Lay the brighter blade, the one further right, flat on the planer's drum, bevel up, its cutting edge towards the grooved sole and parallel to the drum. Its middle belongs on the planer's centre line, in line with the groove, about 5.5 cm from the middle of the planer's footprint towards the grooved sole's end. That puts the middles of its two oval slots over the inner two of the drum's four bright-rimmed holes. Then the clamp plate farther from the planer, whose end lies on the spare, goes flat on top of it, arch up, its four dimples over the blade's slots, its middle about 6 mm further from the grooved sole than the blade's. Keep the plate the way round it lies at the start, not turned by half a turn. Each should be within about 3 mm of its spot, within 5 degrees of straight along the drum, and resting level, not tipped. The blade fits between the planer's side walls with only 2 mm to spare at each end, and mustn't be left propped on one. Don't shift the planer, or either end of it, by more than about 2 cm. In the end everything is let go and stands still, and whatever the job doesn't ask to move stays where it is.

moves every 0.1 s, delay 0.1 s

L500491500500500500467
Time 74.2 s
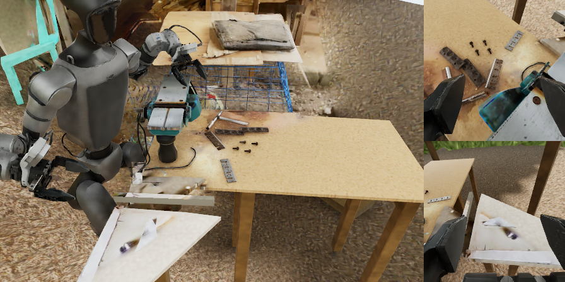C537 R423631382596527494493503400080e371638424 L482634507554556437425498434080e426632535

L500482500500500500467
L500476500502504496481
L499476500503507492500
L500476501504510490500e498485509
L500475501505511489500e496483510
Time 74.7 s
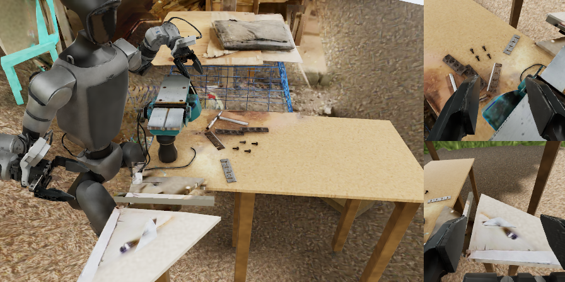C537 R423631382596527494493503400080e371638424 L481626506552555435420505440048e429628537

L501483501503508492500
L501490501501503495500
L501496502
L501498502
L501499501
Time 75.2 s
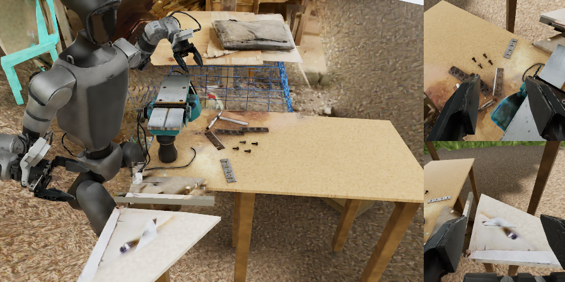C537 R423631382596527494493503400080e371638424 L481622506551553432416512447048e428625539

L501499502
hold
hold
hold
hold
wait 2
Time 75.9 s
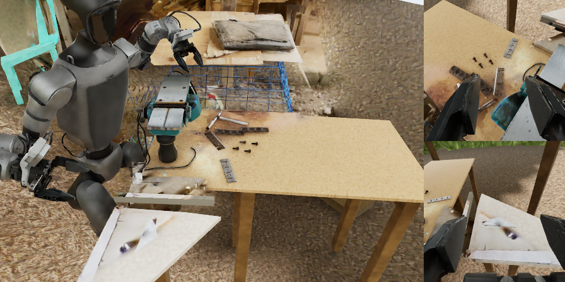C537 R423631382596527494493503400080e371638424 L482622506551553433417512446048e428625539

L501500499e500500500
L502501497499501500500e502501499
L503502495498502501500e504502499
L504504491496504501500e506504498
L506505488495505502500e508505497
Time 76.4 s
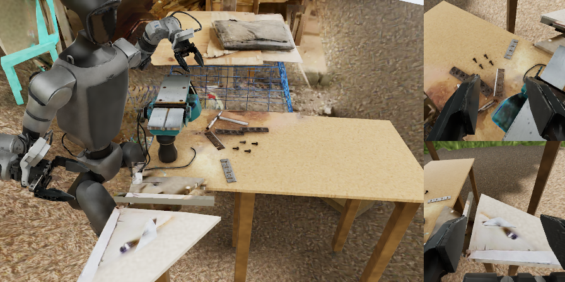C537 R423631382596527494493503400080e371638424 L483622505550552431416511447048e429625539

L508507484494506502500e511506496
L509508481494507503500e513506496
L510509478493509504500e515506495
L510510475493510504500e516505494
L510511471493510505500e517506493
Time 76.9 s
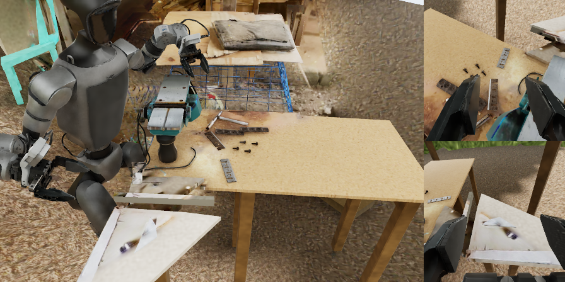C537 R423631382596527494493503400080e371638424 L487625498541546422411503455048e435628537

L509511468493511505500e519505492
L509512465493511505500e520505491
L508513464494512505500e520504491
L507513461495512505500e522503490
L506513460496512506500e523502489
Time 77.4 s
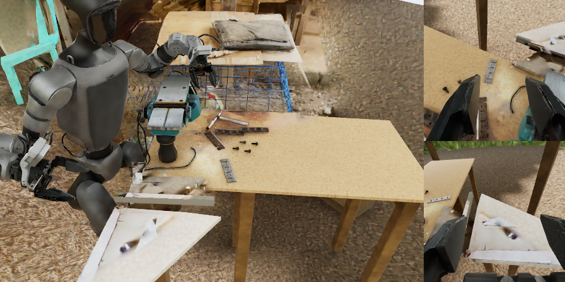C537 R423631382596527494493503400080e371638424 L492630484526540412405493469048e443630533

L504514458497512506500e523501488
L503515458498512505500e523499488
L501516458499511505500e522498487
L500517459501511505500e522497487
L499517461502510504500e522496486
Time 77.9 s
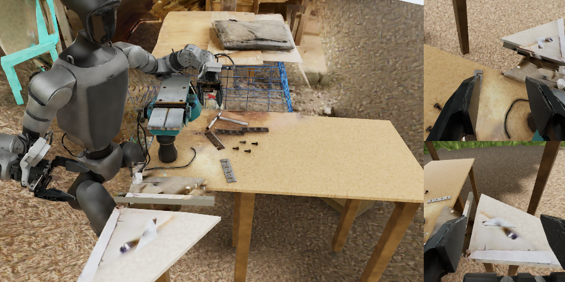C537 R423631382596527494493503400080e371638424 L495636467509540409403484484048e453629528

L498519464504509503500e521494486
L498520466505508503500e520493487
L498520469506507502500e519491487
L499520473507506501500e518491487
L499521477508505500500e516490487
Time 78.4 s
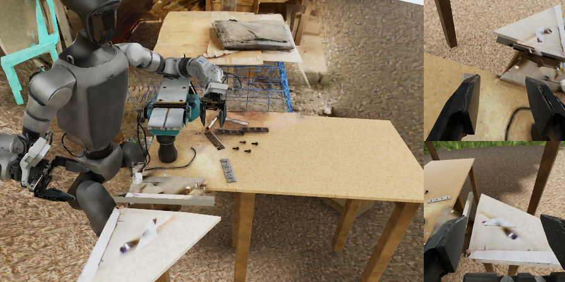C537 R423631382596527494493503400080e371638424 L495647454498548413402481491048e462626522

L502521481508504499500e516489488
L504520485509503498500e514488489
L506519489509502497500e513488489
L507517493509501496500e512488490
L509516496509500495500e510488491
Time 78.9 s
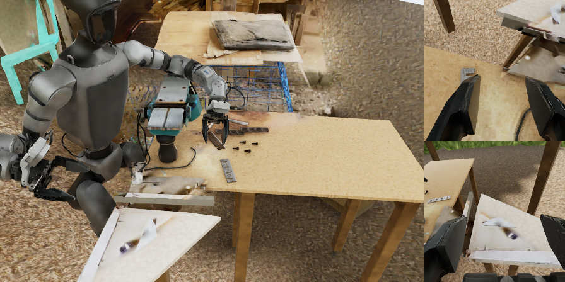C537 R423631382596527494493503400080e371638424 L497658450497562422402484491048e468622518

L511513498509499495500e510488491
L513510499508499494500e509489492
L513508502507499494500e508489493
L514506502506499494500e507490494
L513503502505498494500e506490494
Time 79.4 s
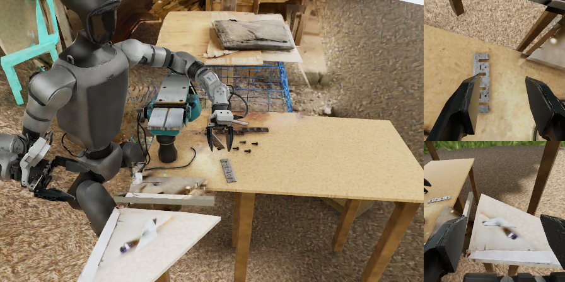C537 R423631382596527494493503400080e371638424 L502666452504573432401492486048e471617515

L513500501504499495500e505492495
L510498500503499496500e504493495
L510495498502500496500e504494496
L506493495500501496500e503495497
L506491494499501497500e502496497
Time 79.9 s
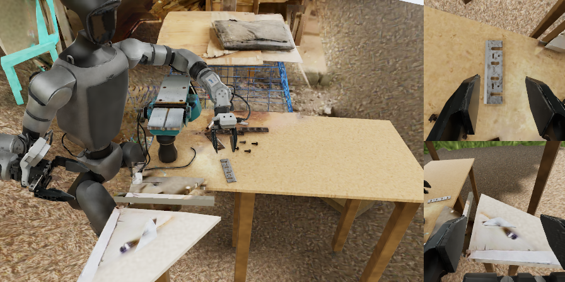C537 R423631382596527494493503400080e371638424 L506669455508578438401497483047e472615514

L504490492498501497500
L504489492498501497500
L503489491498501497500
L503489491497501498500
L503489492497501498500
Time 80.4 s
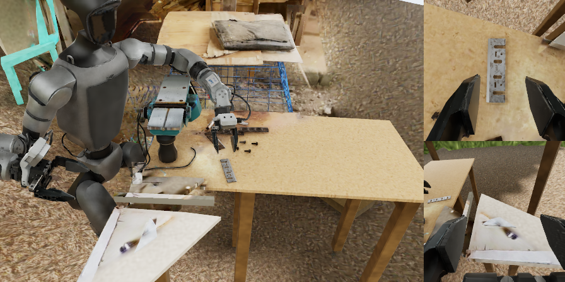C537 R423631382596527494493503400080e371638424 L506669456509578439402498483047e472615514

L503489491497501498500
L503489492497501498500
L503489492497501498500
L503489492497501498500
L503489492498501498500
L503489492498501498500
L502491493
L502491493498502498500
L502491493498501498500
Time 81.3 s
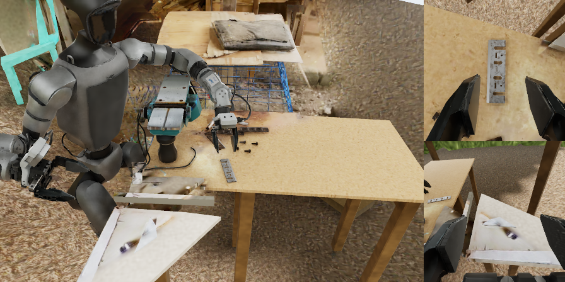C537 R423631382596527494493503400080e371638424 L506668455509578438401498483047e472615514

L503491493498501498500
L503491493498501498500
L503492494498501498500
L503492494
L503491493498501498500
L503492494
L503492494
L503492494
L503492494
L503492494
L502493495
L501495496
L500497498
L500498498
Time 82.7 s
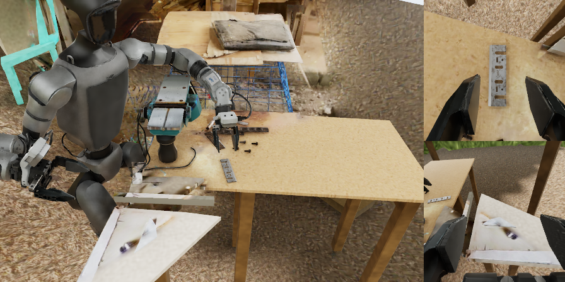C537 R423631382596527494493503400080e371638424 L507667454510577437401499483047e473614512

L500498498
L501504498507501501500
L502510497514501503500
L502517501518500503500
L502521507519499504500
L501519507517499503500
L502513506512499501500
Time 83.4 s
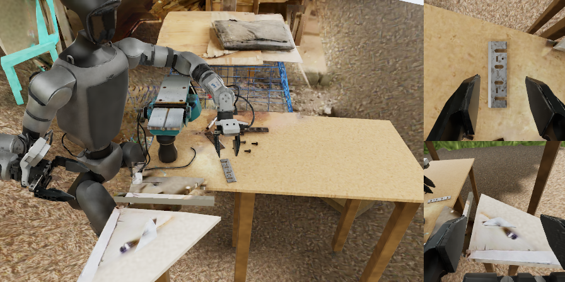C537 R423631382596527494493503400080e371638424 L507671451506588453401498485047e476614504

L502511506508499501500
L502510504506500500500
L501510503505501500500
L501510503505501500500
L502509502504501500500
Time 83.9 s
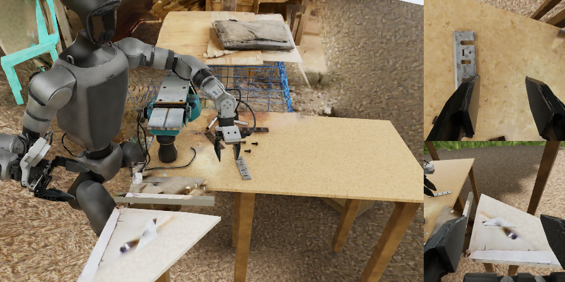C537 R423631382596527494493503400080e371638424 L507676453505592460401498484047e477615499

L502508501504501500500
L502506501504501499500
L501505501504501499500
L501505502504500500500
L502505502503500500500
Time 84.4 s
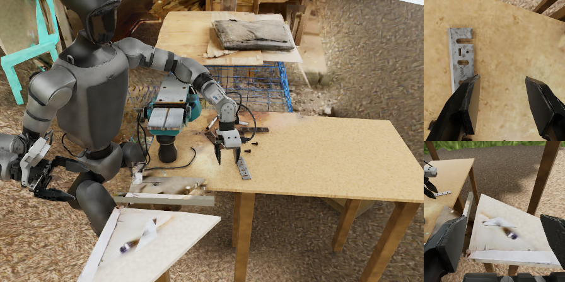C537 R423631382596527494493503400080e371638424 L507678452504593464401498484047e476616496

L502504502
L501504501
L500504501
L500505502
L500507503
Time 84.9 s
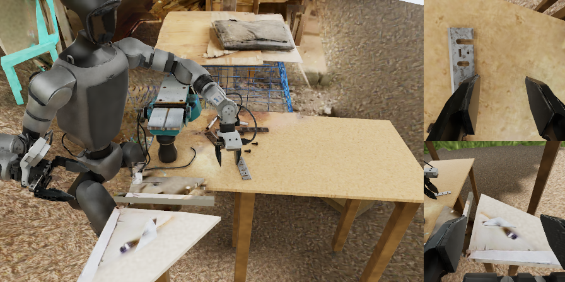C537 R423631382596527494493503400080e371638424 L508679452504593464401498483047e476617495

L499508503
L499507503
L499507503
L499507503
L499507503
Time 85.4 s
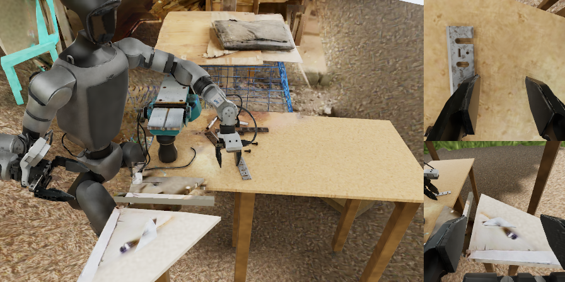C537 R423631382596527494493503400080e371638424 L508681452504593464401498483047e476617494

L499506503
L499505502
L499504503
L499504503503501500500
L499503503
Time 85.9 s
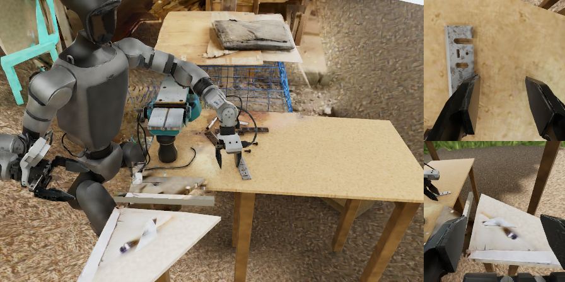C537 R423631382596527494493503400080e371638424 L508682452504593464401498483047e476618494

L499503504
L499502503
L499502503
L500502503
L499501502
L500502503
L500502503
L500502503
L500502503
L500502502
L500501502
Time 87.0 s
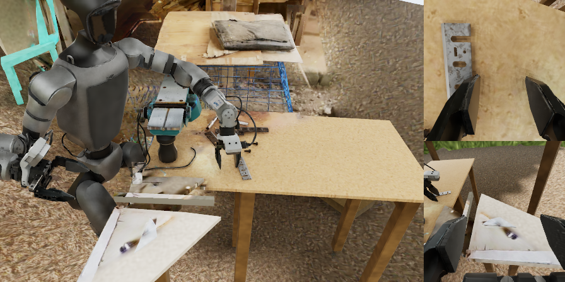C537 R423631382596527494493503400080e371638424 L508682453504594465401498484047e476618494

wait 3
L500493501500501499500
L501486502
L506485503497500498500
L509488502495500498500
L511489502494500498500
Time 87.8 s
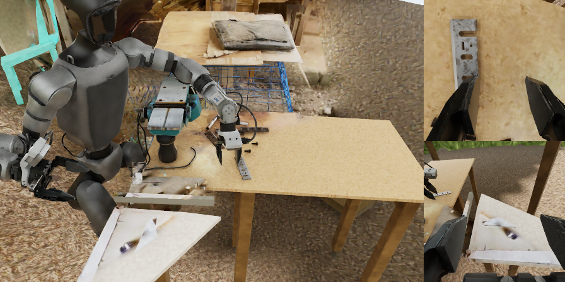C537 R423631382596527494493503400080e371638424 L510679455506593464401500484047e476616496

L509492502495501499500
L510495504496500499500
L512498505496500499500
L512499506496500499500
L511500507496499498500
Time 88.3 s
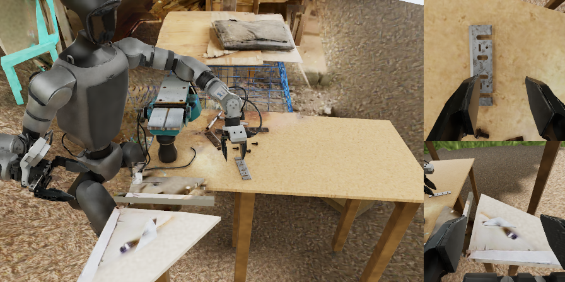C537 R423631382596527494493503400080e371638424 L514677456507591459401501485047e476615498

L509500505497500499500
L507499504
L507502504498499499500
L505503502
L504505501
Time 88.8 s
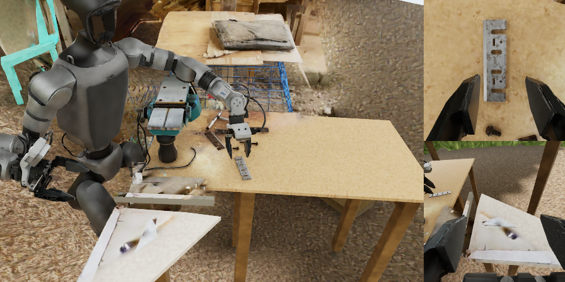C537 R423631382596527494493503400080e371638424 L517677458509589455401502485047e476616498

L503506502
L503506502499500500500
L503506503
L502505503
L502504502
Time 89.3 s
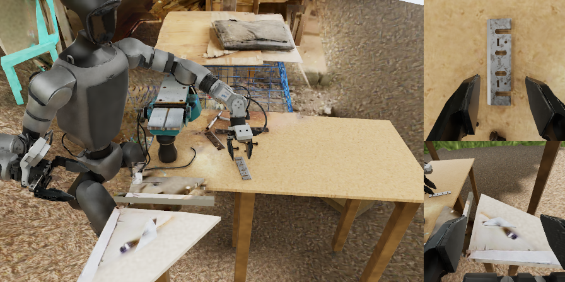C537 R423631382596527494493503400080e371638424 L519679459509588454401503485047e476618496

L501505501
L500505501
L500505502
L499506502
L499506502
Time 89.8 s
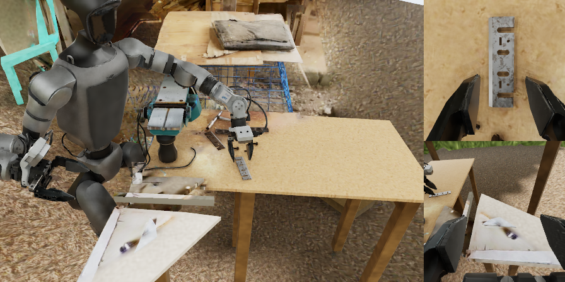C537 R423631382596527494493503400080e371638424 L519680459509588454401503485047e475619494

L499506501
L499506501
L499506502
L500506502
L499504501
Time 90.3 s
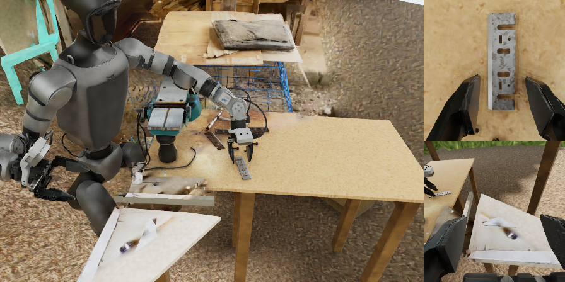C537 R423631382596527494493503400080e371638424 L519682459509588454401502485047e475620493

L500503502
L500501503
L500502502
L499501501
L499502502
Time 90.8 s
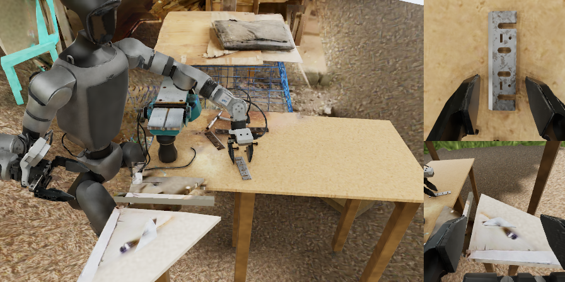C537 R423631382596527494493503400080e371638424 L519683459509588454401502485047e475620492

L499502502
L500502502
L500502502
hold
hold
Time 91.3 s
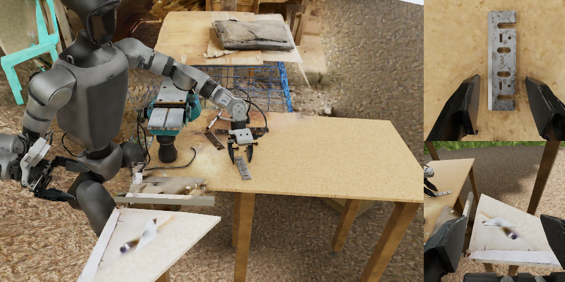C537 R423631382596527494493503400080e371638424 L519683459509588454401502485047e475620492

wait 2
L499502501
L499503501
L499503501
L500504501
L500503501
L500502501
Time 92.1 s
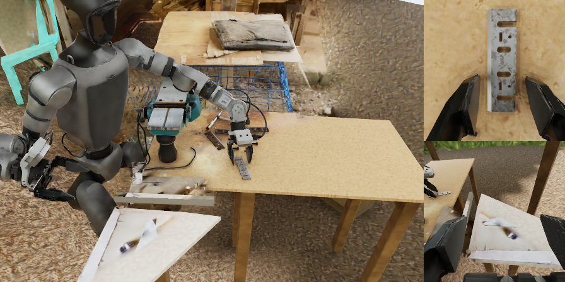C537 R423631382596527494493503400080e371638424 L519684458509588453401502485047e475621491

L500501502
L500501502
L499502501
L500501502
L500501502
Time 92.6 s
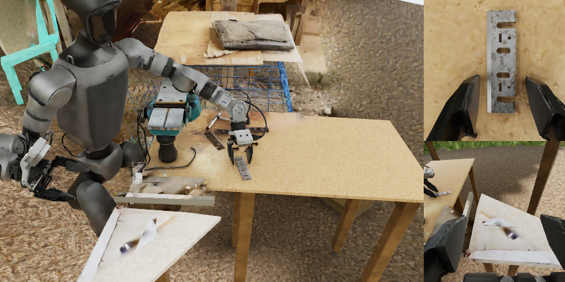C537 R423631382596527494493503400080e371638424 L519684458509588453401502485047e474621491

L500502502
L500501502
L500500500500500500500
hold
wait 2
L500500501500500500460
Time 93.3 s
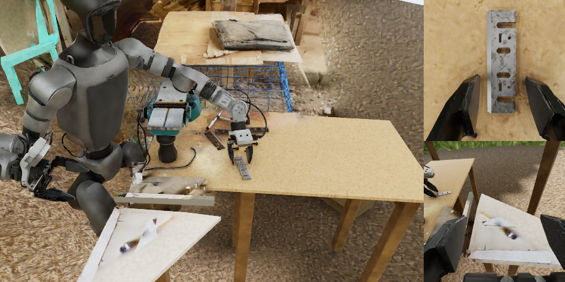C537 R423631382596527494493503400080e371638424 L519684459509588453401502485047e474621491

L500500501500500500460
L500500501500500500467
L500500501500500500474
L500500501500500500474
L501501501500499500474
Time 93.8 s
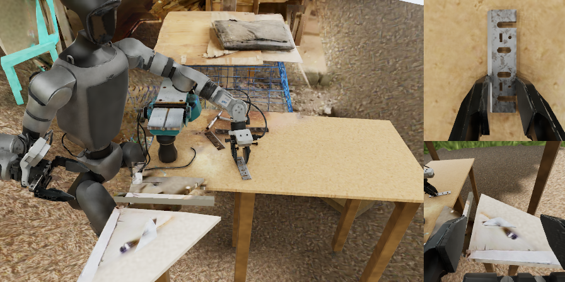C537 R423631382596527494493503400080e371638424 L519684459509588453401502485026e475621492

L501498500
L500494500
L499489500
L499485497
L498474495496503503490
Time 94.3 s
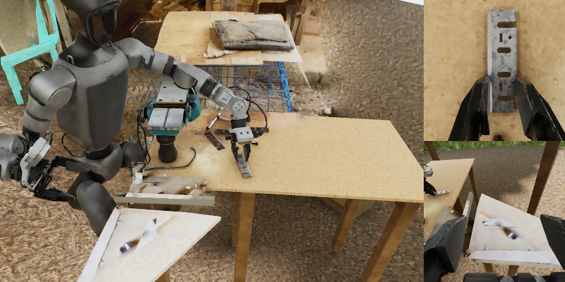C537 R423631382596527494493503400080e371638424 L519681460509589455401502484026e476618495

L499462494492505505490
L499454494489506507490
L498453493488507508490
L498453493488507508490
L500453496488506508490
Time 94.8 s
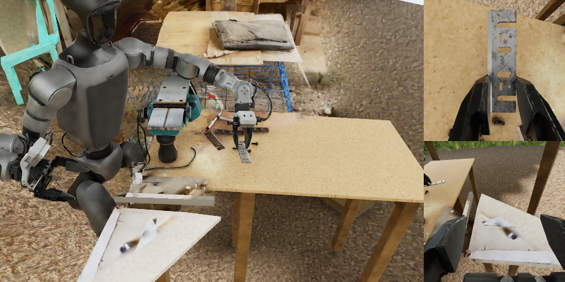C537 R423631382596527494493503400080e371638424 L518664459496583444401491494026e477612498

L501468499492503505490
L501484499495501502490
L499494497
L500495497
L500496498
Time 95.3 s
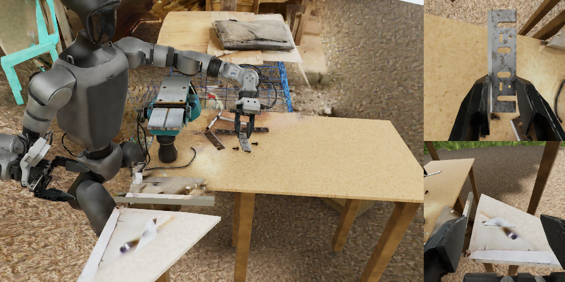C537 R423631382596527494493503400080e371638424 L519657459491579439401486496026e478609496

L500496497
L501496497
L501496497
L500496497
L500496497
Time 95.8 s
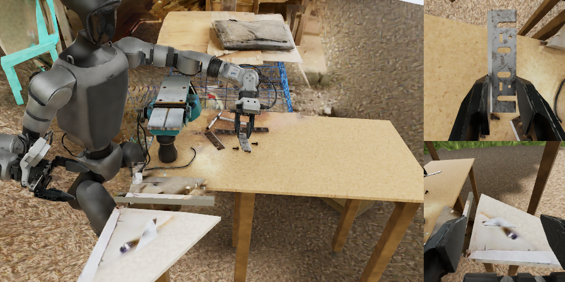C537 R423631382596527494493503400080e371638424 L519657459491579439401486496026e478609496

L501496498
L501496498
L501496498
L500496497
L501496497
L501496497
L501497497
L500496497
L500496497
L501496497
L501497497
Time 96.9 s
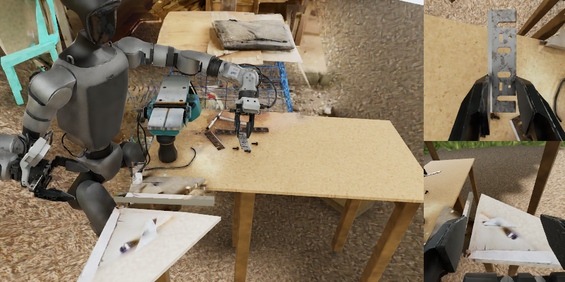C537 R423631382596527494493503400080e371638424 L518657459491579439401486497026e478609497

L501497498
L501496497
L500496497
L501496498
L501494497499502499490e500498500
L501489497499506495490e501495502
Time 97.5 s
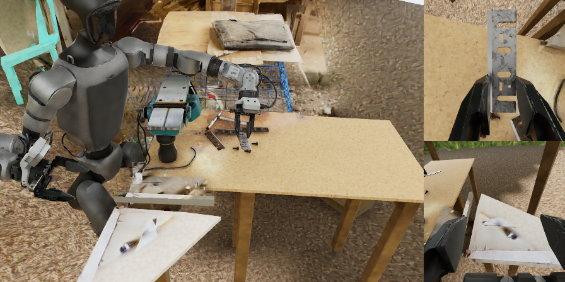C537 R423631382596527494493503400080e371638424 L519657459491579439401486497026e478608497

L501481497501512490490e501489506
L499473498502519486490e501484510
L495470497504525484490e501481509
L490470501506530483490e499478512
L483473507508534483490e497476516
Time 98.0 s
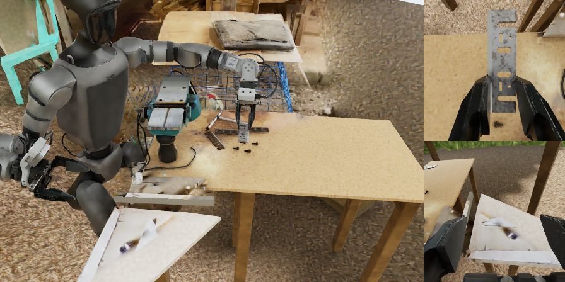C537 R423631382596527494493503400080e371638424 L519646460491583446403506524026e478602501

L475478513509537485490e495475519
L467483518511539488490e492476522
L460489523511540491490e490477523
L454494528511540495490e487480524
L449499534510538499490e485482526
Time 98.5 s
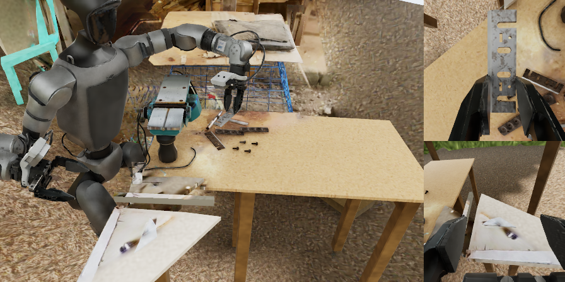C537 R423631382596527494493503400080e371638424 L506638470483593467434514574026e474592511

L444503535508537503490e484486525
L441504534505536506490e483490524
L440506532503534508490e483494522
L442504528500531509490e484497520
L445504524498528510490e485499517
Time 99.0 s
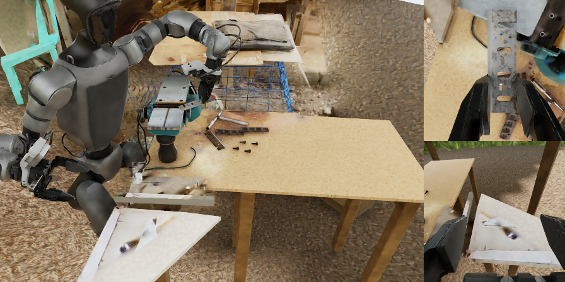C537 R423631382596527494493503400080e371638424 L482638485465593486478506597026e467587522

L451503519496525510490e487501514
L459502515496521509490e490502511
L468501511496516507490e493502508
L480500506498511504490e496501504
L489500503499506503490e499500501
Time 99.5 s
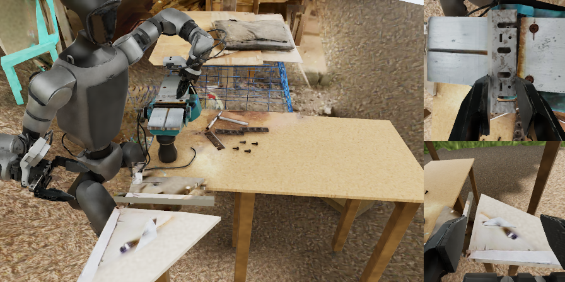C537 R423631382596527494493503400080e371638424 L466639492453588492505512599026e461587528

L496500501
hold
hold
hold
hold
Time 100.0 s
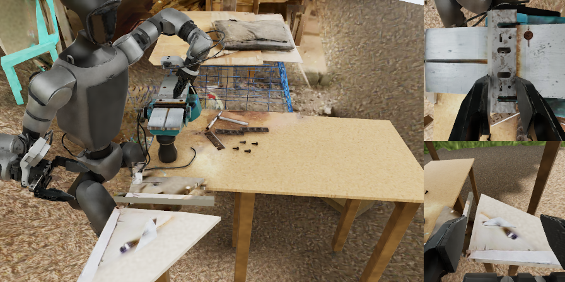C537 R423631382596527494493503400080e371638424 L465639492452587493507512599026e461587528

hold
hold
hold
hold
L499505499502500499490
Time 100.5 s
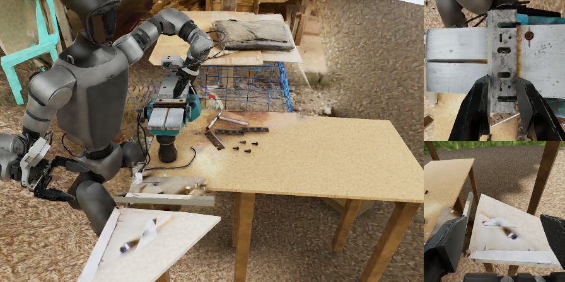C537 R423631382596527494493503400080e371638424 L465639492451587493507512599026e462587527

L498508499503500499490
L498511499504501499490
L498510499504501499490
L499507499
L499507499
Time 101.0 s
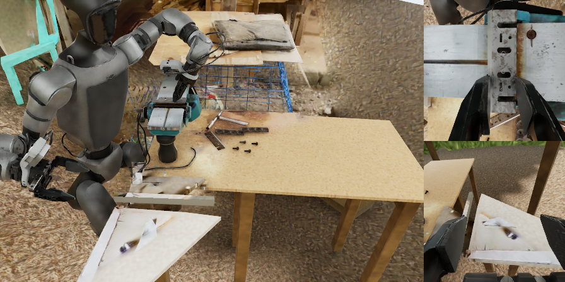C537 R423631382596527494493503400080e371638424 L465642491452587497507507600026e463587526

L499507500502501499490
L499508500503501499490
L499507499503501499490
L499507499
L499506500502500499490e501504501
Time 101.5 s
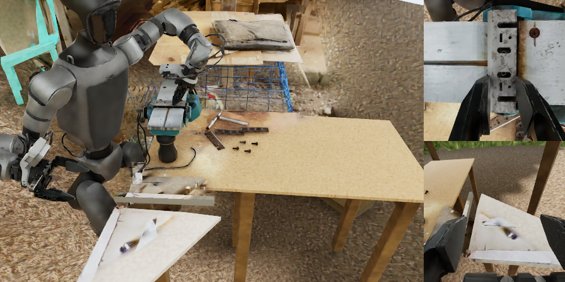C537 R423631382596527494493503400080e371638424 L464645491452588500508504600026e464587525

L500505500e501505501
L501503499
L502502499
L500504500
L500505501
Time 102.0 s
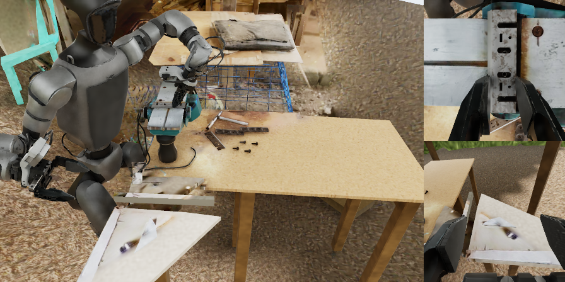C537 R423631382596527494493503400080e371638424 L464646491452588501507503600026e465588525

L500505501
L500504500
L500504500
L500504500
L500504500
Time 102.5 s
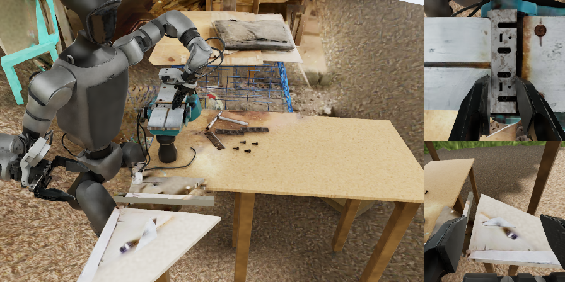C537 R423631382596527494493503400080e371638424 L463648491452587501508503600026e465588524

L501504501
L501505501
L501504501
L501503501
L502502502
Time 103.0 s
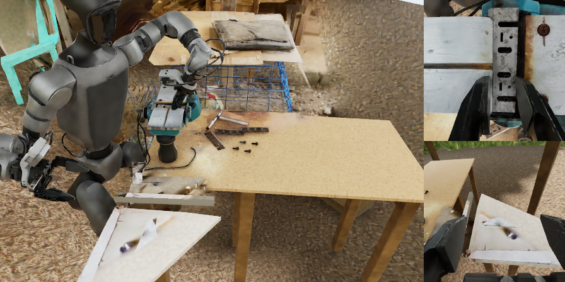C537 R423631382596527494493503400080e371638424 L463649491451587501508503600026e466588524

L502502502
L501501502
L501501502
L501502502
L501501502
L501501502
L503500503502500496490
L504499504502499494490
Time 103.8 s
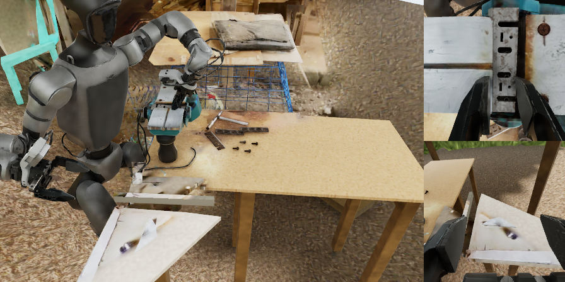C537 R423631382596527494493503400080e371638424 L463649491452588501508504600026e465588524

L504500503502499495490
L502502502
hold
hold
hold
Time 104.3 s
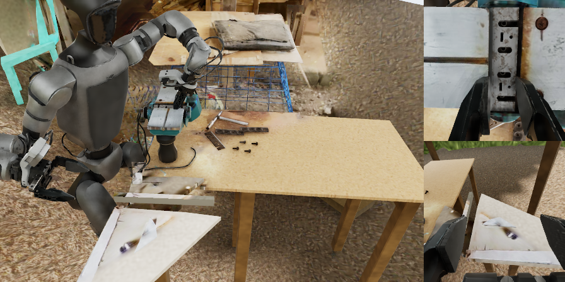C537 R423631382596527494493503400080e371638424 L465649492456590502507501600026e464588525

hold
L498500499
L497500499499501499490
L497500499
L497500499
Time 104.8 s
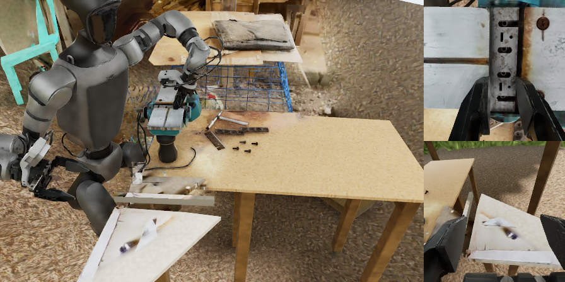C537 R423631382596527494493503400080e371638424 L464649491457590502507502600026e464588525

hold
hold
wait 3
L500500501500500500514
L500500501500500500510
L500500500500500500508
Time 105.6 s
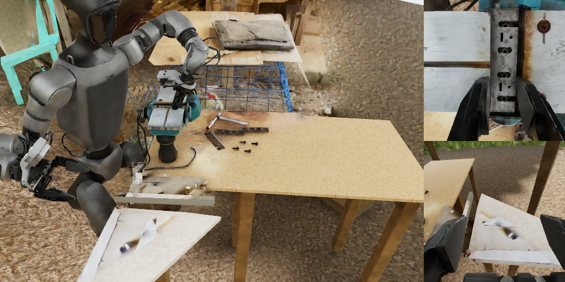C537 R423631382596527494493503400080e371638424 L464649491457590502508502600035e464588526

L500500500
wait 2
L500497501
L500493501
L499488500
L499485500
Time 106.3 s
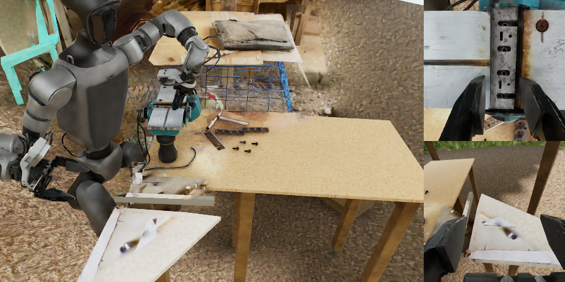C537 R423631382596527494493503400080e371638424 L464648491458591502508502600035e463588527

L499484500495504497500
L499485499491509493500
L499485499488513490500
L501486500489515489500
L501486500489515489500
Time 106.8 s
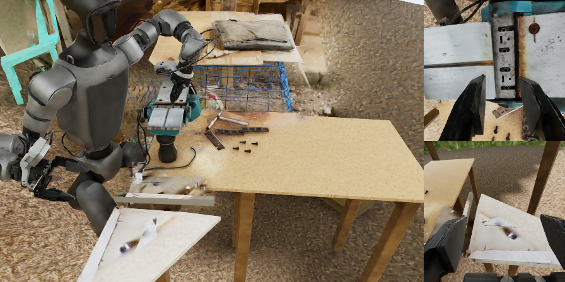C537 R423631382596527494493503400080e371638424 L464641491467594494520513597035e458589531

L501486500489515489500
L501485500488514489500
L501485500488514489500
L501485500488514488500
L500486500488515489500
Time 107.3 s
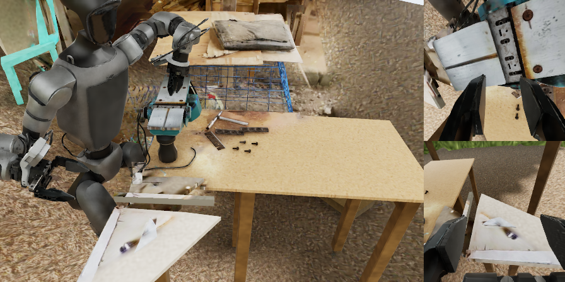C537 R423631382596527494493503400080e371638424 L465634490481596481542525587035e453592534

L500485499488515489500
L499485499488514489500
L500490499492509493500
L500495500497504497500
hold
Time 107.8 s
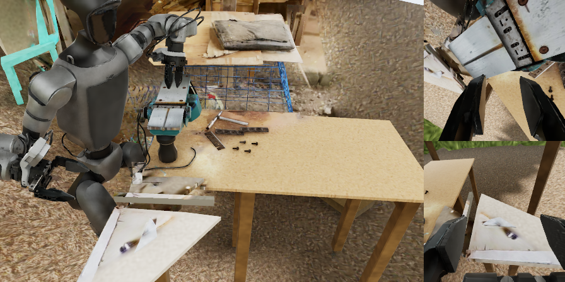C537 R423631382596527494493503400080e371638424 L465630490490595471560529574035e450594536

hold
hold
hold
hold
hold
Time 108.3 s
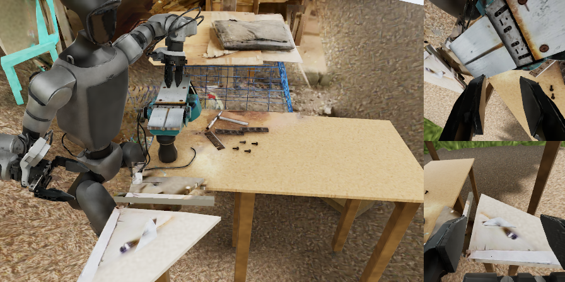C537 R423631382596527494493503400080e371638424 L465629490490595470560529574035e450594536

hold
L502501500500499501500e501499499
L507503500502495502500e503497498
L515507500503489503500e506494496
L525511501505483504500e509492494
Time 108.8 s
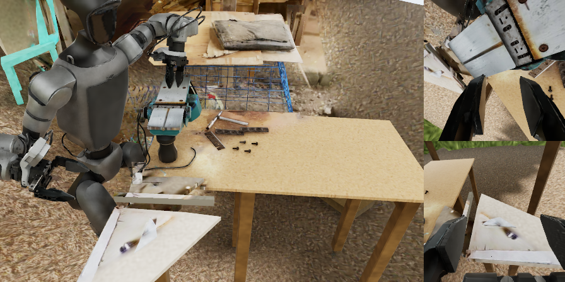C537 R423631382596527494493503400080e371638424 L467630490489595472555530578035e452593535

L536515501506478503500e513491492
L546519502506475501500e516491489
L554525505506472498500e518494487
L561531509507471495500e520497485
L568534512507472490500e522502483
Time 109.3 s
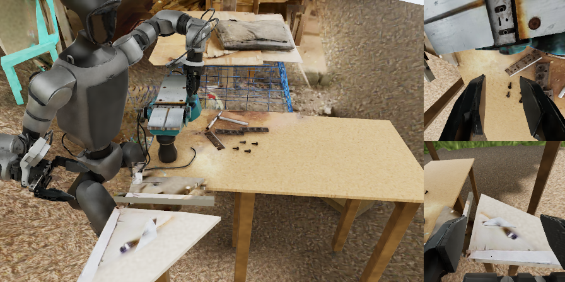C537 R423631382596527494493503400080e371638424 L485641492493598480522521595035e459590530

L574533514505476485500e522506482
L576533518505479481500e521510481
L573532521505484479500e520514482
L567531523505488479500e517517483
L560528525505493480500e514520484
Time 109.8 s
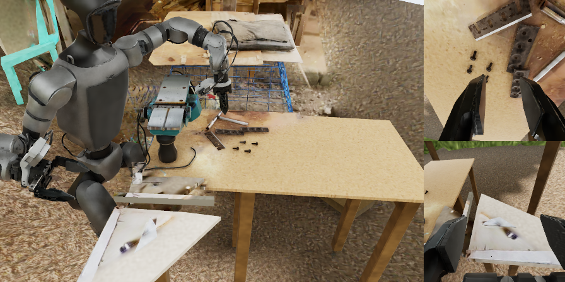C537 R423631382596527494493503400080e371638424 L512660498516598491498510599035e469595521

L552523525505497481500e511520487
L542519523506499483500e507519489
L533514520505501485500e505515492
L525509516504502489500e503512494
L517503513503501492500e501507497
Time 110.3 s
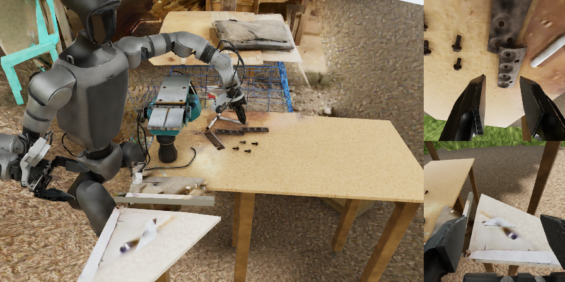C537 R423631382596527494493503400080e371638424 L527672505535594496499505600035e473603516

L511497510502500495500e500502500
L508493507501500496500
L506494507502500497500
L505495506
L504495506
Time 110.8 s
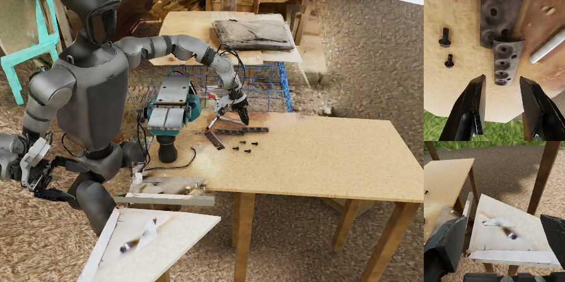C537 R423631382596527494493503400080e371638424 L528673506537593497499504600035e474605515

L504495505
L504495506
L504495506
L504495506
L505496507501499498512
L505497507501499498512
L505498508501500498507
L506498508
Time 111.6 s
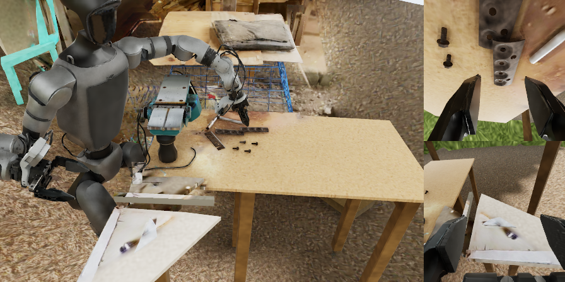C537 R423631382596527494493503400080e371638424 L529674506537593496499505600047e474606515

L506498508
L505499510503499498500
L504500510503499499500
L504500509
L505499510
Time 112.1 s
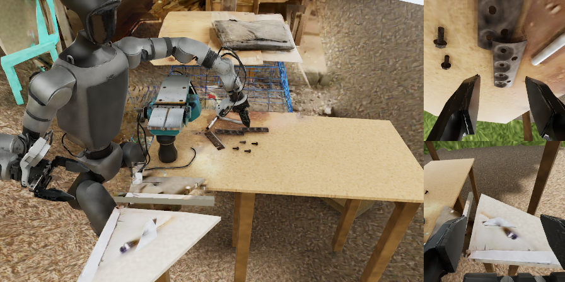C537 R423631382596527494493503400080e371638424 L530675506538592496499505600047e474607513

L504499511
L504499510502499498500
L504499510502499498500
L504499509502500498500
L505499509502500498500
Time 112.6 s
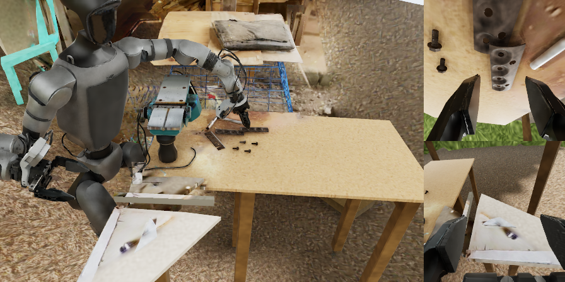C537 R423631382596527494493503400080e371638424 L530677507538592495499505600047e474609512

L504499509503500498500
L504499510503499498500
L504499510503500498500
L504499510503500499500
L505499509503500498500
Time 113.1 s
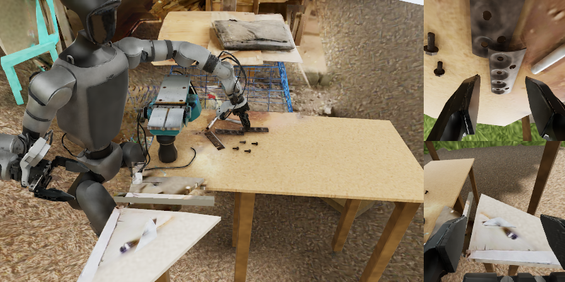C537 R423631382596527494493503400080e371638424 L530679507538592495499506600047e475610511

L504499510503499499500
L504499510503499498500
L504498509503500498500
L503499510
L503499509
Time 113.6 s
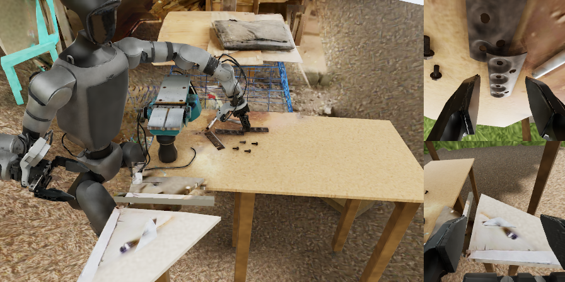C537 R423631382596527494493503400080e371638424 L530680507538592496498505600047e475612510

L504499509
L505497509503500498500
L504497510503500499500
L503499510
L503499510503500499500
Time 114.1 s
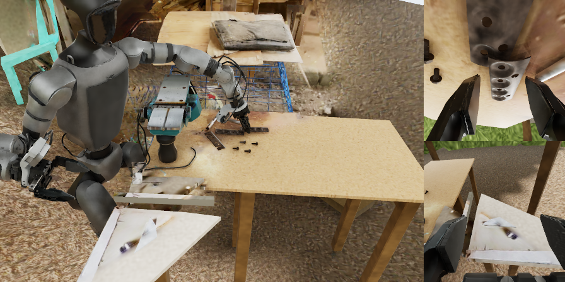C537 R423631382596527494493503400080e371638424 L530682506538592495499506600047e475613509

L503499511503500498500
L504498511503500498500
L504498510503500498500
L500500500500500500500
L500500500
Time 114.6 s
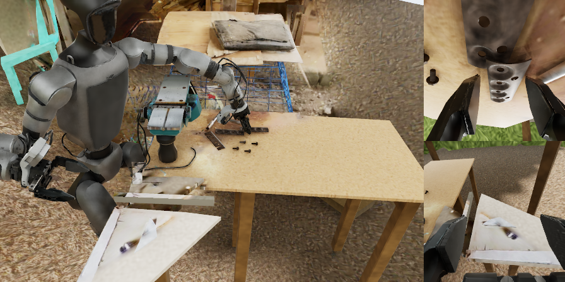C537 R423631382596527494493503400080e371638424 L531683507539592495498506600047e475614508

L500499501
L499498502
L498498503
L498498503
L499498504
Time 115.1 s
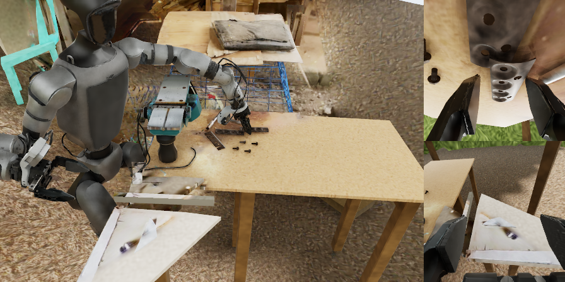C537 R423631382596527494493503400080e371638424 L531683506540592495498507600047e475614508

L499498504
L499498504
L499498504501500500460
L499498504501500500460
L500498503501501500466
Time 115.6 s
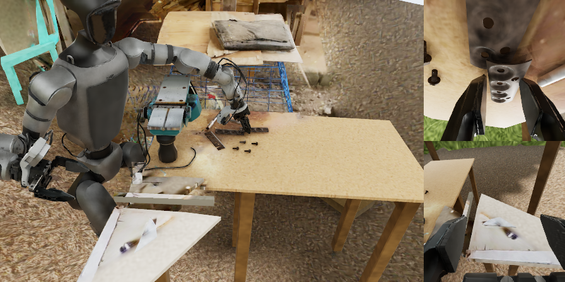C537 R423631382596527494493503400080e371638424 L531683506539592494498507600030e475614508

L500498504502501500470
L501498504502501500470
L500498504502501500470
L500494505
L500492505
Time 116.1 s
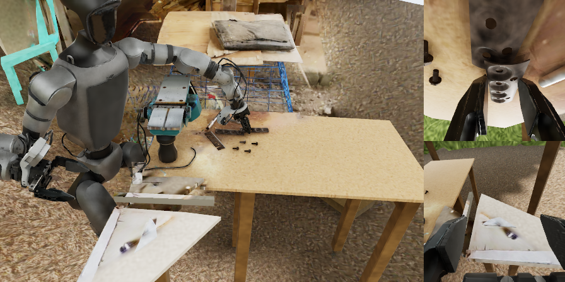C537 R423631382596527494493503400080e371638424 L530683506539592494498507600030e475613509

L501486504
L503480504
L505471504
L505465504
L503474503
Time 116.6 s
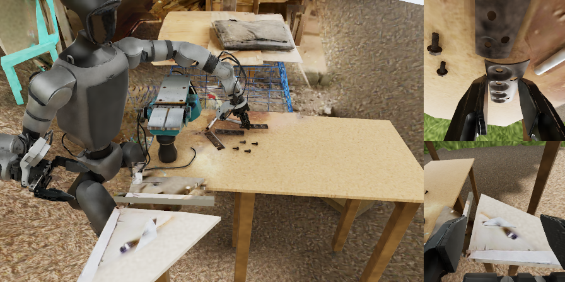C537 R423631382596527494493503400080e371638424 L530675506538592495498506600030e474609512

L502486502
L503493503
L505492504
L505492505
L506492505
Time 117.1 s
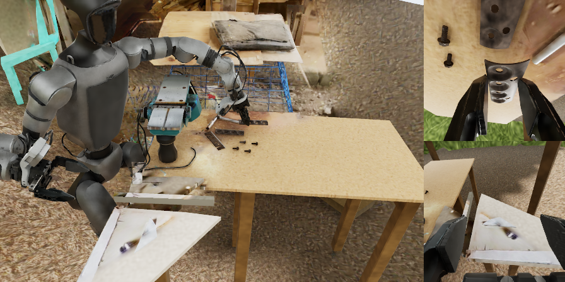C537 R423631382596527494493503400080e371638424 L529674506537593495499506600030e474607513

L506492504
L506492505
L506492504
L506492504
L507492503500499497490e500497501
L510492499500499495490e500497499
L514491492500499493490e501498497
L518491486501499491490e502500494
L521491479500498489490e503501491
L524488473498496487490e504502489
L524487469498495486490e504502488
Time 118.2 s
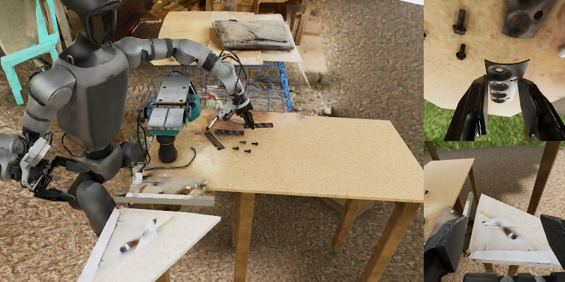C537 R423631382596527494493503400080e371638424 L534674497546589494498508600030e475608510

L524486467497493486490e504502485
L523483464496491485490e504503483
L520482464495488486490e504502482
L515483466495485487490e503502481
L510483466494483489490e503502480
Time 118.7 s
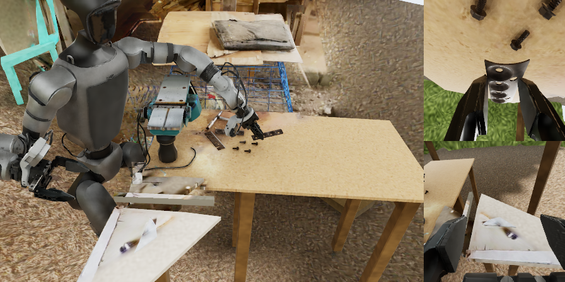C537 R423631382596527494493503400080e371638424 L540672480560580497486515598030e477611502

L504485470494481491490e502502480
L498486473494480494490e501502479
L492487476494479496490e500501479
L485490478495478499490e499500479
L480492480495478501490e499500479
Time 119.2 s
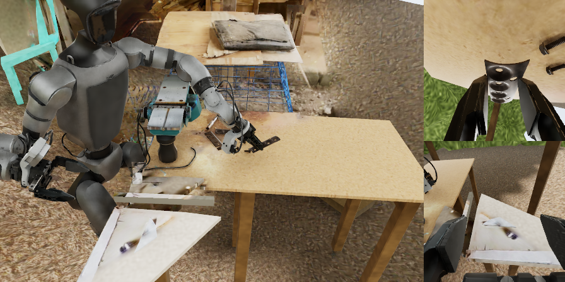C537 R423631382596527494493503400080e371638424 L533673467560579510458521588030e477614492

L475494484496478503490e498500480
L472495487497478504490e497499481
L469495489498479505490e497498481
L468495491498481506490e497497483
L469496493499483506490e497497485
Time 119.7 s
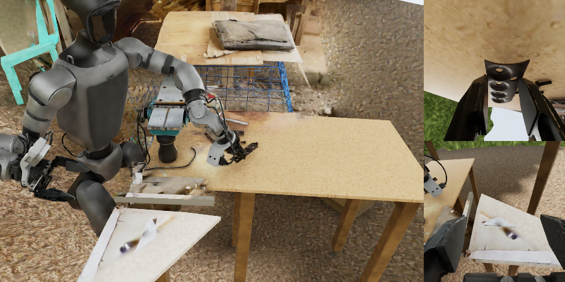C537 R423631382596527494493503400080e371638424 L515677460543587524429516569030e475616483

L471495494500485505490e497498487
L475494495501488504490e497497488
L481493496501490503490e498496491
L488492496501493501490e499496493
L496491498500496499490e500496496
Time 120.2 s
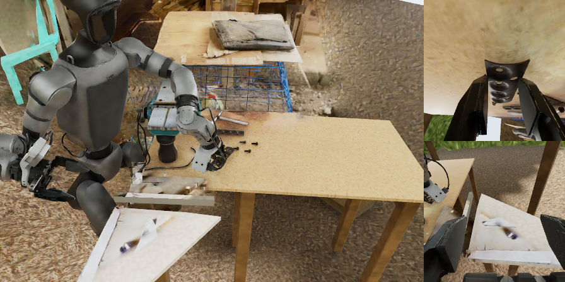C537 R423631382596527494493503400080e371638424 L500679459525591533416504554030e473617478

L504490498500499497490e501495499
L508490498499501496490
L511490497499501495490
L511490497499501495490
L511490497499501495490
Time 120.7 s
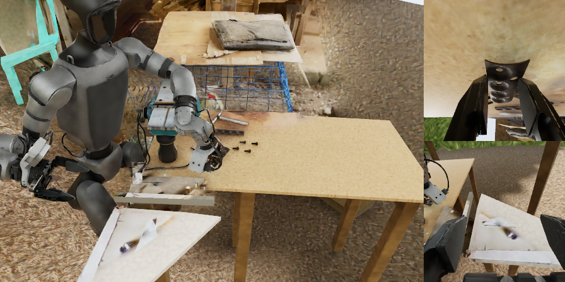C537 R423631382596527494493503400080e371638424 L498679459523591534415502552030e473617478

L511490496499502495490
L511490496499502495490
L511490497499501495490
L511490496499502495490
L512491496499502495490
L513492496499502495490
L515492496499501495490
L515492496499501495490
L514493496500501495490
L513493496500502495490
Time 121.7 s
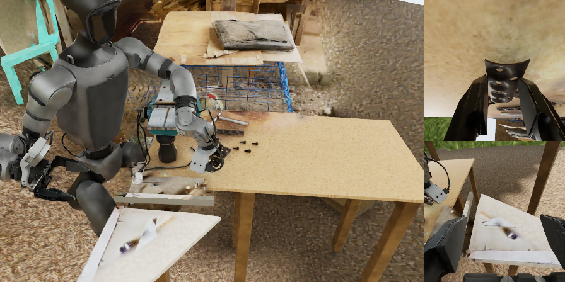C537 R423631382596527494493503400080e371638424 L500679458524591533415503552030e472618477

L513494497500502496490
L514495498500501496490
L513495498499501496490
L513495498499501495490
L513495498499501495490
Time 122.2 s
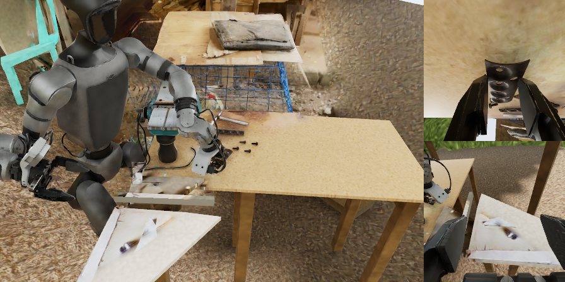C537 R423631382596527494493503400080e371638424 L501680457524591533415503553030e471618476

L513494499500501495490
L511495498500502496490
L510495498500502496490
L510496499500501496490
L510495499500501496490
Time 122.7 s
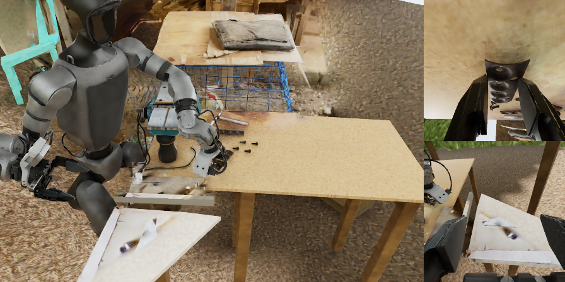C537 R423631382596527494493503400080e371638424 L502681457524591533415503553030e471619475

L510496499500501496490
L510496498500501495490
L510496498500502495490
L511496499500502495490
L511496499500502496490
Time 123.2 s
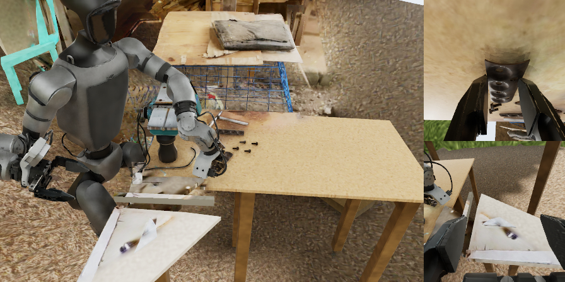C537 R423631382596527494493503400080e371638424 L501683457524591533415503552030e470620474

L511496499500501496490
L510497500500502496490
L500500500500500500490
L500500500
L502498501
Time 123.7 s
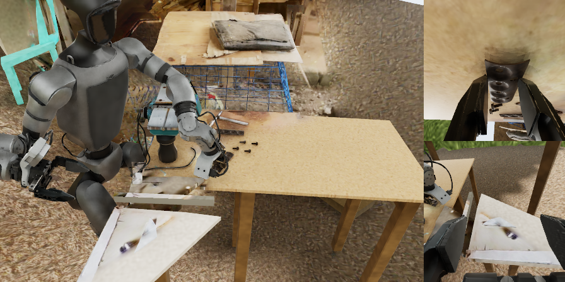C537 R423631382596527494493503400080e371638424 L502683457524591533414504551030e470621474

L502498500
L502497500
L503496501
L503495501
L504494500
L504494500
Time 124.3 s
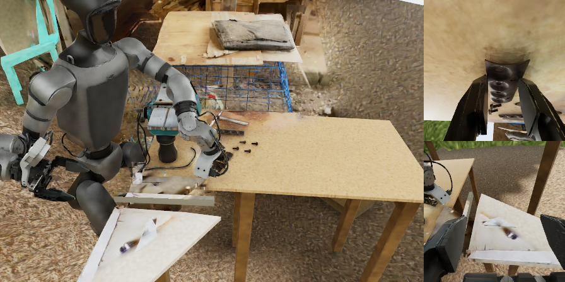C537 R423631382596527494493503400080e371638424 L501683457523592533414503551030e470620474

L505494500
L506494499501501498523
L506494499501501497523
L507494500500501497519
L507494500500502497500
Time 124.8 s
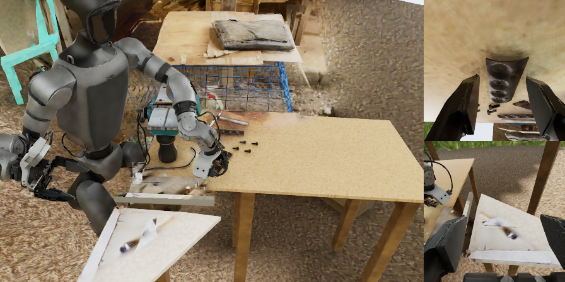C537 R423631382596527494493503400080e371638424 L501683457522592533413502550052e470620474

L507494500501502497500
L508494500501502497500
L508494500501502497500
L507493499500502497500
L507491499500502497500
L508490500501501497500
L509489500501501496500
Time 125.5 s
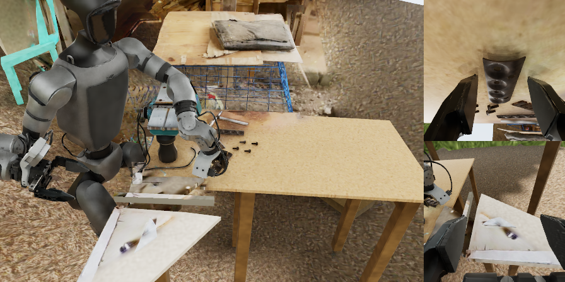C537 R423631382596527494493503400080e371638424 L500683457520592533414501550052e470620475

L511487499500501495500
L511487499497502497500
L512488501494502499500
L511490500492502501500
L510490497491503502500
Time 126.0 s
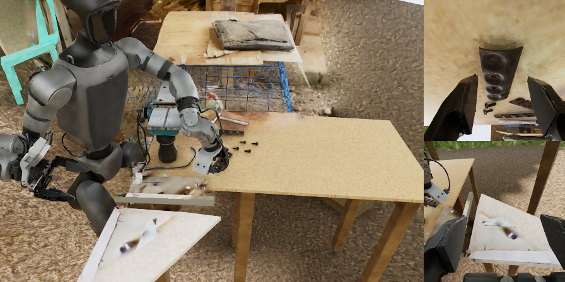C537 R423631382596527494493503400080e371638424 L501682459517594529413500549052e473619479

L509491497490503502500
L509492498490502502500
L508493498490502503500
L507493497491502502500
L508493498491502502500
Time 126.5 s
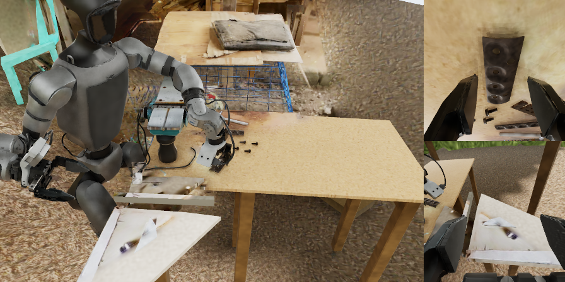C537 R423631382596527494493503400080e371638424 L501681460508598516413499549052e475617486

L508493499490502502500
L509493499489502503500
L508492498491502502500
L508492497491502502500
L509493500491501502500
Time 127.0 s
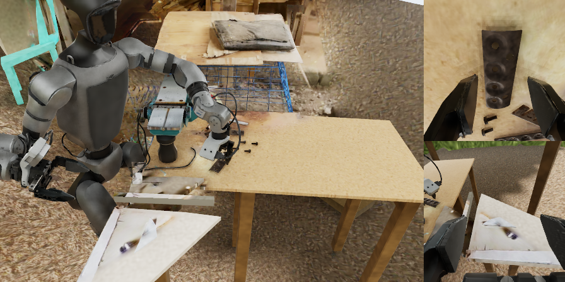C537 R423631382596527494493503400080e371638424 L501681461500600504413498550052e476617492

L509493501490501502500
L509493500490501502500
L509493499490501502500
L510494499491501502500
L510494500491501502500
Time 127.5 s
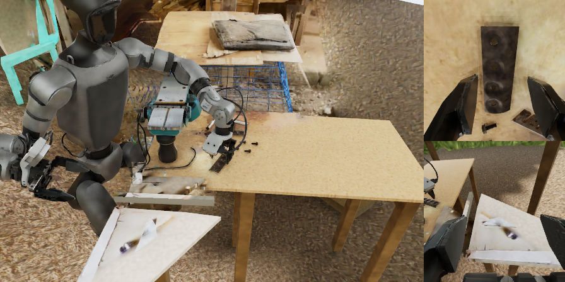C537 R423631382596527494493503400080e371638424 L502682462491599490413497550052e476618496

L510494501491501502500
L509495501494501500500
L508496500497501498500
L508496500499500497500
L507496500
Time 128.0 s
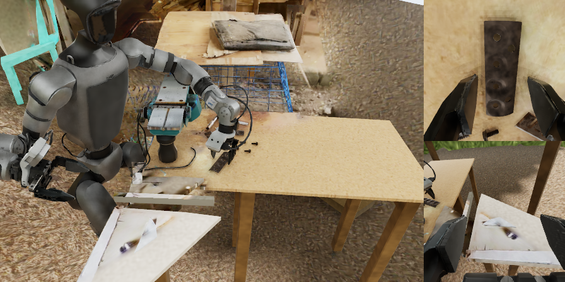C537 R423631382596527494493503400080e371638424 L503683462487598484414497550052e476618498

L507496499499501497500
L507497499499501497500
L507497499499501497500
L507497499499500497500
L507498500
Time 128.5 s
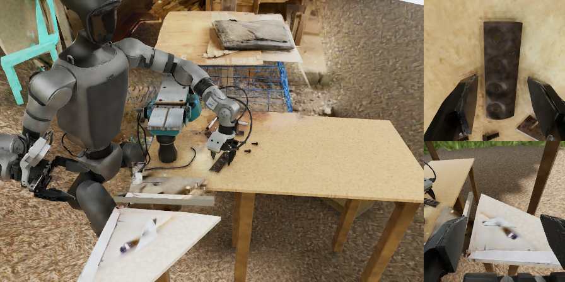C537 R423631382596527494493503400080e371638424 L503684462487598483414498550052e475619497

L506498500
L505498500
L500500500500500500500
hold
hold
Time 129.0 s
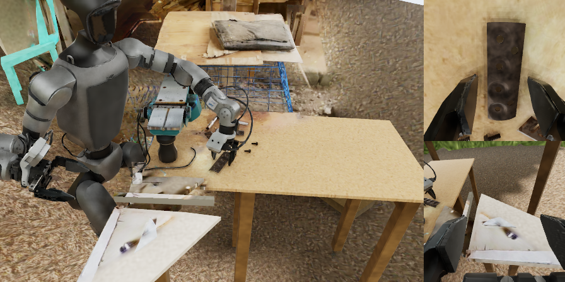C537 R423631382596527494493503400080e371638424 L503684461488597481413498549052e475619497

L501499501
L501498501
L501497502
L501497502
L502497502
L503497502
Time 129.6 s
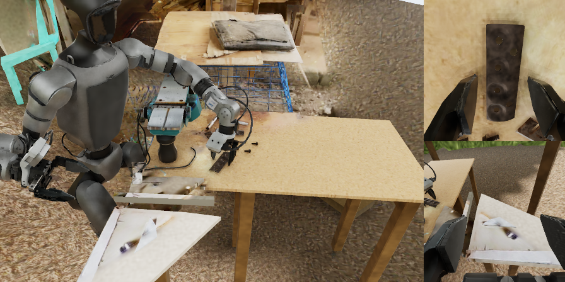C537 R423631382596527494493503400080e371638424 L503684461487597481413498549052e475619497

L503497502
L503497502501501498460
L503497502501501499460
L503497502501501499461
L503497502501501498470
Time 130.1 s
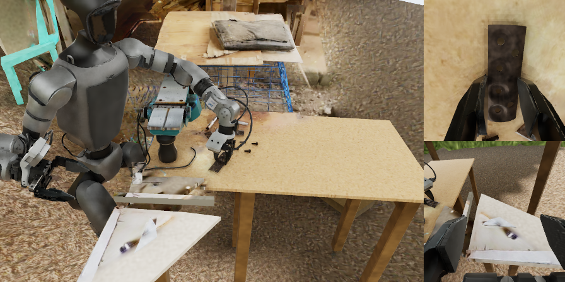C537 R423631382596527494493503400080e371638424 L502684461487597481413498549030e475619497

L503497502501501498470
L504497502501501498470
L504494502
L504491502
L504486502
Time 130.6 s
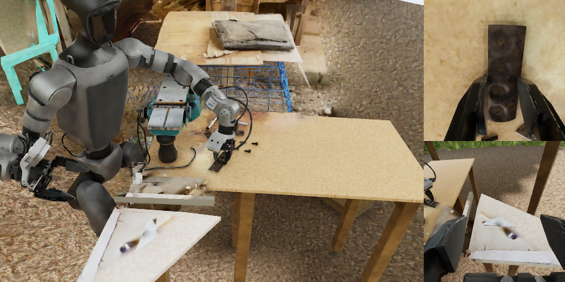C537 R423631382596527494493503400080e371638424 L502683462486597482413497549030e475618498

L506481501
L507467500498503498490
L507456498495505499490
L506450497494506500490
L505449495493507500490
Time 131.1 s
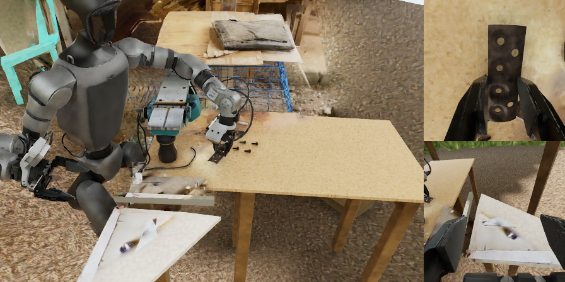C537 R423631382596527494493503400080e371638424 L502672463483596480415496552030e476613502

L504449495493507500490
L504449496493507500490
L504448496493507500490
L504448497493507500490
L505464498495505499490
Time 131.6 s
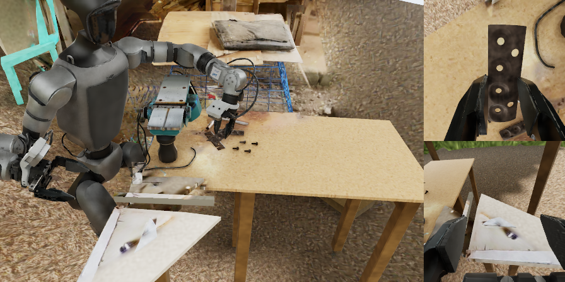C537 R423631382596527494493503400080e371638424 L502653462476593474421496561030e477606505

L505479499497502498490
L505489499498500497490
L505490498498500496490
L506490499498500496490
L506490499499500496490
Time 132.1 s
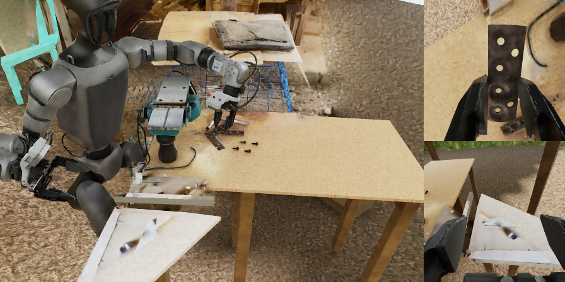C537 R423631382596527494493503400080e371638424 L502651462474593473421496562030e477605505

L506490499499500496490
L506490499499500496490
L506490499498500496490
L506490499498500496490
L506490499498501496490
L506490499499501496490
L506491499499500496490
L506491499499500496490
L506491499499500496490
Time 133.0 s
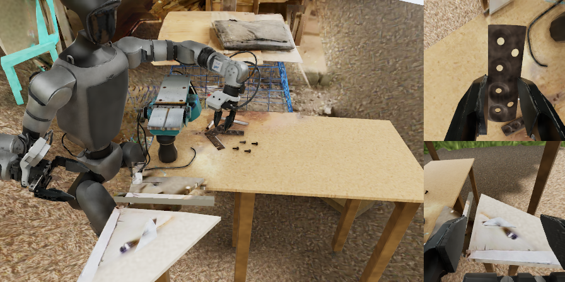C537 R423631382596527494493503400080e371638424 L502650462474593473421496562030e477604505

L506491499499500496490
L506491499499500496490
L506491499499500496490
L506491499499500496490
L506491499499500496490
L505493499499500497490
L503495499
L502497500
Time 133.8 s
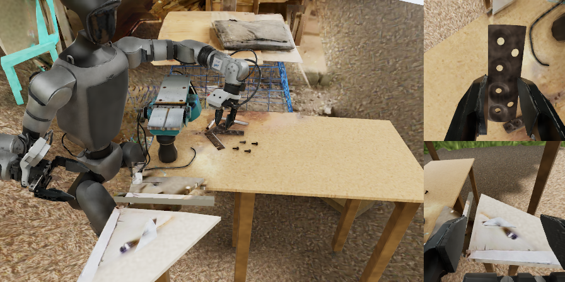C537 R423631382596527494493503400080e371638424 L503649462476593472421498562030e477603506

L502498500
L502498500
L502497502500501498490e500498502
L501494505500504496490e499495505
L498490510501509493490e497491511
L494487515503514491490e495487516
L489487520504519490490e493485519
L484488525505522491490e490483523
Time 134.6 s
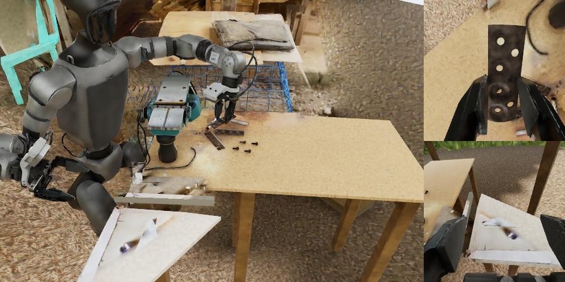C537 R423631382596527494493503400080e371638424 L502644467483596477430505572030e475599511

L476490529506524492490e486483526
L468492531506526494490e482484528
L461496531506527496490e479486529
L455499531505528499490e476488528
L449502530504527502490e474491526
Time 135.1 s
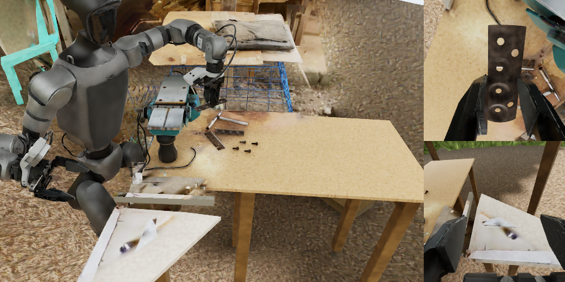C537 R423631382596527494493503400080e371638424 L490638481489599490462505592030e467592523

L446504527503526504490e473494525
L444506523502524506490e473498522
L445507519500522507490e474500518
L450506514498520507490e476502515
L456505510498517507490e481503512
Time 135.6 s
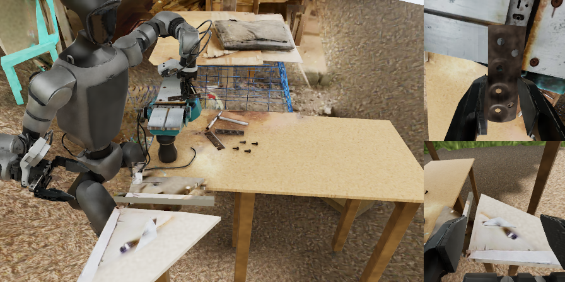C537 R423631382596527494493503400080e371638424 L469639491483598495494504600030e455590533

L464504506498513506490e486503508
L475504504499508506490e491503505
L484505503500504506490e497502502
L491504502501501505490
L494503502501500504490
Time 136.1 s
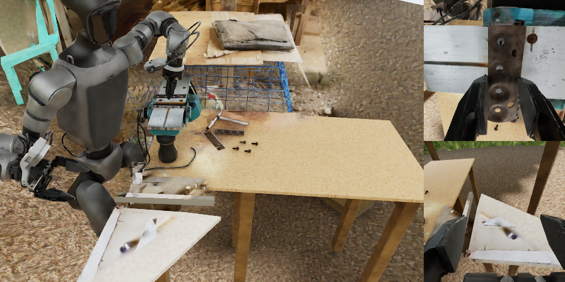C537 R423631382596527494493503400080e371638424 L461639492480598495507507600030e450591536

L495503502501500504490
L495503502501499504490
L496503502501499504490
L496502502501499504490
L496502502501499503490
L496502502501499503490
L496506502502499503490
L496510503503499503490
L496512504504499503490
L495511504504500503490
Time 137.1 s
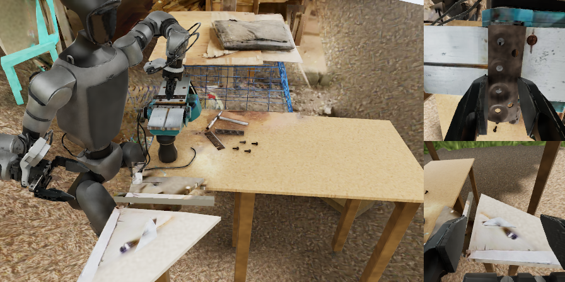C537 R423631382596527494493503400080e371638424 L461641492480598496506506600030e450591536

L495511503504500503490
L495510503504499504490
L495510503504499504490
L495509504503499503490
L495509504503499503490
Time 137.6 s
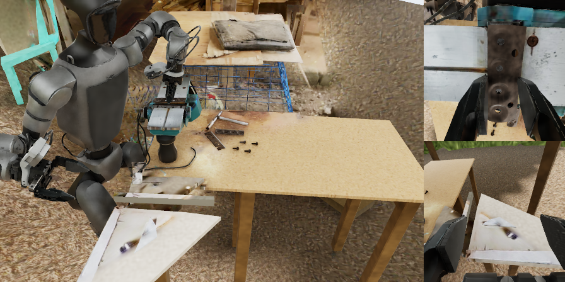C537 R423631382596527494493503400080e371638424 L461643493480598499506502600030e452591535

L495509504503499503490
L495507503503499503490
L495507503502500503490
L495507503502500504490
L495508503502499504490
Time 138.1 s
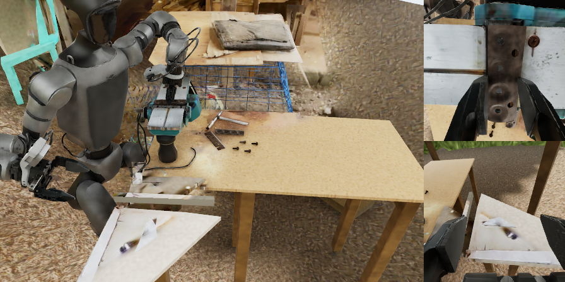C537 R423631382596527494493503400080e371638424 L461645493480598501506500600030e452591535

L495508503502499504490
L495508503501499503490
L495508503501500503490
L495508503502500503490
L495507503502500503490
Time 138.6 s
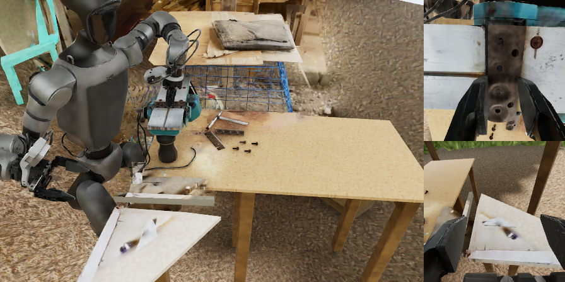C537 R423631382596527494493503400080e371638424 L461647493480598501506500600030e453591535

L495507503502499503490
L495506502501499504490
L495505503501499504490
L495504503501500504490
L495504503502500503490
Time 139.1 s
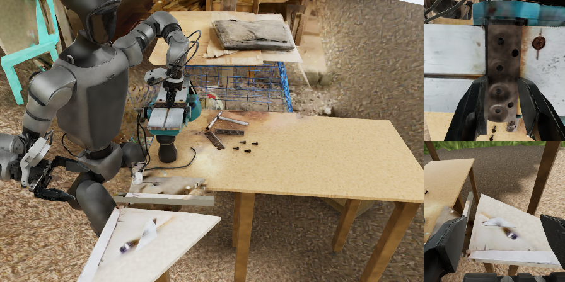C537 R423631382596527494493503400080e371638424 L461648493480598501506501600030e453591534

L495504503502499503490
L495504503502499503490
L495504503502499503490
L495504503502500504490
L495504503501500504490
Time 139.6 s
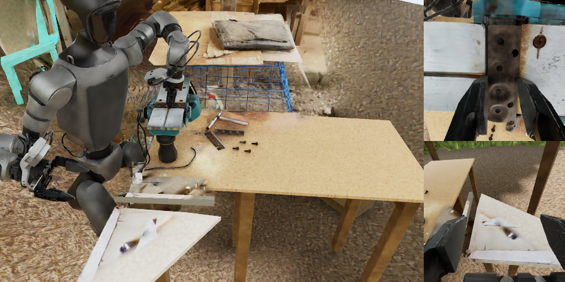C537 R423631382596527494493503400080e371638424 L461648493480598501505500600030e453591534

L494504504501500504490
L494504503501499503490
L495503503502499503490
L495503503502499503490
L495503503502499504490
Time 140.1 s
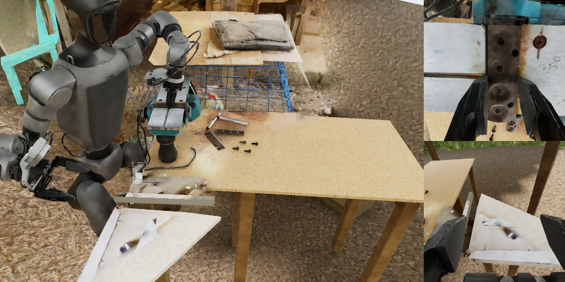C537 R423631382596527494493503400080e371638424 L461648493480598501506501600030e453591534

L495503503501500503490
L493503503502500504490
L491503504502500505490
L491503504503500506490
L491504503502500505490
L492504503502500505490
L493504503502499504490
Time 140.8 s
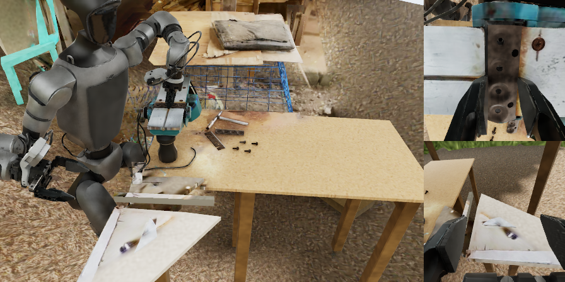C537 R423631382596527494493503400080e371638424 L460648493479598502507500600030e454591534

L494504504502499504490
L494504504502499504490
L494503503501500504490
L494503503501500504490
L494503503501500504490
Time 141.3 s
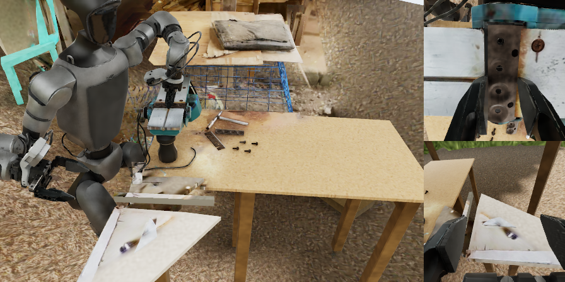C537 R423631382596527494493503400080e371638424 L460648493478598502507500600030e454591534

L494503503502499504490
L494503503502499504490
L494503503502499504490
L494503503501499504490
L494503503501499504490
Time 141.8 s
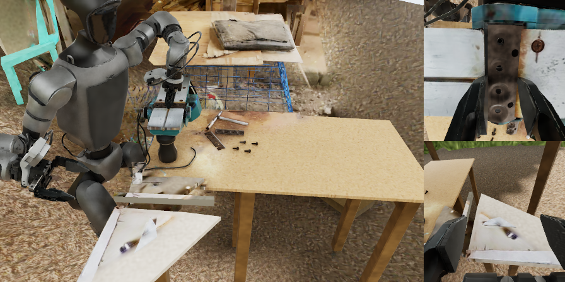C537 R423631382596527494493503400080e371638424 L460648493478598502507500600030e454591534

L494503503501500504514
L494503503502499504511
L494504503502499504509
L495504503502499503500
L494503503501499504500
L494503503501499503500
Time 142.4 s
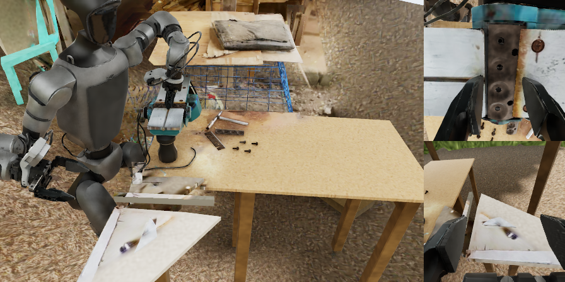C537 R423631382596527494493503400080e371638424 L460648493478598502506500600040e454591534

L494500503502500504500
L494497503502500504500
L495492503501500504500
L496488502
L499482501497499500500
L504478500493499497500
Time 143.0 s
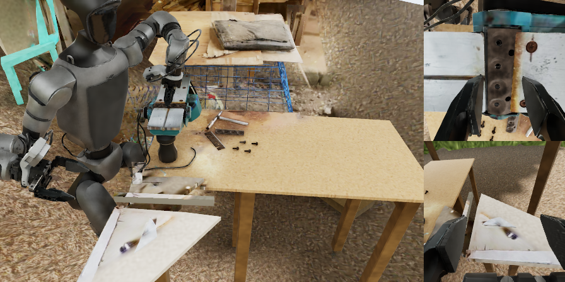C537 R423631382596527494493503400080e371638424 L460643493479598501507500600040e452591535

L511477500490499496500
L517477500489500496500
L512485500493500498500
L504494501
L498500501
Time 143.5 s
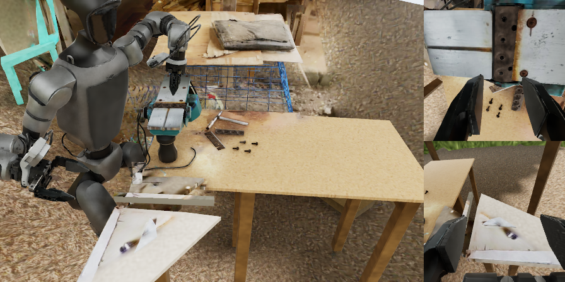C537 R423631382596527494493503400080e371638424 L465635493487599488507512599040e448592537

L498502501501499503500
L498502501501499503500
L498502501501499503500
L498502501500499503500
L498502501500499503500
L497502501500499503500
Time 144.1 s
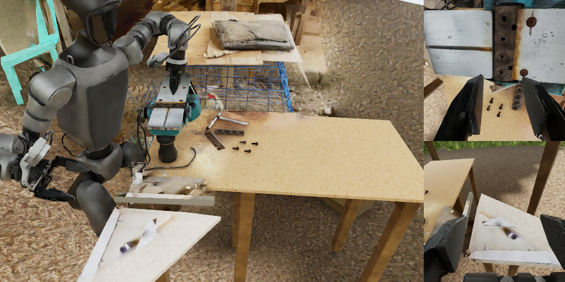C537 R423631382596527494493503400080e371638424 L466635493487599489507512599040e448592537

L497502501501499503500
L497502501501499503500
L497502501
L497502501
L497502501
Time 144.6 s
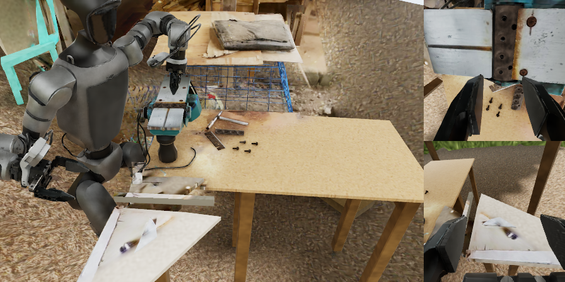C537 R423631382596527494493503400080e371638424 L465635493487598489506512599040e448592537

L497502501
L498502501
L498502501
L499501501
hold
hold
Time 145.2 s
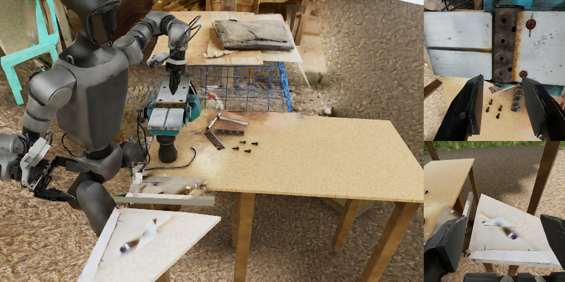C537 R423631382596527494493503400080e371638424 L465635493486598489506512599040e448592537

hold
hold
hold
hold
hold
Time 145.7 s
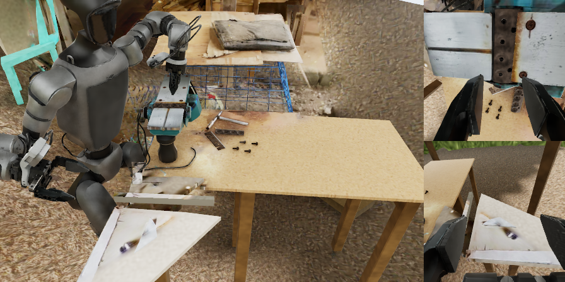C537 R423631382596527494493503400080e371638424 L465635493485598489506512599040e448592537

hold
hold
hold
hold
hold
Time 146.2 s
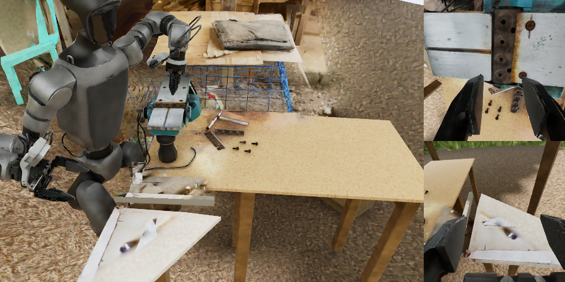C537 R423631382596527494493503400080e371638424 L465635493485598489506512599040e448592537

done
